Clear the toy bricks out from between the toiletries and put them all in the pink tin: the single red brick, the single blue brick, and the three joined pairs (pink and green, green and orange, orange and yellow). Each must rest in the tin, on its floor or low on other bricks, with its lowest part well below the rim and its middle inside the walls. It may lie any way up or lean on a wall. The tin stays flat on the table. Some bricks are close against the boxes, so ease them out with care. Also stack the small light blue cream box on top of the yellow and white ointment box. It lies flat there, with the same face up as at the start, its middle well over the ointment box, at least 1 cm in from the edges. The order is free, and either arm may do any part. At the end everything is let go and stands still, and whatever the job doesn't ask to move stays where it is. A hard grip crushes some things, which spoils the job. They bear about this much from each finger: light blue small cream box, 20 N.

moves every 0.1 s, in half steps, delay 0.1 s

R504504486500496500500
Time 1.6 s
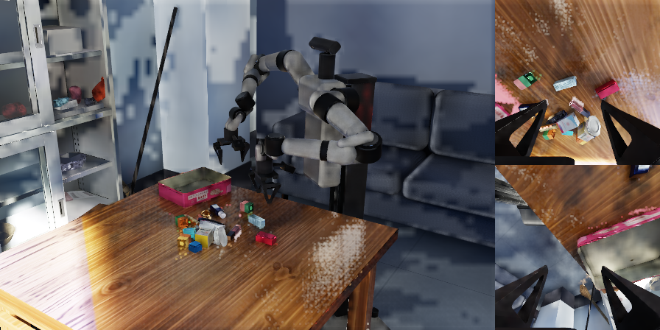C520 R484679744501600499406501465089e513592813 L513680659501600503535502407089e590622623

R507506473501492502500
R512512455501470504500
R512514447502452506500
R509510443500436508500e480480466
R507508444499426511500e482472466
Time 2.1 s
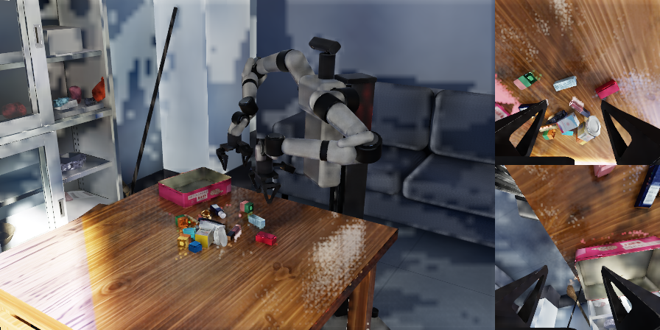C520 R488683734500600500422500438089e510593809 L513680659501600503535502407089e590622623

R499504444500422515500
R498502440499422517500
R507508444501424512475
R514512448503424510475
R508510446501422512485
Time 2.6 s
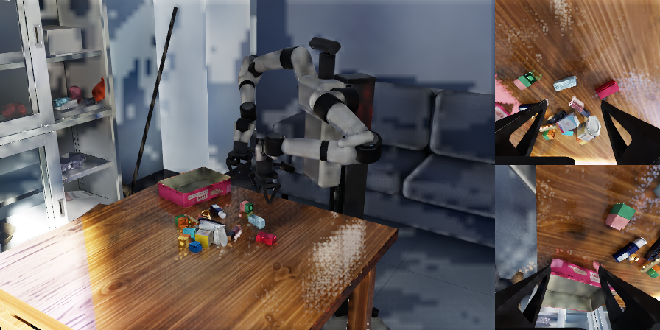C520 R491686720491600496479494402062e505591801 L513680659501600503535502407089e590622623

R511510445501422512500
R509512443501424510500
R510510439499422511500
R510510439499422511500
R514508438498422509500
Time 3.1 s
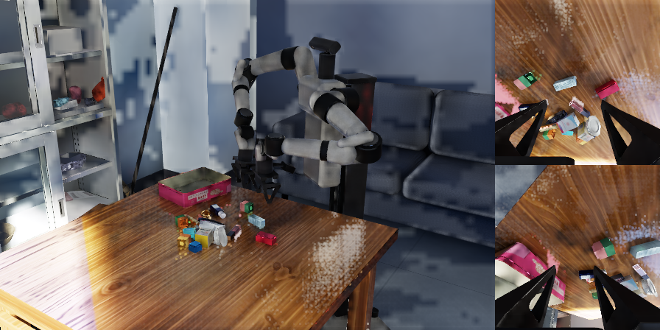C520 R495690708488599491548498412062e499594789 L513680659501600503535502407089e590622623

R514510434498434509500
R513508428498446507500
R514506438497468503500
R512504453498486501500
R506502476
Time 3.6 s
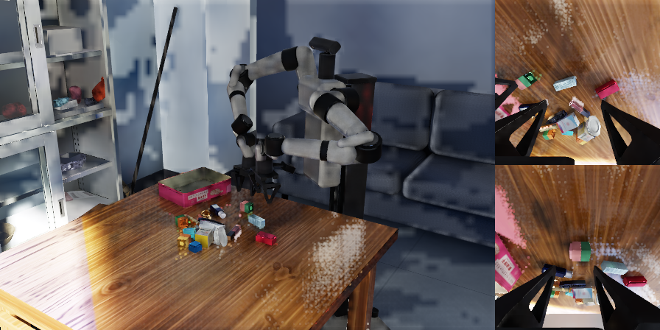C520 R498693695488598485578500437062e494597776 L513680659501600503535502407089e590622623

R497500490
R497498497
R498498499
R497498497
R495498497
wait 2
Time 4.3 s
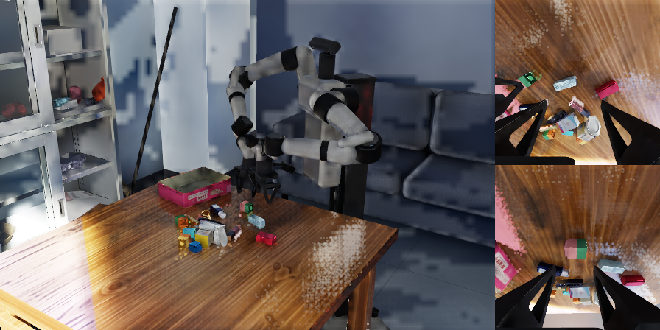C520 R498693694488598485578500437062e494598774 L513680659501600503535502407089e590622623

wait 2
R502510501
R502520501500502500500
R505536503
R505544503500504500500
R507548504
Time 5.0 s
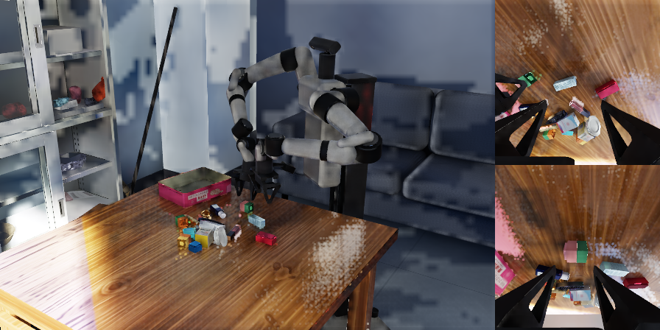C520 R498698694487598486577500436062e494601774 L513680659501600503535502407089e590622623

R504544501
R504532499
R506522498
R506510498498498501494
R501504498498498501494
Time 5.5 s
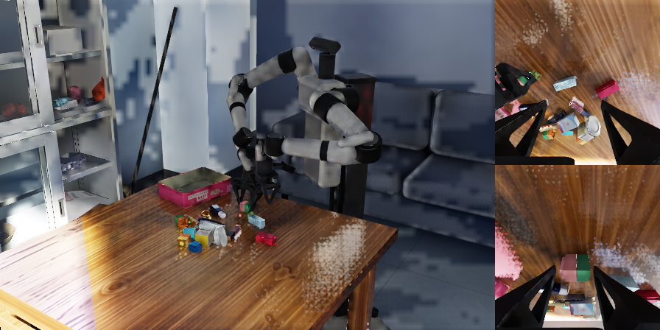C520 R498705694487598486576501436061e494606772 L513680659501600503535502407089e590622623

R504502499498500499488
R504502499499500498488
R502502499499500498488
R502502499500500500488
R502500499498500501488
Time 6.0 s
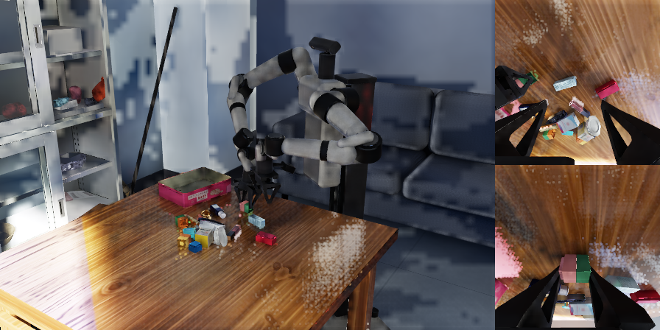C520 R498705694487598485576500436041e494606772 L513680659501600503535502407089e590622623

R502500501500500500488
R501502502500500500494
R502502501500500500494
R502502501500500500494
R501502502500500500504
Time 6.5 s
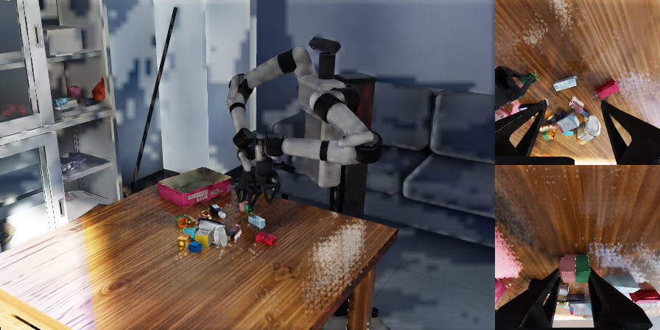C520 R498705694487598485576500435041e494605773 L513680659501600503535502407089e590622623

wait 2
R502492501
R502484501
R499462502
R486442502
R464428519501514504500
R444422528499526504500
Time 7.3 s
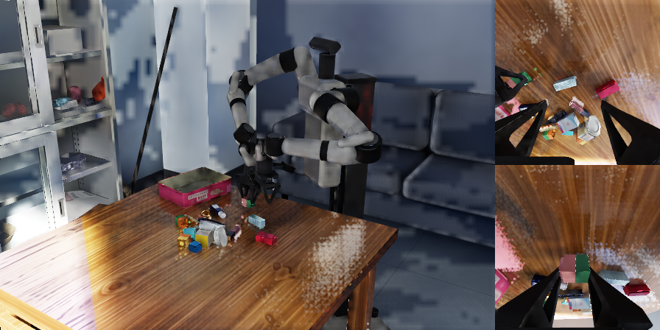C520 R499697695489598485575499434041e495600777 L513680659501600503535502407089e590622623

R414432556498548507500
R394444572496564507500
R385462587498574507500
R383472587498576507500
R389482584497574505500
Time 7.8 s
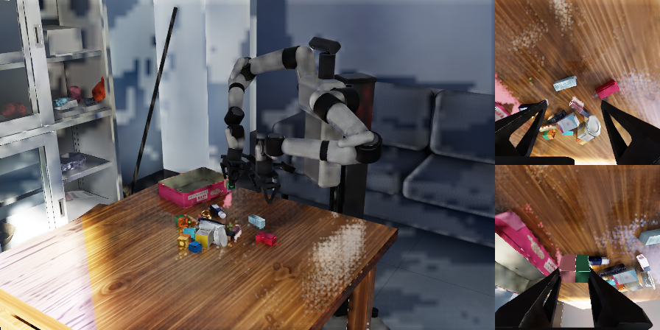C520 R476686712479597491532498405041e499591790 L513680659501600503535502407089e590622623

R389488584495574505500
R390496589497576503500
R393502591499576502500
R394512586497574503500
R399524583497572503500
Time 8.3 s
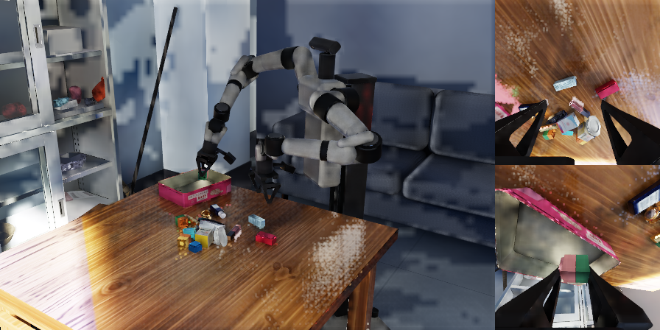C520 R449686731473596503468494405041e502592797 L513680659501600503535502407089e590622623

R422544570498554501500
R441558554499536498500
R472560520497516497500
R486554502496508499500
R493538496
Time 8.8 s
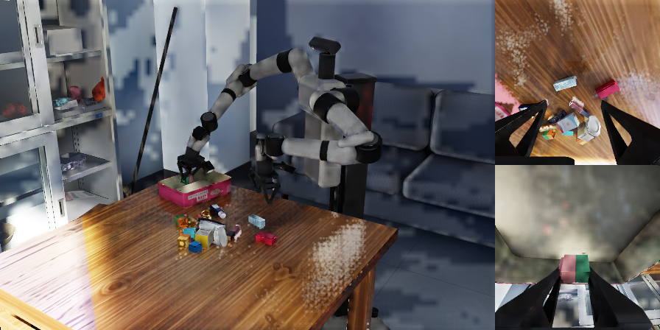C520 R437699745475596510442494419041e500600796 L513680659501600503535502407089e590622623

R493528491
R492514494
R492506494
R491498496499500502515
R493498496499500502515
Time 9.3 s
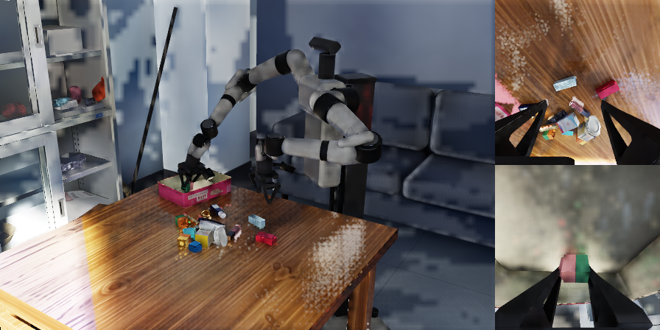C520 R437704744475596510442493419043e499604795 L513680659501600503535502407089e590622623

R493496498500500500512
R493496498
R493494496
R495494495
R497496497
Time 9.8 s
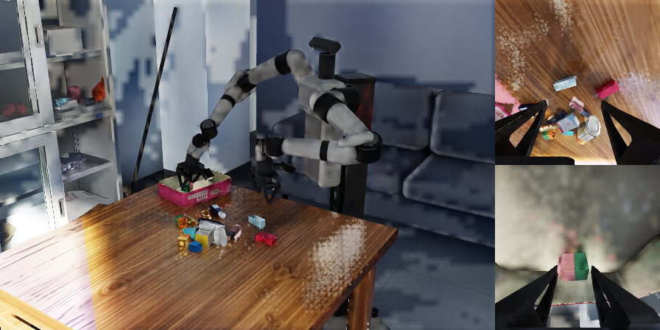C520 R436704744475596509442493419054e499604794 L513680659501600503535502407089e590622623

hold
hold
hold
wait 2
R500488500 L501506487500496500500
R500478500 L502512477500492500500
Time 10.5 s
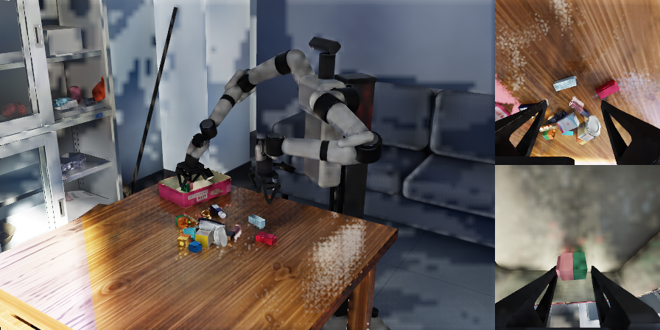C520 R436704744475596510442493419054e499603795 L513680659500600503536502407089e591620623

R502458506 L503524458499474498500
R505442511498502501500 L505534445498458499500e520442488
R522432540498510499500 L506544427498440499495e519420486
R539434566496516495500 L511546416495434497495
R555440599495528491500 L511544422495442497500
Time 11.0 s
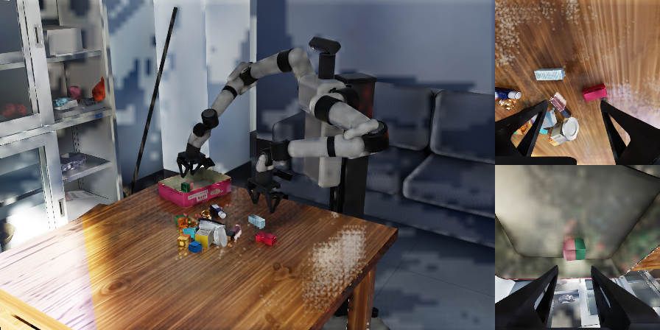C520 R442689750478597508437492423054e506593803 L513689643499600501573501431084e594611621

R559442612493538490500 L513540436499452496500
R566446616492540488535 L508526454499472498500
R568450616490540488535 L505518465499488498500
R570454615490540488523 L505512488
R568454616490540488505 L501506498
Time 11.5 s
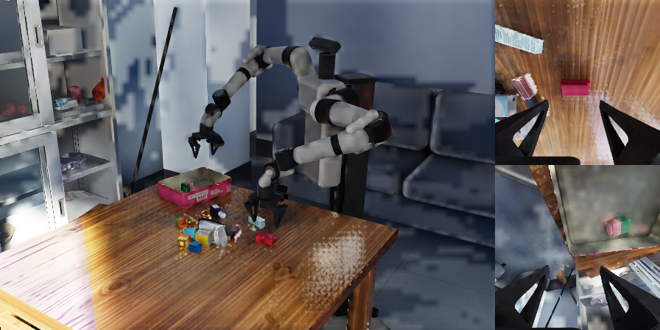C520 R457678774491599506416496446088e523579816 L514694633501600499584499446084e594606621

R569456611490536488500
R568456608491536490500
R562464593493526491500
R553468576496516495500
R537480550498508499500
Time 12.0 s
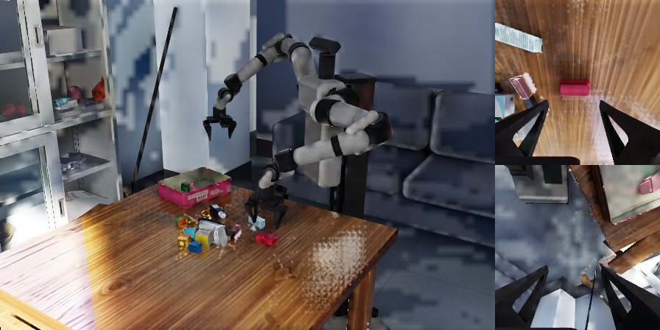C520 R472668798500600501405500467088e542570822 L514694634500600500584500446084e595606621

R525488528
R514494513
R506498500
R503500497
R503502497
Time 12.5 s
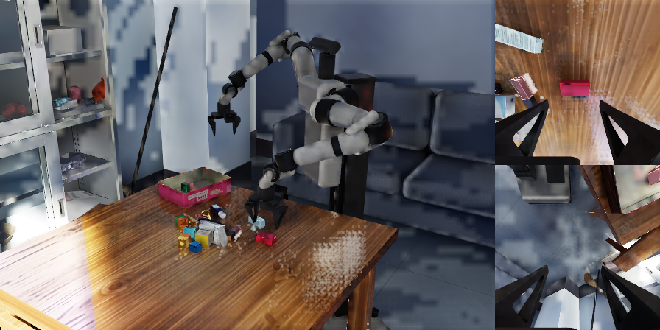C520 R474667802500600500405500469088e548568822 L514694634500600500584500446084e595607621

R504502499
R504502499
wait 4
L502512499
L502522499
L502536499
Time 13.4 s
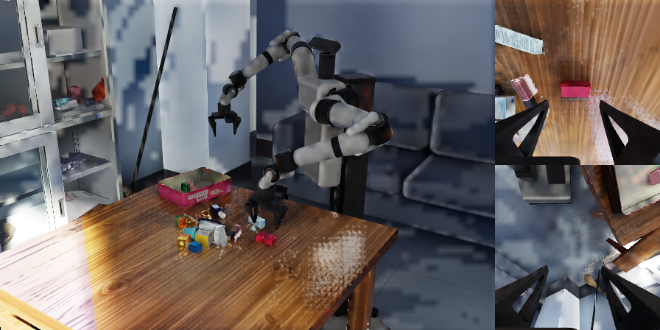C520 R475667802500600500405500469088e548568822 L514696634500600501584500445084e595610621

L499542498
L498544501
L501542502
L500532500
L500522500
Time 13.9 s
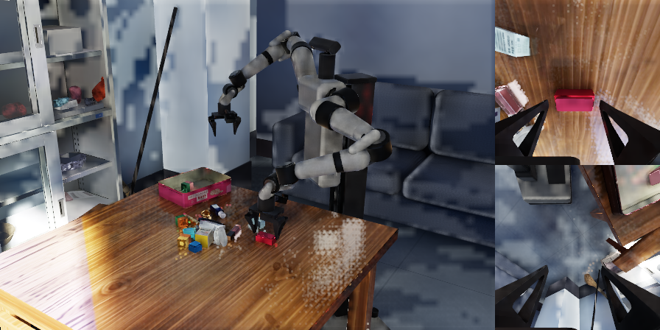C520 R475667802500600500405500469088e548568822 L514705634500600501584500445084e597621623

L499510498500502500494
L499504498500502500494
L499500496498500501488
L499500498498500501488
L501500496498500501488
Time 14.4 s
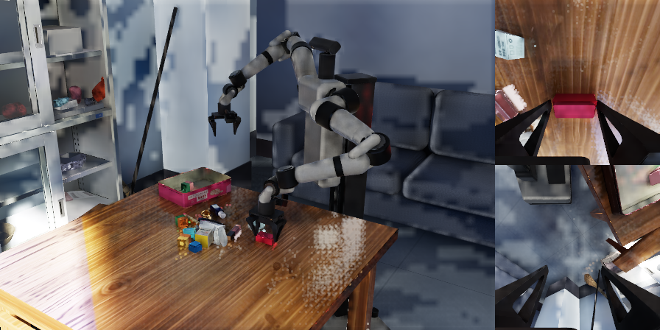C520 R475667802500600500405500469088e548568822 L514707634500600501583500445067e597624624

L498500494498500501488
L499500496500500500488
L499500498500500500488
L500500500500500500494
L500500500500500500494
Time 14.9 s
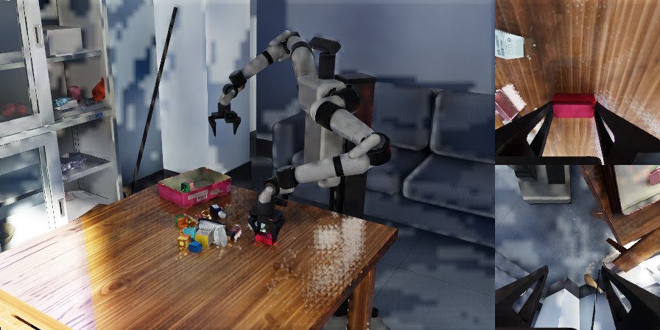C520 R475667802500600500405500469088e548568822 L514707634500600501583500445062e597624624

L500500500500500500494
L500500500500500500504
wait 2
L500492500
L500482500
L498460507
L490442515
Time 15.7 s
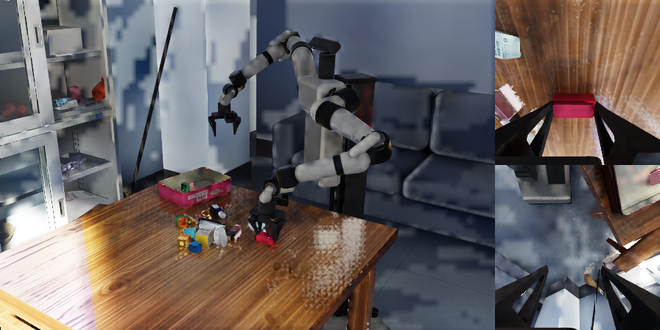C520 R475667802500600500405500469088e548568822 L515704634502600500583499445062e596623624

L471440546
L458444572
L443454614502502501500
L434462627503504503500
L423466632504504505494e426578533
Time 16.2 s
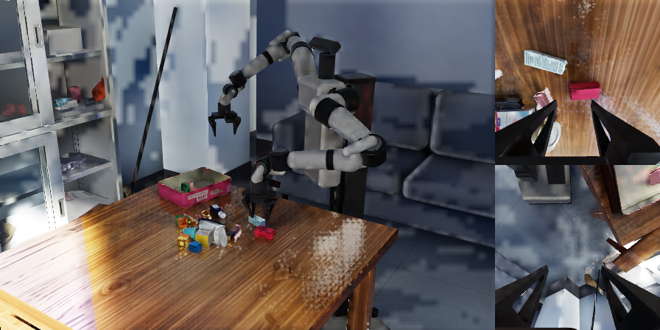C520 R475667802500600500405500469088e548568822 L507694654504600500582497443055e591628626

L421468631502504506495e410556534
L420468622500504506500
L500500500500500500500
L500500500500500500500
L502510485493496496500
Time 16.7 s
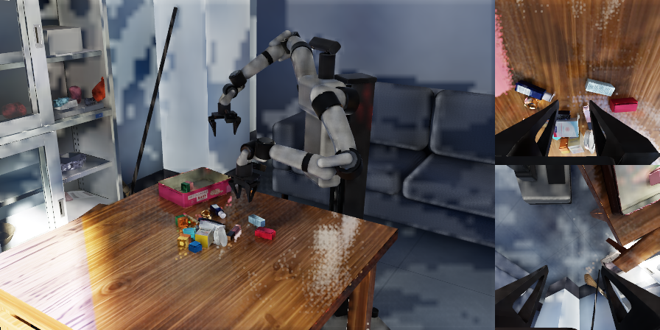C520 R475667802500600500405500469088e548568822 L498691668502600497582496443049e578639632

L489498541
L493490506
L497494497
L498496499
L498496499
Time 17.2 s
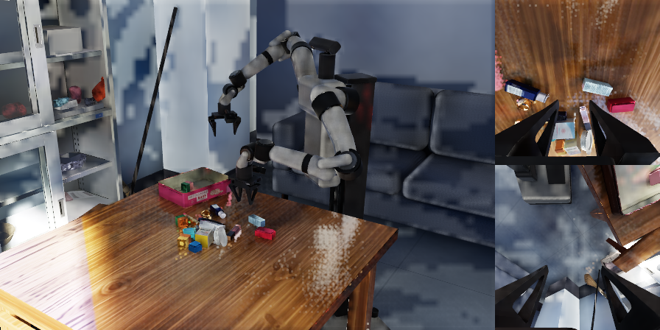C520 R475667802500600500405500469088e548568822 L497691673502600500581498442049e578639632

hold
hold
hold
hold
L506500490500494500500
L513502480500488500500
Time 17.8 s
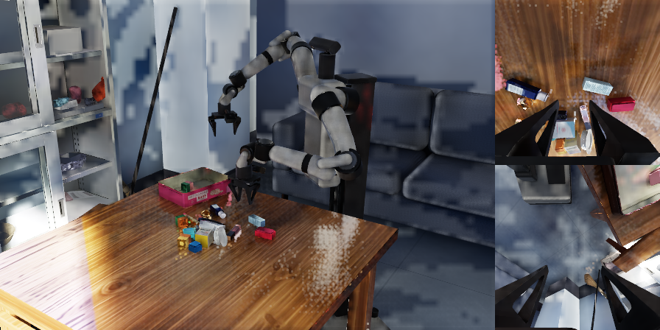C520 R475667802500600500405500469088e548568822 L497691673502600499581498442049e579638631

L518504470502470499500e524458474
L523510471504458501500e526450474
L525506462502444501500
L523504462502434501500
L528510467506428500500
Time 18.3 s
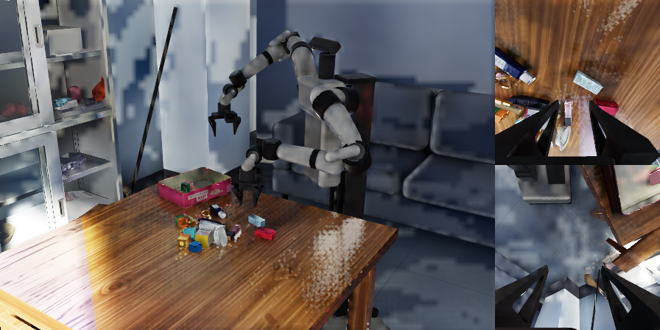C520 R475667802500600500405500469088e548568822 L501691664500600502598500479049e584631627

L528512467506428500500e518468489
L525510464504428501500e509462487
L523504458501428502500
L518500460501428504500
L523502464505428503500
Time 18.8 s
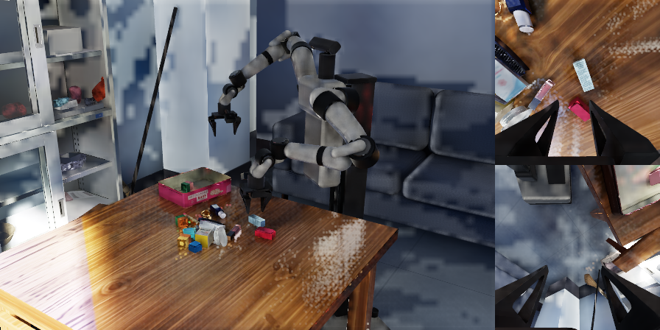C520 R475667802500600500405500469088e548568822 L506693655496600506590501543049e588626625

L525504462504430501500
L521502457500430500500
L520504459501440502500
L528512473504452501500
L526512474501472498500
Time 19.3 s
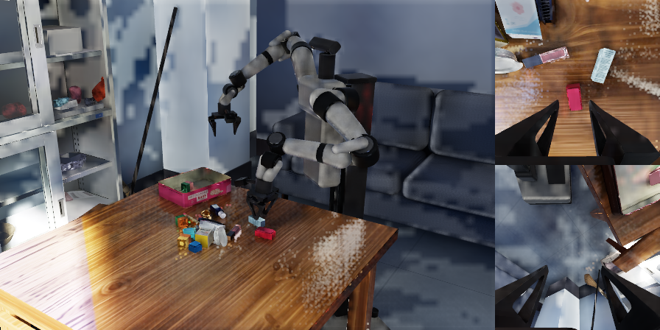C520 R475667802500600500405500469088e548568822 L510692645490599506554501584049e589626625

L526512476501486496500
L518510489501494498500
L510508493
L507508502
L504504501
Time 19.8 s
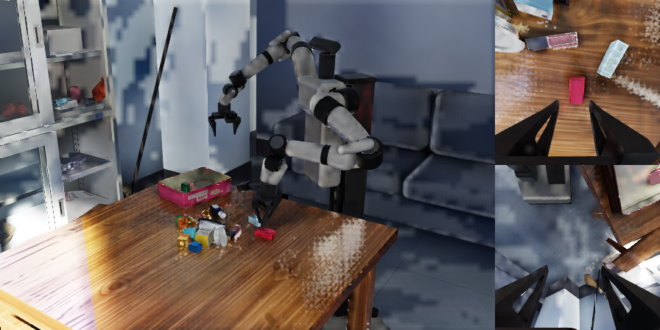C520 R475667802500600500405500469088e548568822 L513694642491599506548499588049e592627625

hold
hold
hold
L503512503
L504522505
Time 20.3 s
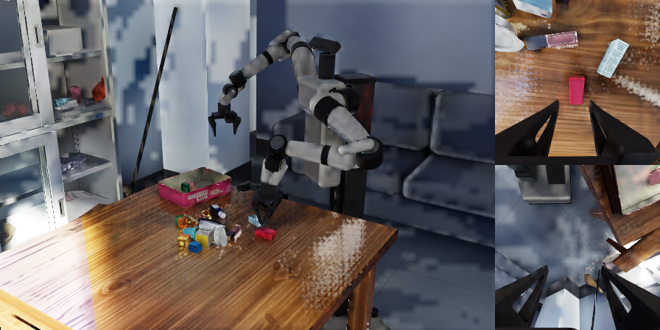C520 R475667802500600500405500469088e548568822 L514694642491599505548500588049e592628625

L504536505
L501544504e494502502
L500546500e492498500
L498538501
L491524492
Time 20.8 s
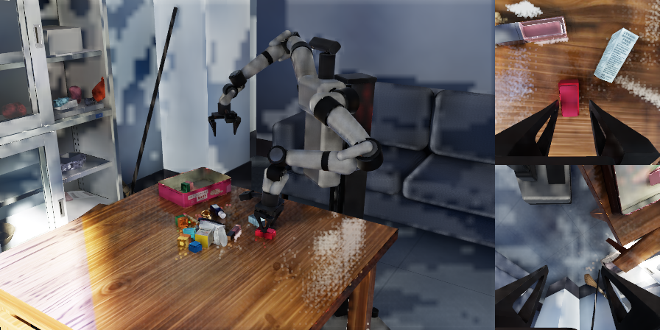C520 R475667802500600500405500469088e548568822 L515704644492599507548498587049e591629626

L493518498
L496508499498502501494e491492498
L495502497498502501494e493488496
L493496496499500502488
L496498495498500501488
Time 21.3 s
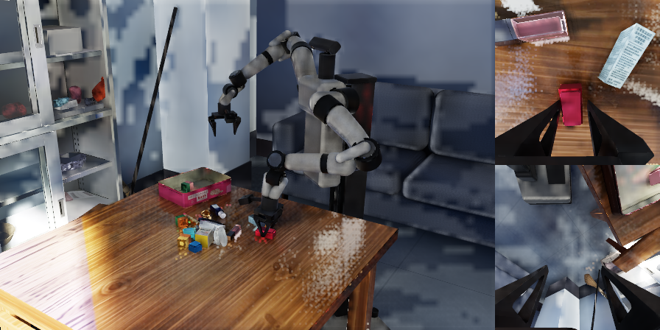C520 R475667802500600500405500469088e548568822 L514706644491599506549499587039e590629626

L499500496500500500488
L499500498500500500488
L499500496500500500488
L501502498500500500494
L501502498500500500494
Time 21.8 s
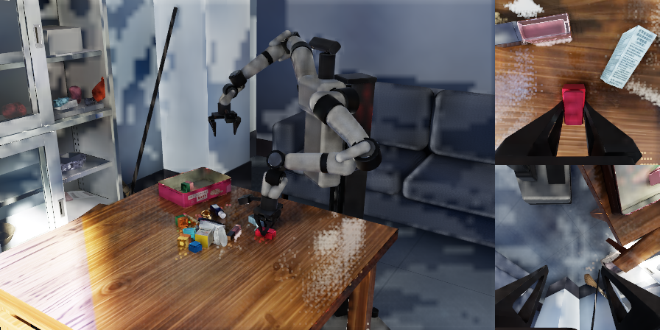C520 R475667802500600500405500469088e548568822 L514706644491599505549500587030e590629626

L502500499500500500494
L500500500500500500504
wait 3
L501490502
L498480501
L495460505
L496446514
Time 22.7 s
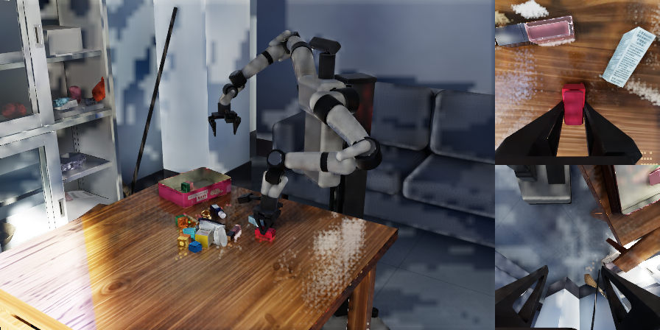C520 R475667802500600500405500469088e548568822 L514704644491599505549500587031e588627625

L470436540500510500500e458464491
L452438564498516501500e429468497
L423440588497532503500
L403444596493542506500
L401456611495550504500
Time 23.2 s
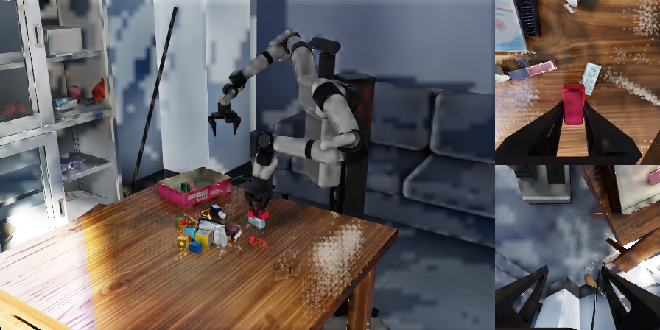C520 R475667802500600500405500469088e548568822 L505693661496600507566497576031e573619627

L395460613495552505500
L398466616495554505500
L401468620495554505500
L406470622497556503500
L408474624496556501500
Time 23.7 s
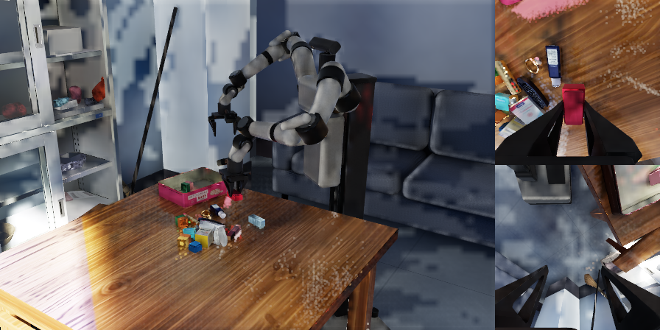C520 R475667802500600500405500469088e548568822 L483688689499600505592499540031e544609640

L410476623496554501500
L413476625496554501500
L417484625496554501500
L417490625494554502500
L426508621496544499500
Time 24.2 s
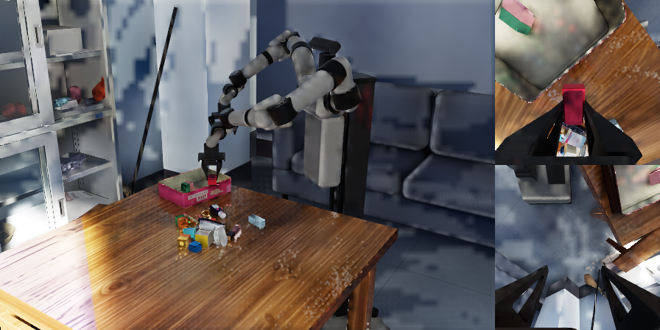C520 R475667802500600500405500469088e548568822 L459685719500600501600500492031e524604666

L435522616498534499500
L458544587500520500500
L477558565502512499500
L493564533
L498560515
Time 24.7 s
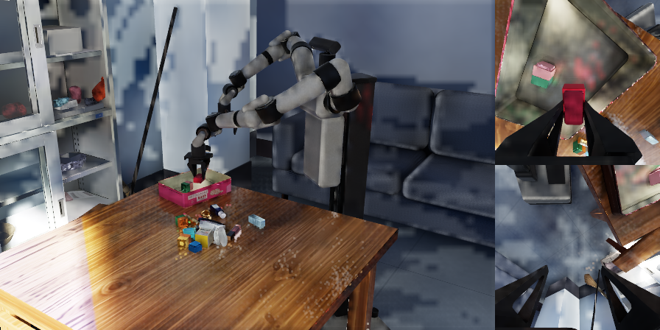C520 R475667802500600500405500469088e548568822 L451695733501600500598499479031e518610685

L500546508
L498536509
L497522511
L498514509
L498504507501502502515
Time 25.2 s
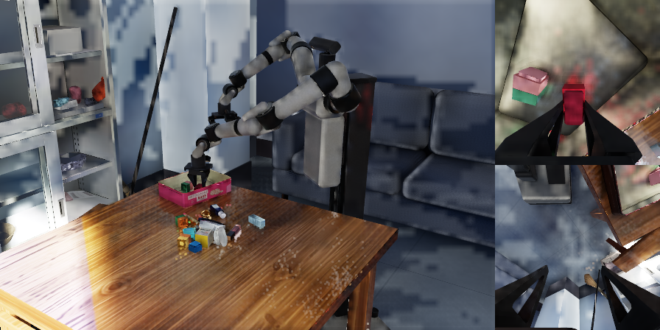C520 R475667802500600500405500469088e548568822 L451704733502600500598498479031e519615689

L497500505501502502515
L497498505501500502511
L497498505
L497498505
L497498505
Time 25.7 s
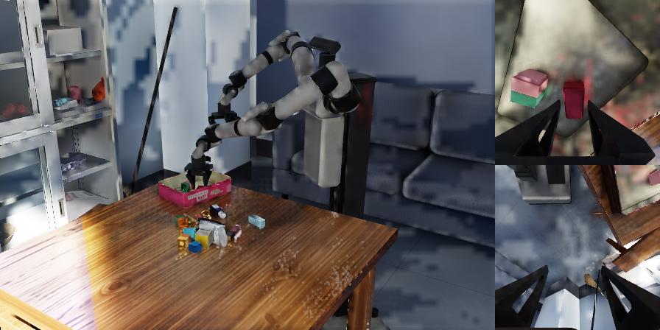C520 R475667802500600500405500469088e548568822 L451704734502600501598498479044e519615689

L497498503
hold
hold
hold
hold
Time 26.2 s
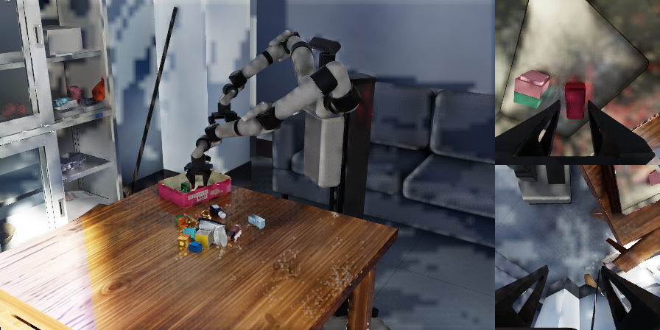C520 R475667802500600500405500469088e548568822 L451703734501600501598499479044e519614688

hold
L500490500
L500480500
L501456496498502501500
L498436486
L496432455494508500500
L492436427492516502500
L487452387489528505500
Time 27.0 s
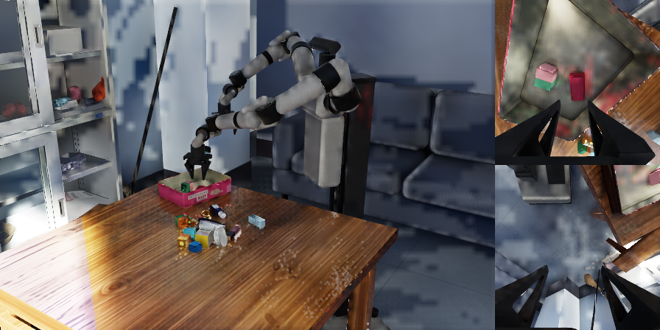C520 R475667802500600500405500469088e548568822 L449690730497600499596502471044e519607681

L484466361485538506500
L481484345481542507520
L481494343480542510520
L481500352482542511511
L479502354482542509500
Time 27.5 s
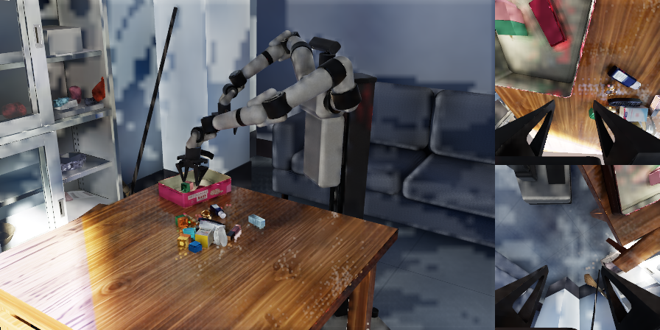C520 R475667802500600500405500469088e548568822 L444685698487599490578504437063e524600665

L480510350482540509500e521500457
L481514354484540509500e517508464
L487524381491526505500
L496534404494514502500
L498532449498506501500
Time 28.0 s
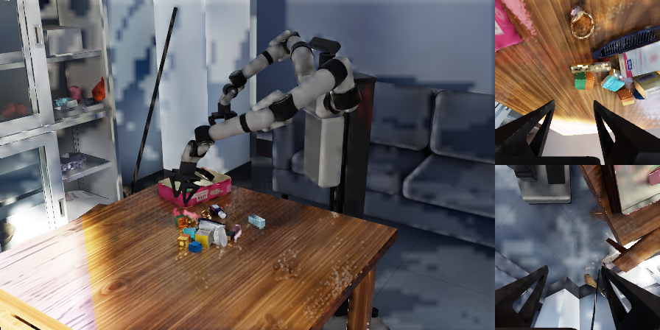C520 R475667802500600500405500469088e548568822 L439689665476596483557500418063e527600658

L499528482
L499516504
L501506510
hold
hold
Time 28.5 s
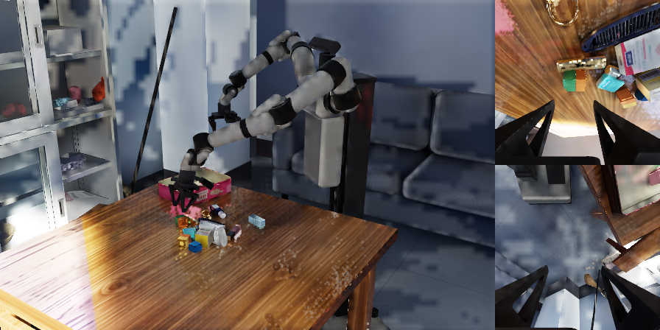C520 R475667802500600500405500469088e548568822 L439693663476596484556500417063e526603659

hold
L502508499
L502520499500502500500
L502536501
L504546505499502498500
L502546508
L501542510
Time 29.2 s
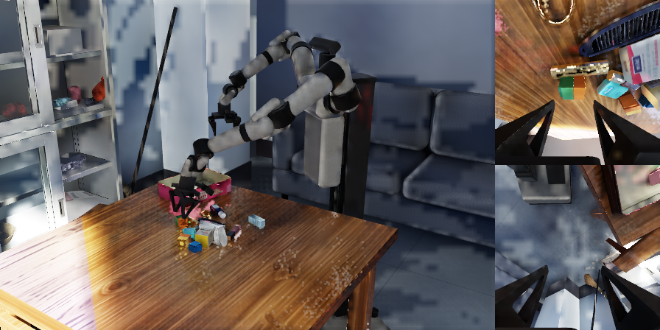C520 R475667802500600500405500469088e548568822 L439700662476596483556499417063e525607661

L502532508
L502524506
L501512504502502499494
L501504504502502499494
L501500504500500500488
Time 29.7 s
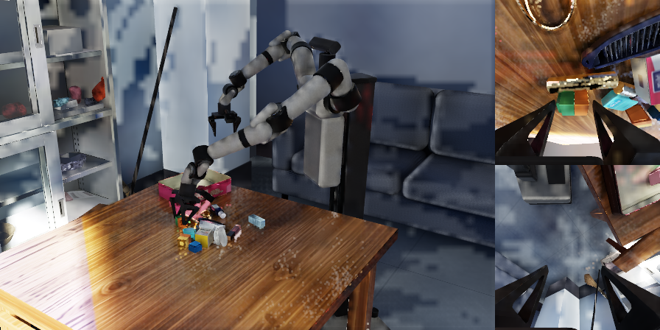C520 R475667802500600500405500469088e548568822 L439705663476596484555500416057e524610664

L501500502500500500488
L500500500500500500488
L499500498500500500488
L500500500500500500488
L500500500500500500488
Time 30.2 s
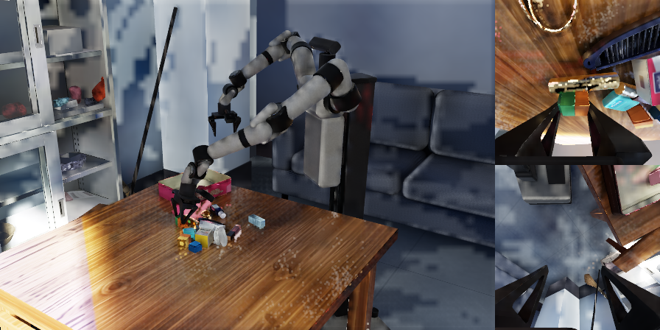C520 R475667802500600500405500469088e548568822 L439705664476596484555500416041e524610664

L499500498500500500494
L500500500500500500494
L500500500500500500494
L500500500500500500504
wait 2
L498492499
L493482498
L492460502
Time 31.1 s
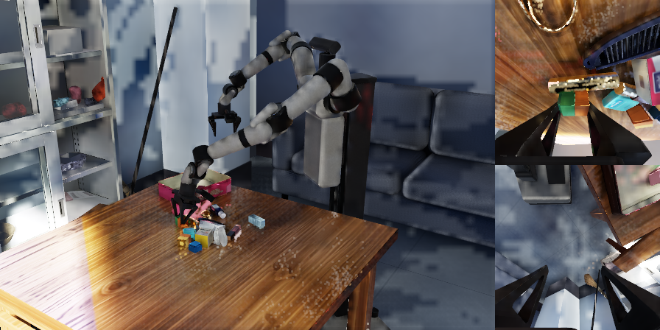C520 R475667802500600500405500469088e548568822 L439705664476596484555500416041e524608663

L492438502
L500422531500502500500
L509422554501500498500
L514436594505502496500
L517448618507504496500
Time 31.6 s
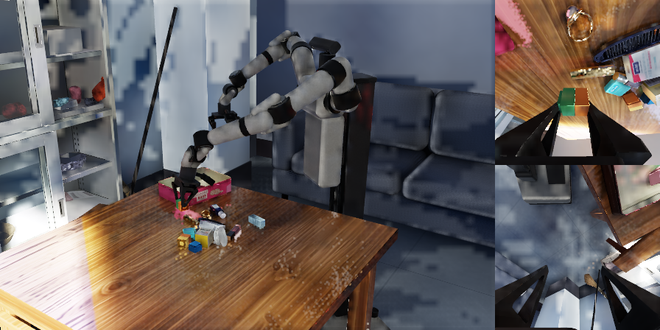C520 R475667802500600500405500469088e548568822 L440689675477597487554502416041e526602660

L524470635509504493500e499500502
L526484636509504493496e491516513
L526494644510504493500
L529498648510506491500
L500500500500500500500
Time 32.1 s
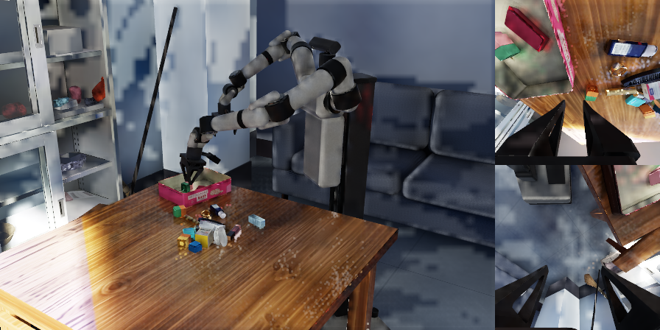C520 R475667802500600500405500469088e548568822 L445683708481598496551506414029e525601662

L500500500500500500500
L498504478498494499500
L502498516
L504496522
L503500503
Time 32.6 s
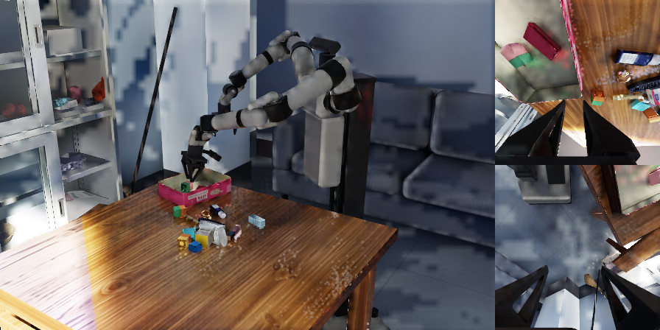C520 R475667802500600500405500469088e548568822 L444683709481598496551507414029e524602664

hold
hold
L498504486
L492508471496502501500
L478516436491508505500
L467522405488514510500
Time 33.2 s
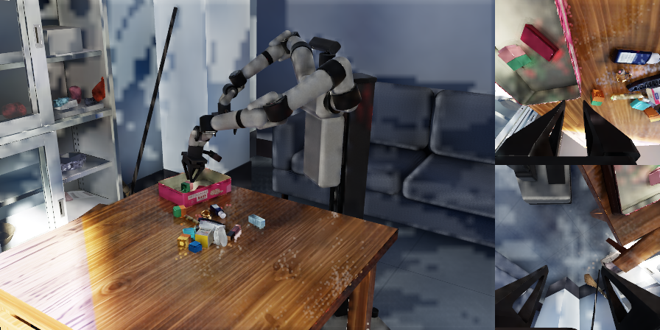C520 R475667802500600500405500469088e548568822 L443685704480598494547504412029e524602664

L467528399486514510524
L469532405488514510524
L479532440493510506514
L488528472
L495514505
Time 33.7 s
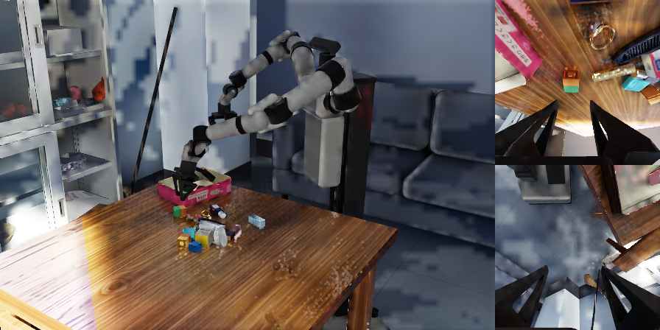C520 R475667802500600500405500469088e548568822 L437692682474596486540498408052e524603664

L495504512
L497500505
hold
hold
hold
hold
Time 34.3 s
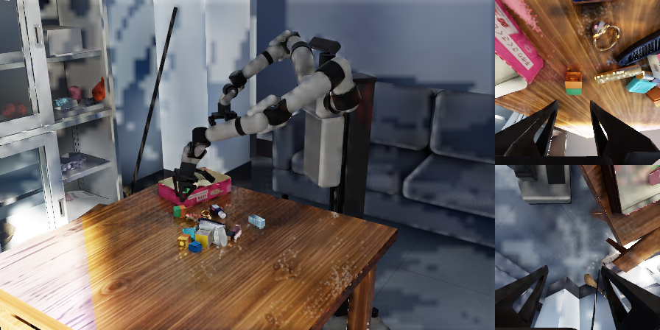C520 R475667802500600500405500469088e548568822 L437693684474596488539499408052e523605665

hold
hold
L498510501
L496520501500498500500
L497534503500496500500
L497542505500496500500
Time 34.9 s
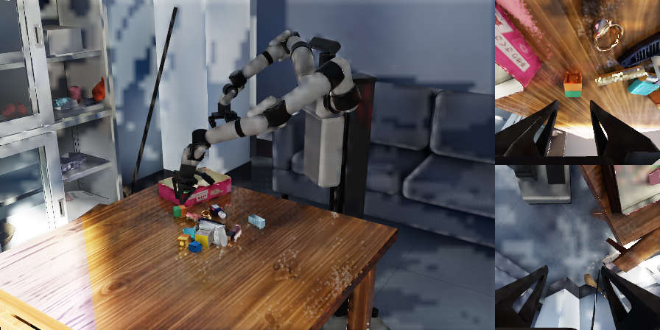C520 R475667802500600500405500469088e548568822 L437696684474596487540499408052e522607667

L497542505
L499540504
L500528506
L500522506
L497508505502498499490
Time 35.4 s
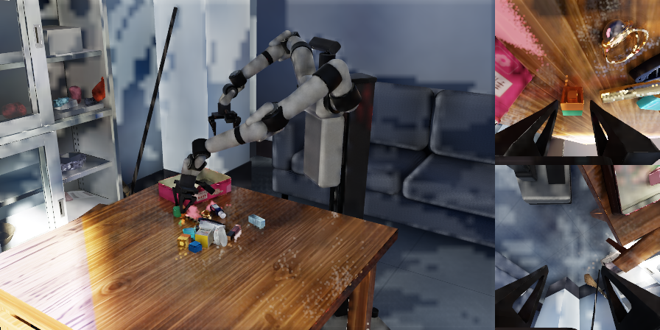C520 R475667802500600500405500469088e548568822 L437705684474596487541499409052e521611671

L499502504502500499490
L499498504500500500481
L501498502500500500481
L500500500500500500482
L500500500500500500488
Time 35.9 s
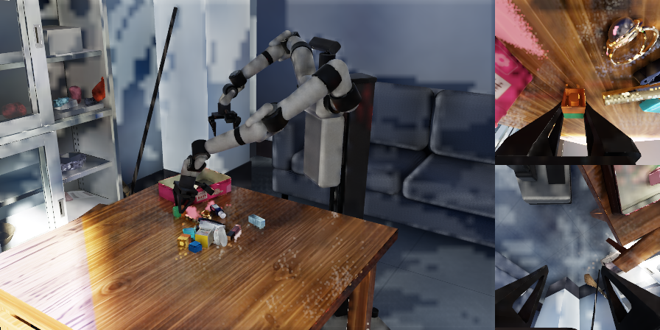C520 R475667802500600500405500469088e548568822 L436705684474596487541499409026e521612672

L500500500500500500492
L500500500500500500492
L499500498500500500488
L499500498500500500490
L501500502500500500490
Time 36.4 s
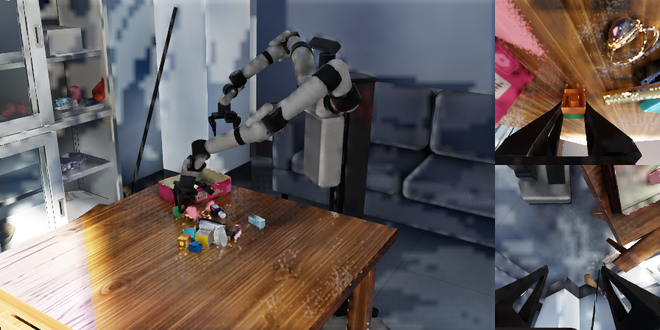C520 R475667802500600500405500469088e548568822 L436705684474596487541499409030e521612672

hold
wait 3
L500490500
L500478500
L499454498
L497434490
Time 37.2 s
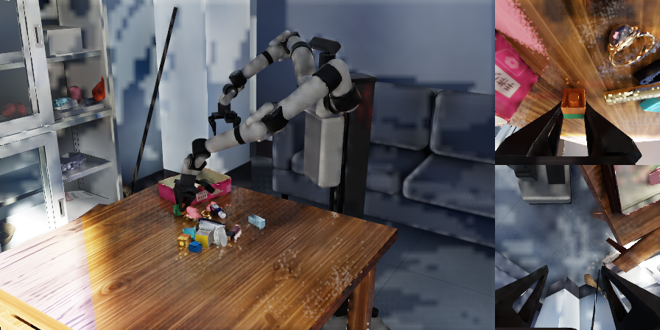C520 R475667802500600500405500469088e548568822 L437702686474596489540500408030e522609670

L498420499
L500412508
L510426551503498497490
L519440582507496494490
L529468617510496493490e499504502
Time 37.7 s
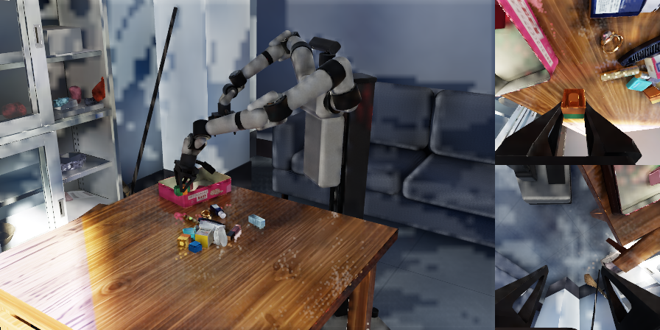C520 R475667802500600500405500469088e548568822 L439683697477597490542501409030e523602666

L535486638512498492490e492522515
L538504647516496489490
L539512651515496487490
L539520651514496490490
L541526653514498490490
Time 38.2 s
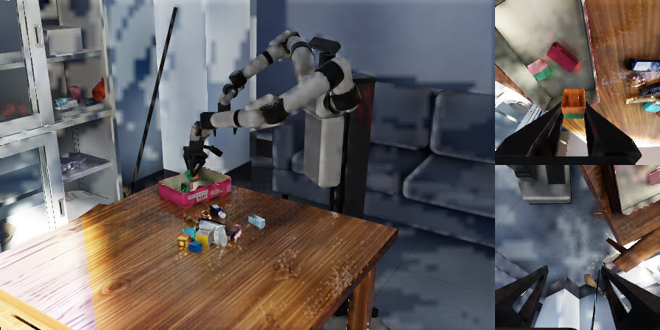C520 R475667802500600500405500469088e548568822 L446684728483599500546508412030e521607673

L541542638512498490490
L534552621512498490490e493558571
L524562578507500494490e499554554
L514562544
L504550515
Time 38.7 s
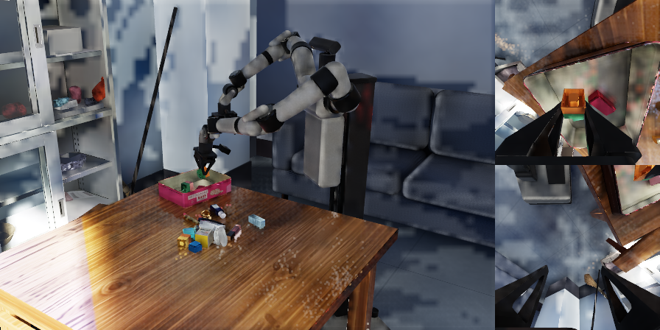C520 R475667802500600500405500469088e548568822 L453696752489599506547511413030e519617686

L502540508
L502524508
L502514508
L500506506502500499515
L502502506500500500515
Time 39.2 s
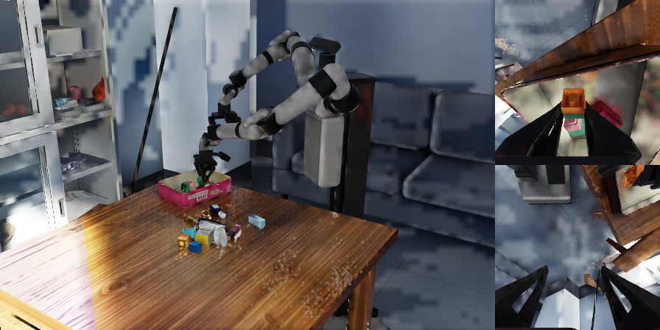C520 R475667802500600500405500469088e548568822 L453702752489599506548511413032e519620690

L499500504501502502512
L499498504
hold
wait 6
L500488500
L500476500
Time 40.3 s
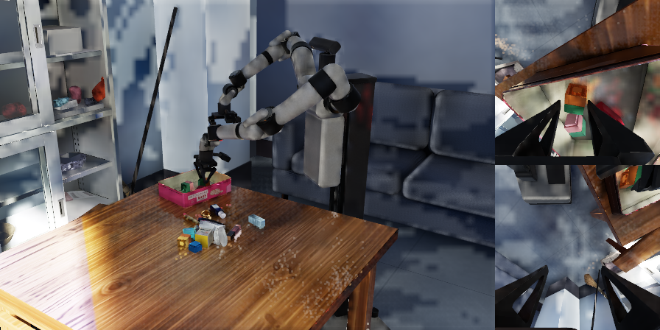C520 R475667802500600500405500469088e548568822 L454702754488599507547512412044e519619689

L499458490
L497446474497496497500
L494446433496492499500
L491452403496488499500
L489472360491478498500
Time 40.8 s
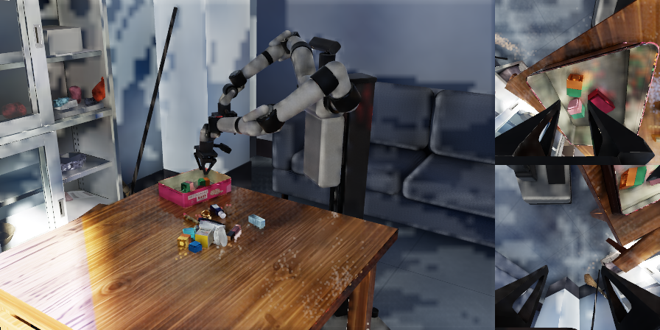C520 R475667802500600500405500469088e548568822 L454689744487599506549512413044e521614677

L487484337489470499500
L489492335488468501500e535490405
L492494340488468501500e537494417
L493498342488468501500
L493504338487466499500
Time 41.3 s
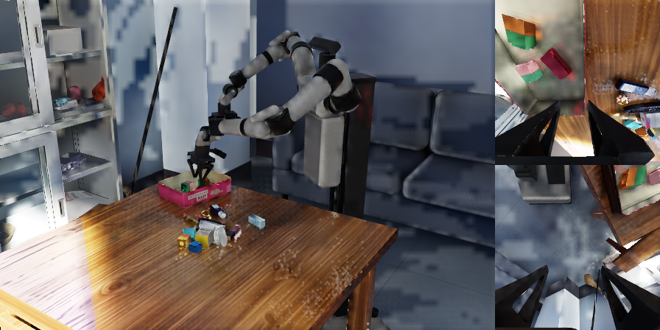C520 R475667802500600500405500469088e548568822 L452688711486599496567507426044e527611659

L492500340487466499500
L492494346490468501500
L494494348490468501500
L493496344490466503500e532500460
L491496344490466503500e528504465
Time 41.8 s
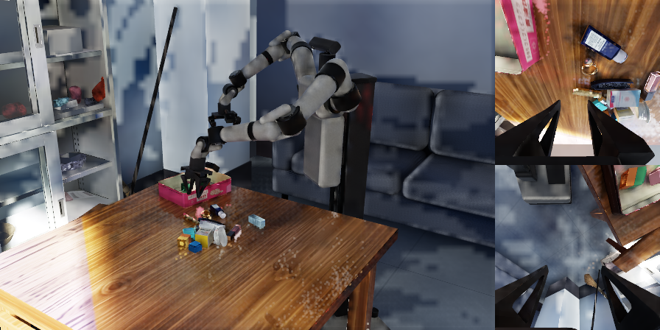C520 R475667802500600500405500469088e548568822 L449687674487598483583502445044e534608648

L495502343488466501500
L504510345489470497500
L501508350491474498500
L498508370494484500500
L499514392498490501500
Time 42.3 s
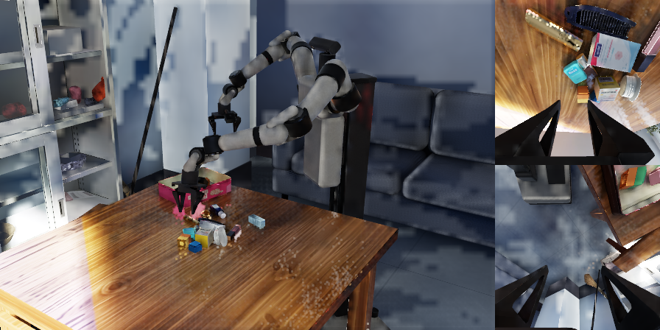C520 R475667802500600500405500469088e548568822 L447688637490596472594499465044e537608644

L500520435
L500520465e497520503
L497514497e499516502
L497508505
L499502504
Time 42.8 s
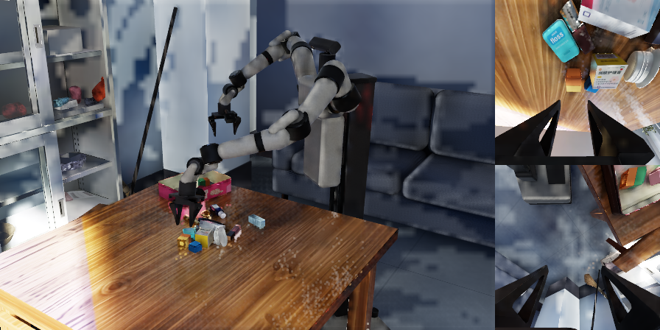C520 R475667802500600500405500469088e548568822 L447691627491596472594499467044e537610644

hold
hold
hold
L502512499
L500522500
L500538500
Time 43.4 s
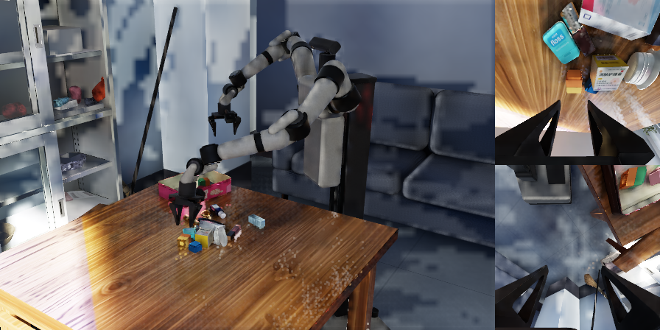C520 R475667802500600500405500469088e548568822 L447693627491596472594499467044e536611645

L499544504
L500546506
L500544506
L497532505
L499522504
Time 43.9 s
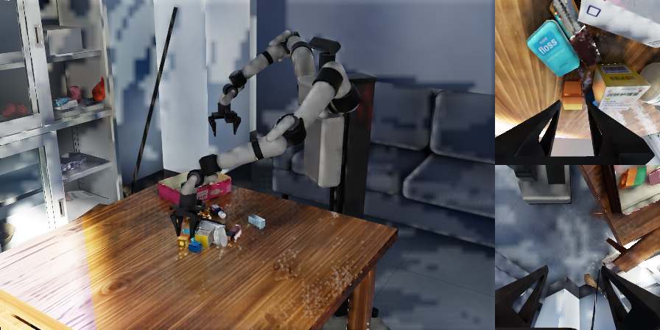C520 R475667802500600500405500469088e548568822 L448703627492596472594499467044e534616648

L497510505501502502490
L497504503501502502490
L498500501500500500481
L500500500500500500485
L501500502500500500488
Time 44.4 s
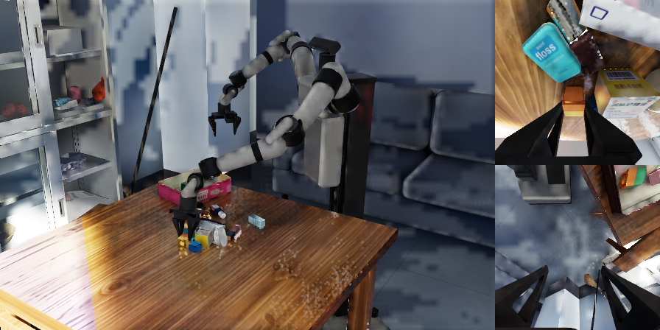C520 R475667802500600500405500469088e548568822 L447704627491596472594499467030e533617649

L500500500500500500490
L500500500500500500490
hold
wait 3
L500490500
L500482500
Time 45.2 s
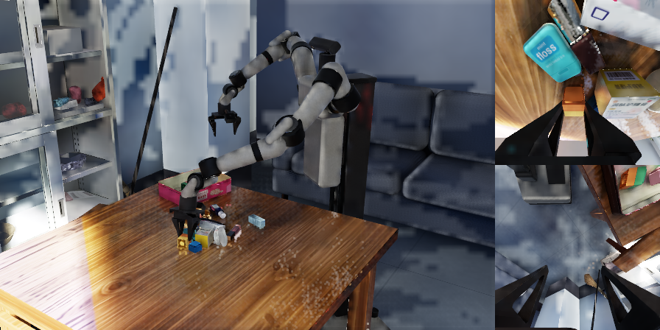C520 R475667802500600500405500469088e548568822 L447704628491596472594499466030e534616648

L499464504
L498446507
L488436539501502502490
L486438566501504504490
L481452603502512506490
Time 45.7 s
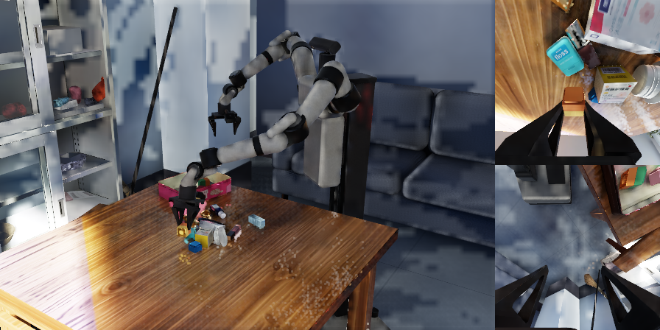C520 R475667802500600500405500469088e548568822 L446693635489596473593500464030e536613646

L478460621502518508490
L476470629505520509490
L475476632505520509490e488516516
L475480638505522509490e482524524
L475484640505524509490
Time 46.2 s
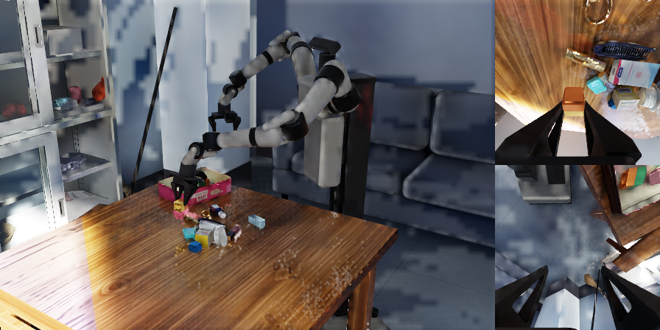C520 R475667802500600500405500469088e548568822 L439685670476595480584510447030e533612649

L477486638505522509490
L475486638505522509490
L474484644505524511490
L474486644505524511490
L475494640505522509490
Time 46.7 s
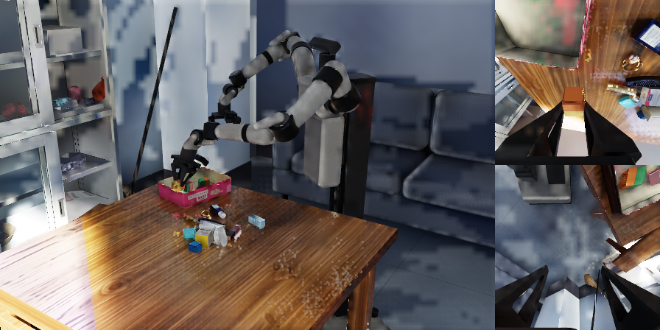C520 R475667802500600500405500469088e548568822 L434682701466593488573518434030e527616660

L475500640505522509490e469528575
L480516628504518507490e474532578
L485530616505512505490
L489546572502506501490
L496558543
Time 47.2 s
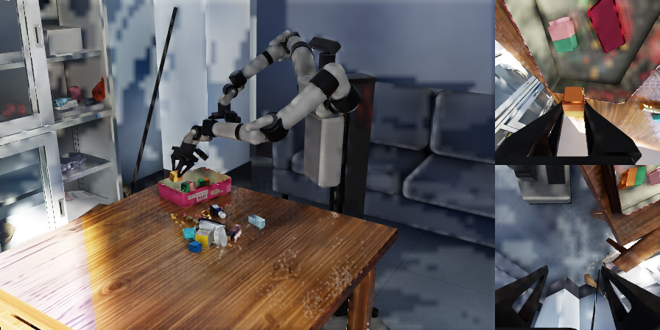C520 R475667802500600500405500469088e548568822 L428687727460592495564524427030e521621676

L500560521
L503560510
L502544506
L503532510
L500518508
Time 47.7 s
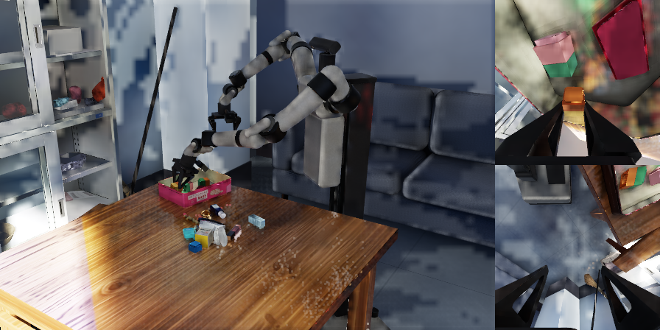C520 R475667802500600500405500469088e548568822 L429700729461592495564523426030e521625683

L500512506
L499504504502500501515
L497500505502500501515
L498500501500500500512
hold
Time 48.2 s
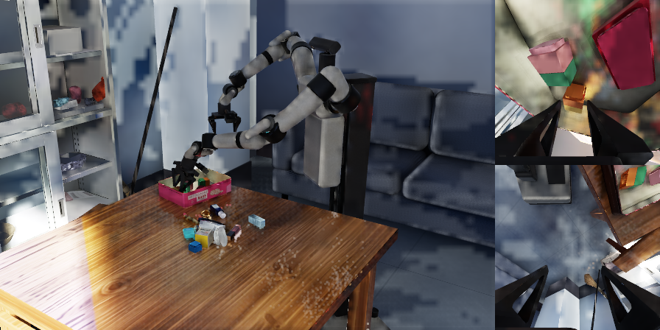C520 R475667802500600500405500469088e548568822 L429702729461592495563523426044e521625685

hold
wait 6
L500488500
L500478500
L500458494
L504446484
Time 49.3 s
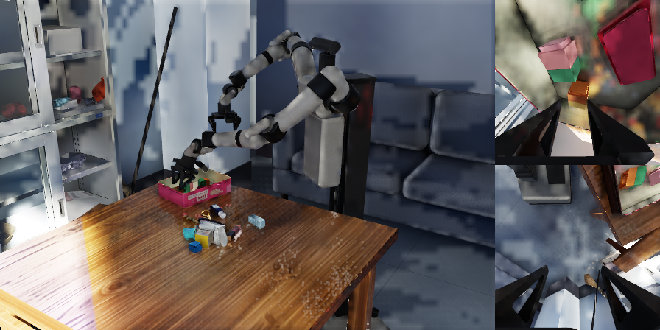C520 R475667802500600500405500469088e548568822 L429697730460592496562524426044e521624681

L511446451
L516452423497496497500
L524472379494492493500
L530484356493490491500
L534496347493490490500
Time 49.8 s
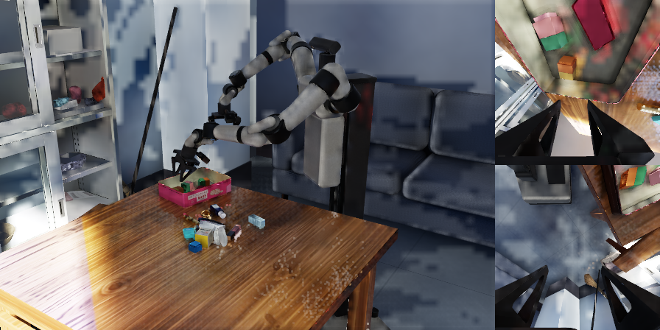C520 R475667802500600500405500469088e548568822 L433686709463593494565521427044e526620664

L534500349493492490500
L536504355493492490514e546492427
L536504357493492490514e546494435
L536508357493490490508
L541516359492492488500
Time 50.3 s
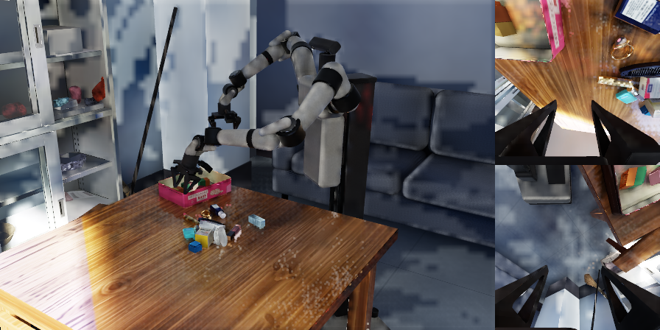C520 R475667802500600500405500469088e548568822 L440686678469594487570513429057e535616648

L537510361495492489500
L532500362495492491500
L532502358495490491500
L535504361495492491500
L535508365496492493500e523498479
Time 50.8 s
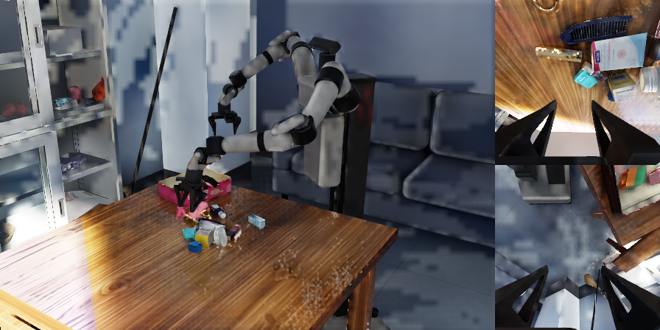C520 R475667802500600500405500469088e548568822 L448688645479596481574503433057e542613640

L533510366496494493500e517504485
L529520388498496494500
L530532408498496494500
L519532449
L508524477
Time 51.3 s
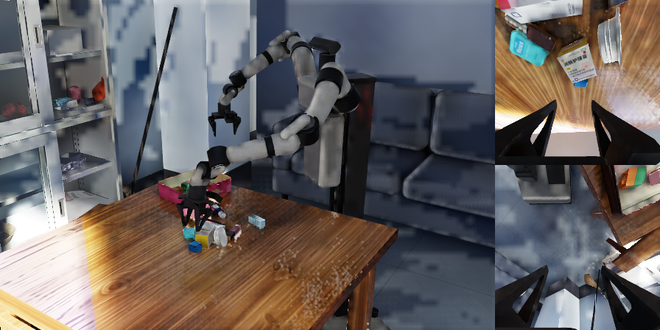C520 R475667802500600500405500469088e548568822 L455692618484596477577498436057e544613638

L501514502
L497506505
L500502500
hold
hold
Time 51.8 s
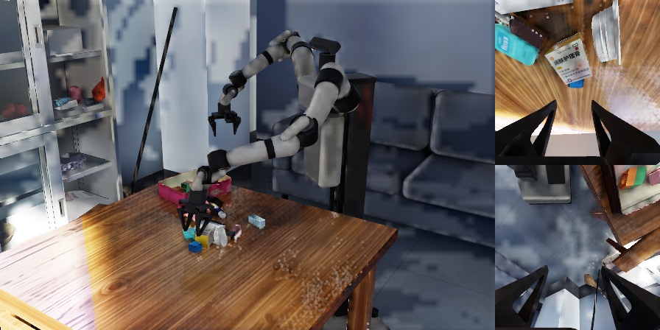C520 R475667802500600500405500469088e548568822 L454693618484596478577498436057e543614638

hold
L501510502
L499518502
L499530502
L497534505502502499500
L500538506
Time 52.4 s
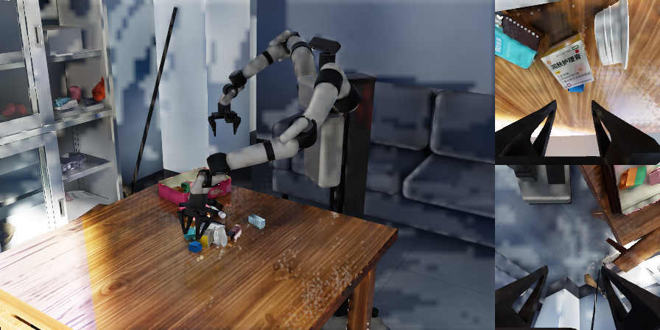C520 R475667802500600500405500469088e548568822 L454698618483596478576499435057e542615640

L500538506
L500536506
L499532504
L499522504
L499514504
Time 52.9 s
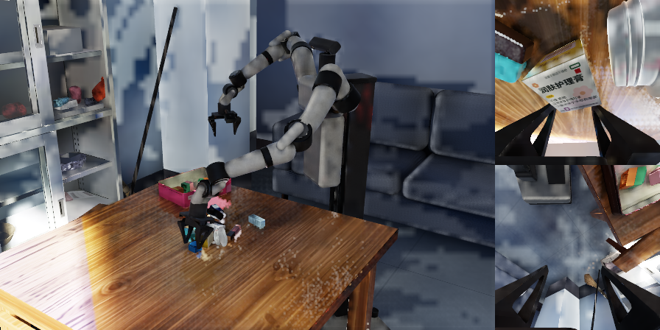C520 R475667802500600500405500469088e548568822 L454706618483596479576499435057e539619642

L499508502501500502490
L498504501500500500490
L500502500500500500481
L498498501500500500481
L498498501500500500481
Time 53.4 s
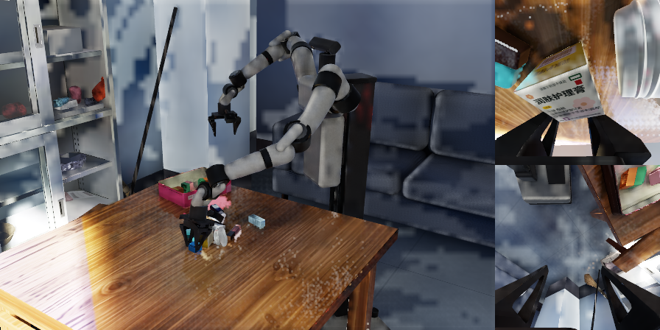C520 R475667802500600500405500469088e548568822 L454707619483596479576499435031e538620643

L500498500500500500487
L499498502501500502490
L500500500500500500490
hold
hold
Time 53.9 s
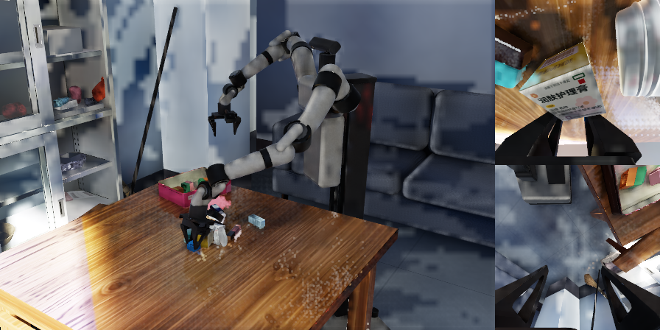C520 R475667802500600500405500469088e548568822 L454707619483596479576499435030e538620643

hold
hold
L495490497
L491482492
L491460490
L491440490
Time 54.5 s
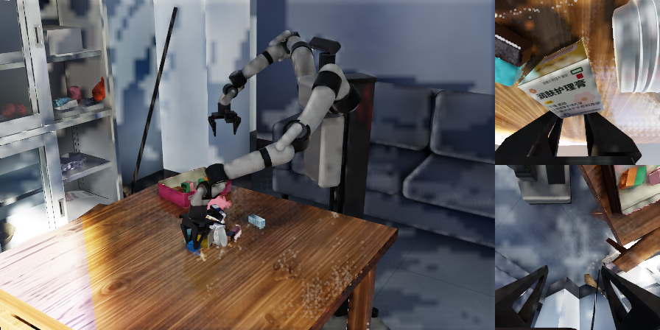C520 R475667802500600500405500469088e548568822 L453704618483596480576499435030e539618643

L491430511
L494432524
L488444566499500504490
L480452597500500506490
L480468620502502508490
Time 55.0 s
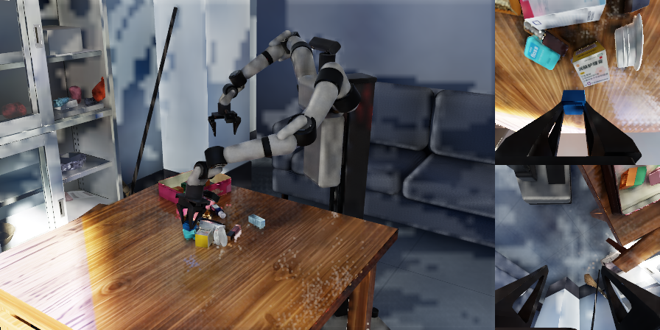C520 R475667802500600500405500469088e548568822 L449689631480596480575502434030e542614639

L476476629505502509490e505524503
L477484633507502509490e495534512
L478496635506502507490
L478500643504504507490
L474494649505504509490
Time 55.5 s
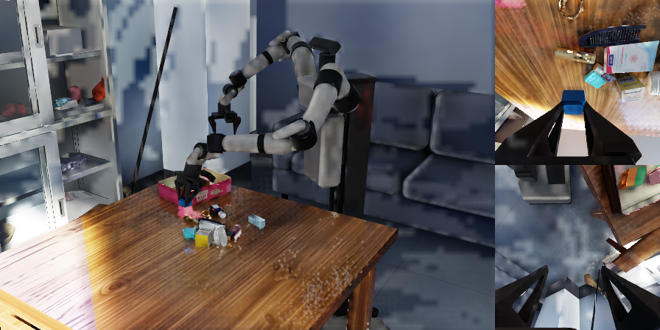C520 R475667802500600500405500469088e548568822 L443685665472595485574512433030e540618643

L473490645505504511490
L473492645505504511490
L475500646507504509490
L476504648507504509490e462544577
L478518629504502505490e465542581
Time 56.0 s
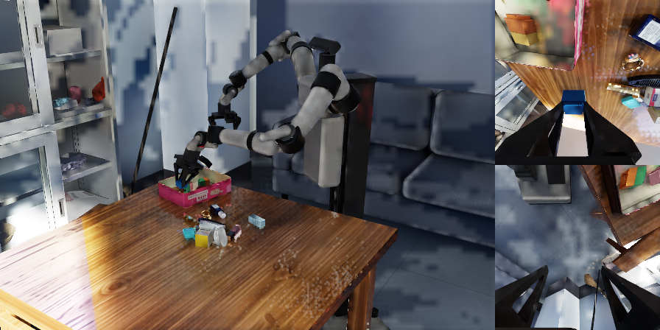C520 R475667802500600500405500469088e548568822 L435682700461592491569522432030e532625656

L483532615
L487550572
L494560543501500502490
L498566515
L504570501
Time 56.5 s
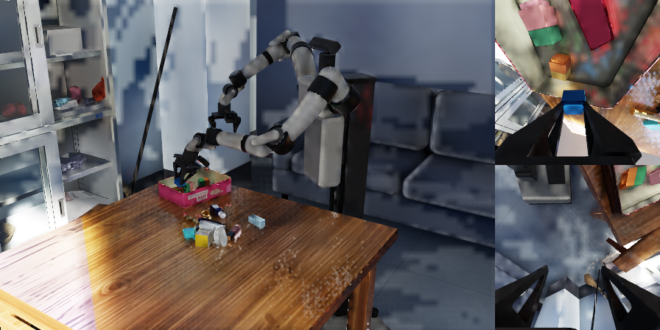C520 R475667802500600500405500469088e548568822 L432694717460592492569524432030e527631670

L502554499
L502538506
L500522506
L501516504
L501510502500502500515
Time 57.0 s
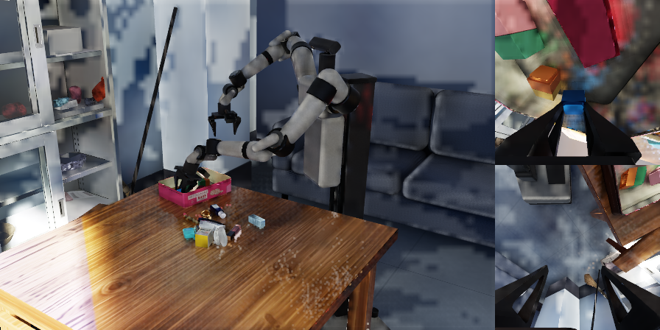C520 R475667802500600500405500469088e548568822 L432703716461592492570524432030e527634673

L500506500500500500515
L500502500500500500512
hold
hold
hold
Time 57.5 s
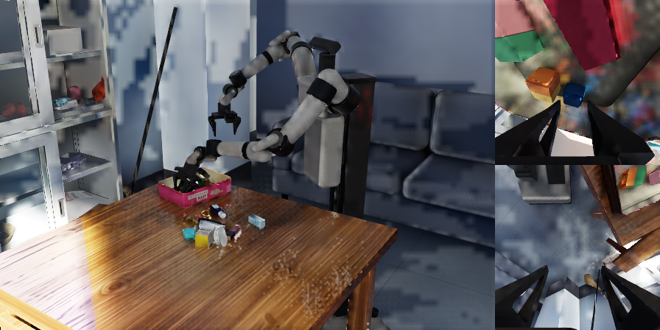C520 R475667802500600500405500469088e548568822 L432703717461592492569524432044e527634672

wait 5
L500488500
L500476500
L502448499
L503428495
L517424481499492498500
L534432467501486496500
L574456438508464491500
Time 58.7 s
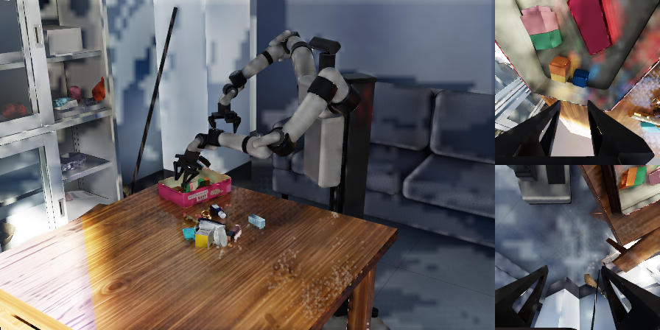C520 R475667802500600500405500469088e548568822 L435687716460592492571525435044e530633665

L604476421511446487500
L627502412515434481500
L631520411519428478500
L632526409519424480500e561492435
L629522412518424482500e555474437
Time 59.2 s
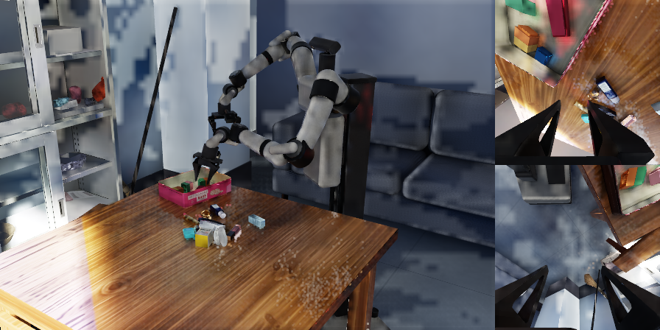C520 R475667802500600500405500469088e548568822 L462684697477597489597522489044e544635649

L629518412517426481500
L622512411518426482500
L625520415518428482500
L630524415517430481500
L610524427511450487500
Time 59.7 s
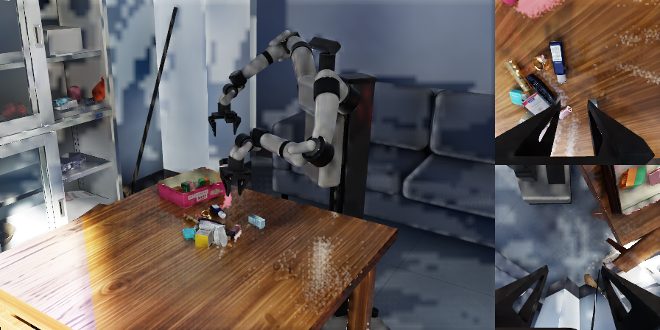C520 R475667802500600500405500469088e548568822 L492688677495600496585506552044e558631637

L597528439507470490500
L571530463504484493500
L547526476502492493500
L521514494
L506502498
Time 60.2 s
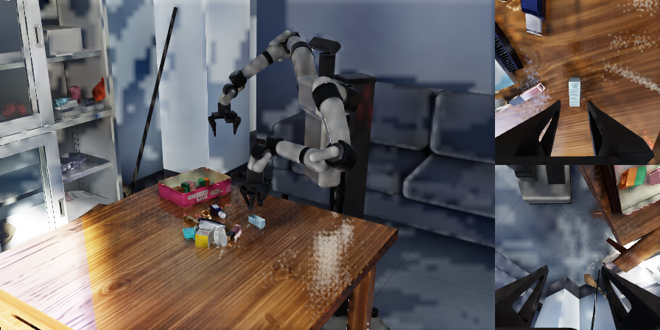C520 R475667802500600500405500469088e548568822 L507694668501600500577499564044e572632631

hold
hold
hold
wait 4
L500510500
L500520500
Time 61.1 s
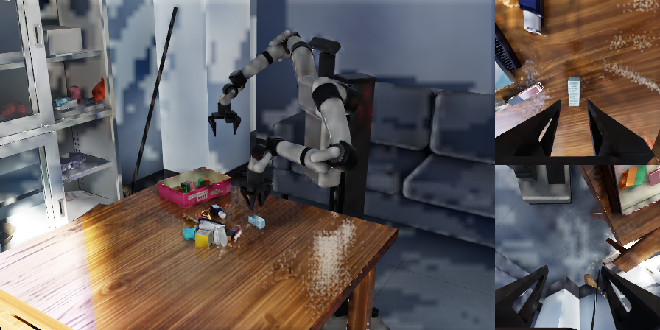C520 R475667802500600500405500469088e548568822 L506694668501600500577499564044e573633632

L502536499
L499546498
L500548500e505520509
L501544504e502514508
L501530502500500500495
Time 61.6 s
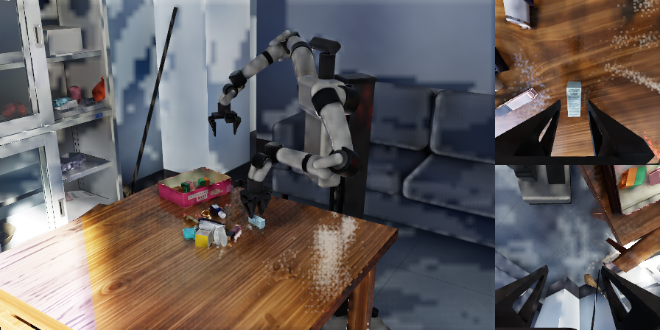C520 R475667802500600500405500469088e548568822 L507703667502600501577498564044e575638634

L497520503499500502495
L501514502500500500495
L499508502500500500495
L498502499498500501495
L498502501500500500495
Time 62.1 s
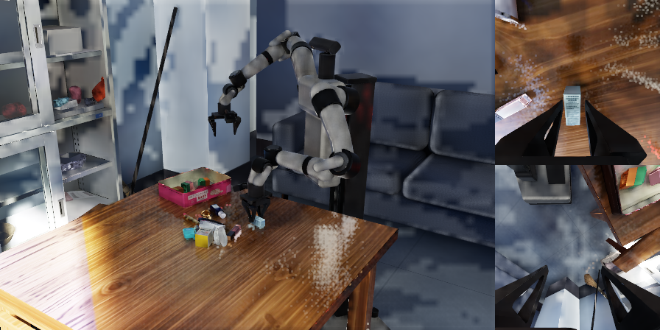C520 R475667802500600500405500469088e548568822 L507706667501600501577499564033e576640634

L498502501500500500495
L501502502500500500495
L498502501498500501495
L498500501500500500495
L500500500500500500495
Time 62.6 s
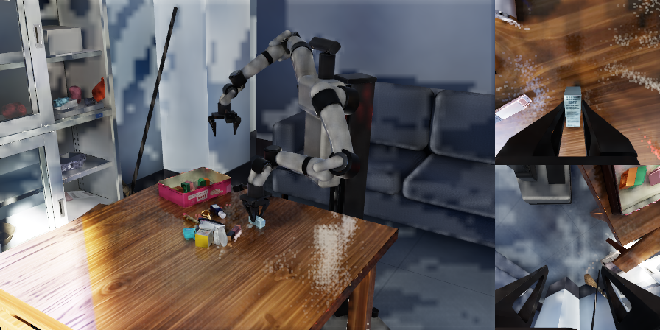C520 R475667802500600500405500469088e548568822 L507706668501600500577499564023e575640635

L500500500501500502495
hold
Le497494497
Le495492497
hold
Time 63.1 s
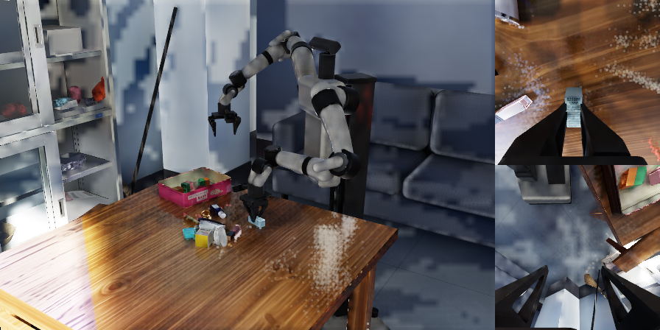C520 R475667802500600500405500469088e548568822 L506706668500600500577499564019e575640635

hold
hold
hold
hold
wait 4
L499490498
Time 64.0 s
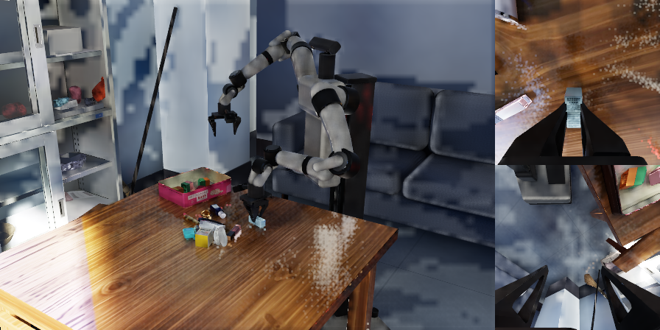C520 R475667802500600500405500469088e548568822 L506706667500600500577500564019e575638634

L500482500
L495464497
L495454495
L470442475499512498500
L451440458499522498500e482434474
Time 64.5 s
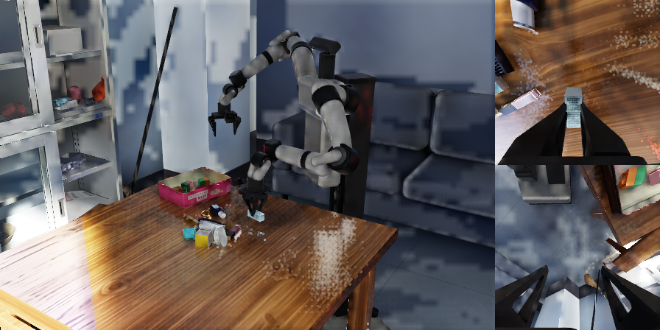C520 R475667802500600500405500469088e548568822 L505698667501600501579499561019e573632631

L423442433498536501500e484432473
L406448412497544503500
L402460409499548502500
L410472415499548498500
L411482419499548498500e455472504
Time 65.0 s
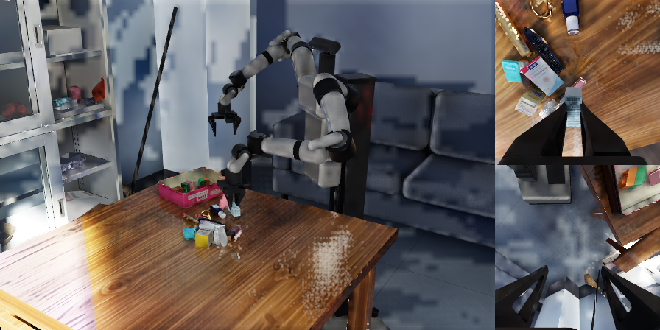C520 R475667802500600500405500469088e548568822 L483687647500600499597500526019e567621628

L406480427501548498500e439474513
L411480436501534502500
L423486449501520502500
L454502476502510499500
L471512487e467492516
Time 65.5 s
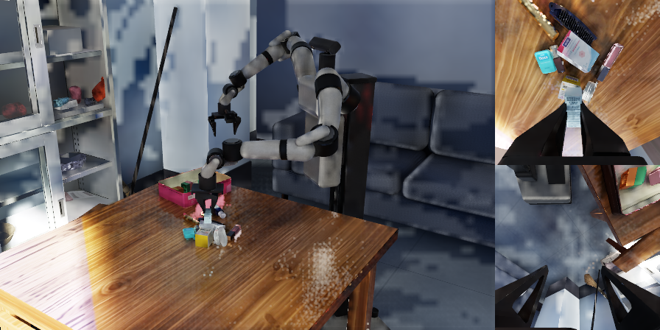C520 R475667802500600500405500469088e548568822 L465685632500600500600500500019e557618630

L488508495e483486507
L493498498
L495494504
L497498503
hold
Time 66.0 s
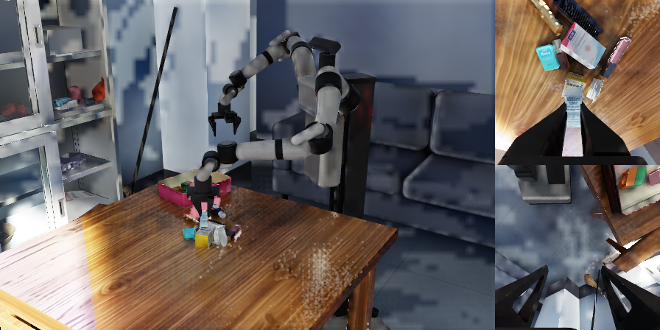C520 R475667802500600500405500469088e548568822 L464686631501600500600499500019e554617632

hold
L497506503
L497510503
L495518505
L497524503
L499530502e490498507
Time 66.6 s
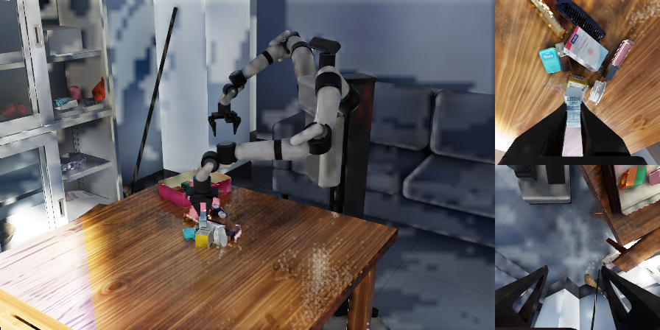C520 R475667802500600500405500469088e548568822 L463688632500600501600500500019e553618632

L500532500e490496507
L501524498
L494514500
L496512501
L500510500
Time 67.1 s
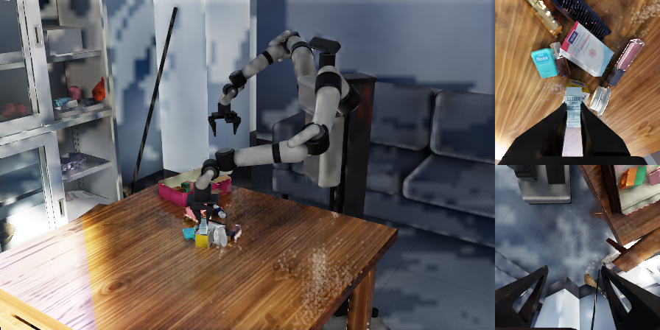C520 R475667802500600500405500469088e548568822 L463694633501600501600499500019e551619634

L499506498498500501520
L501506498498500501520
L501504498498500499512
L503504495
L501504498
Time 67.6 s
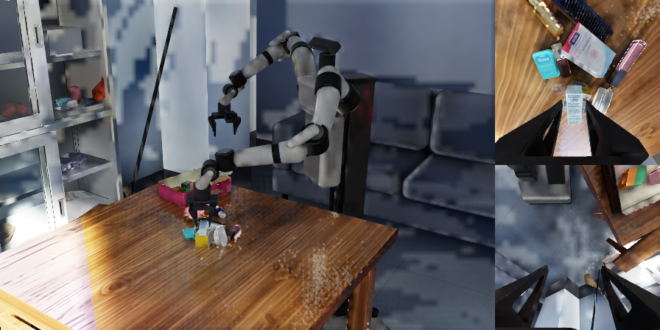C520 R475667802500600500405500469088e548568822 L462694633500600501600500499038e551619634

L501504496
L501502498
hold
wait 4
L502486499
L502472499
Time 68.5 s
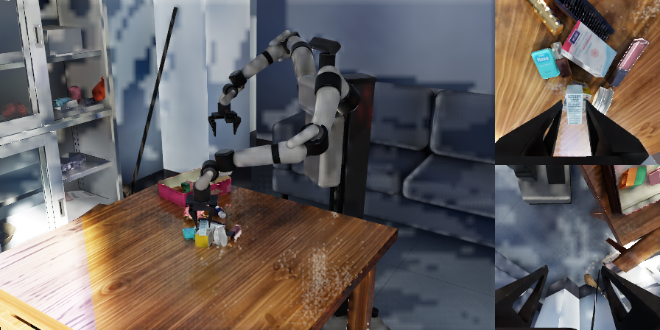C520 R475667802500600500405500469088e548568822 L463694632501600500600499499038e552618633

L504436501
L508406500
L532402503
L558418506
L601454513500498500540e588422465
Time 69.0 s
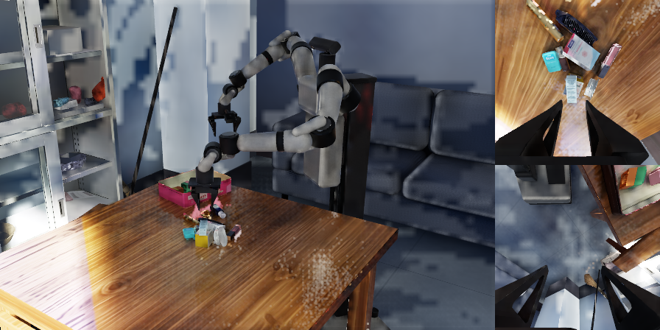C520 R475667802500600500405500469088e548568822 L468676635500600499600500498038e559608629

L629478515499498498540e604418471
L623490509498498501539
L603490504499496502519
L569494503501496502508
L547496503
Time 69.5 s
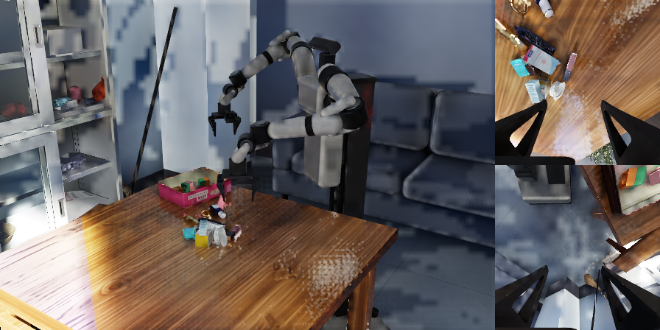C520 R475667802500600500405500469088e548568822 L495674639502600500600498498089e578595624

L517496501
L507496504
L499496502
L497496503
L497496503
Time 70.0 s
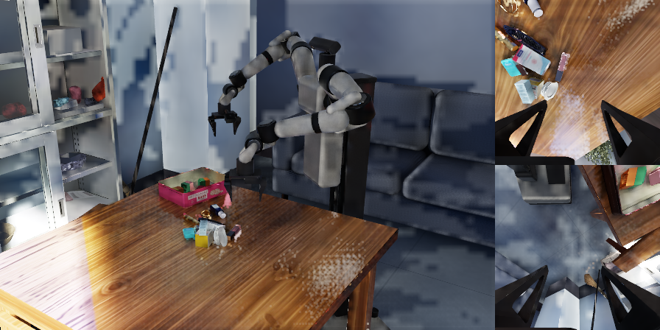C520 R475667802500600500405500469088e548568822 L497674639501600500600499499089e581592624

hold
hold
hold
hold
hold
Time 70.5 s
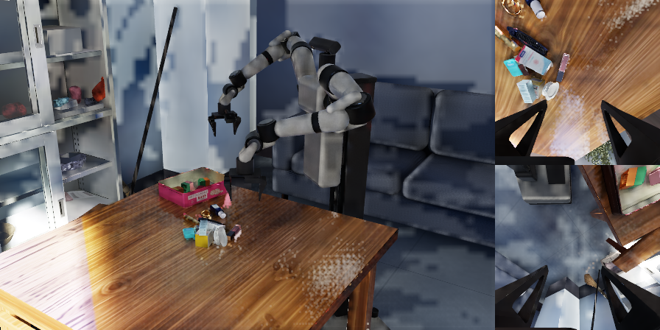C520 R475667802500600500405500469088e548568822 L497673639501600500600499499089e581592624

hold
hold
hold
hold
hold
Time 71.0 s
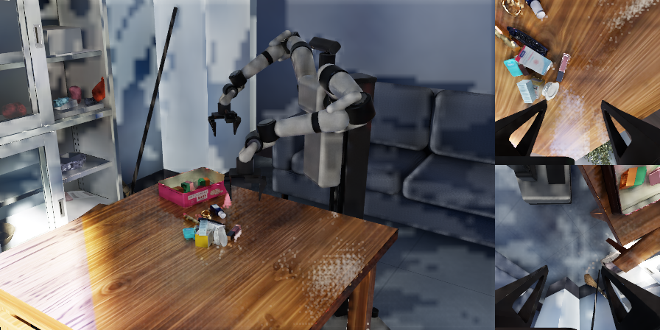C520 R475667802500600500405500469088e548568822 L497673639501600500600499500089e581592624

hold
hold
hold
hold
hold
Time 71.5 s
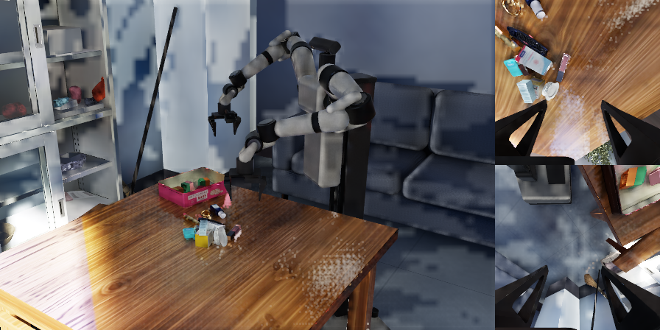C520 R475667802500600500405500469088e548568822 L497673639501600500600499500089e581592624

done
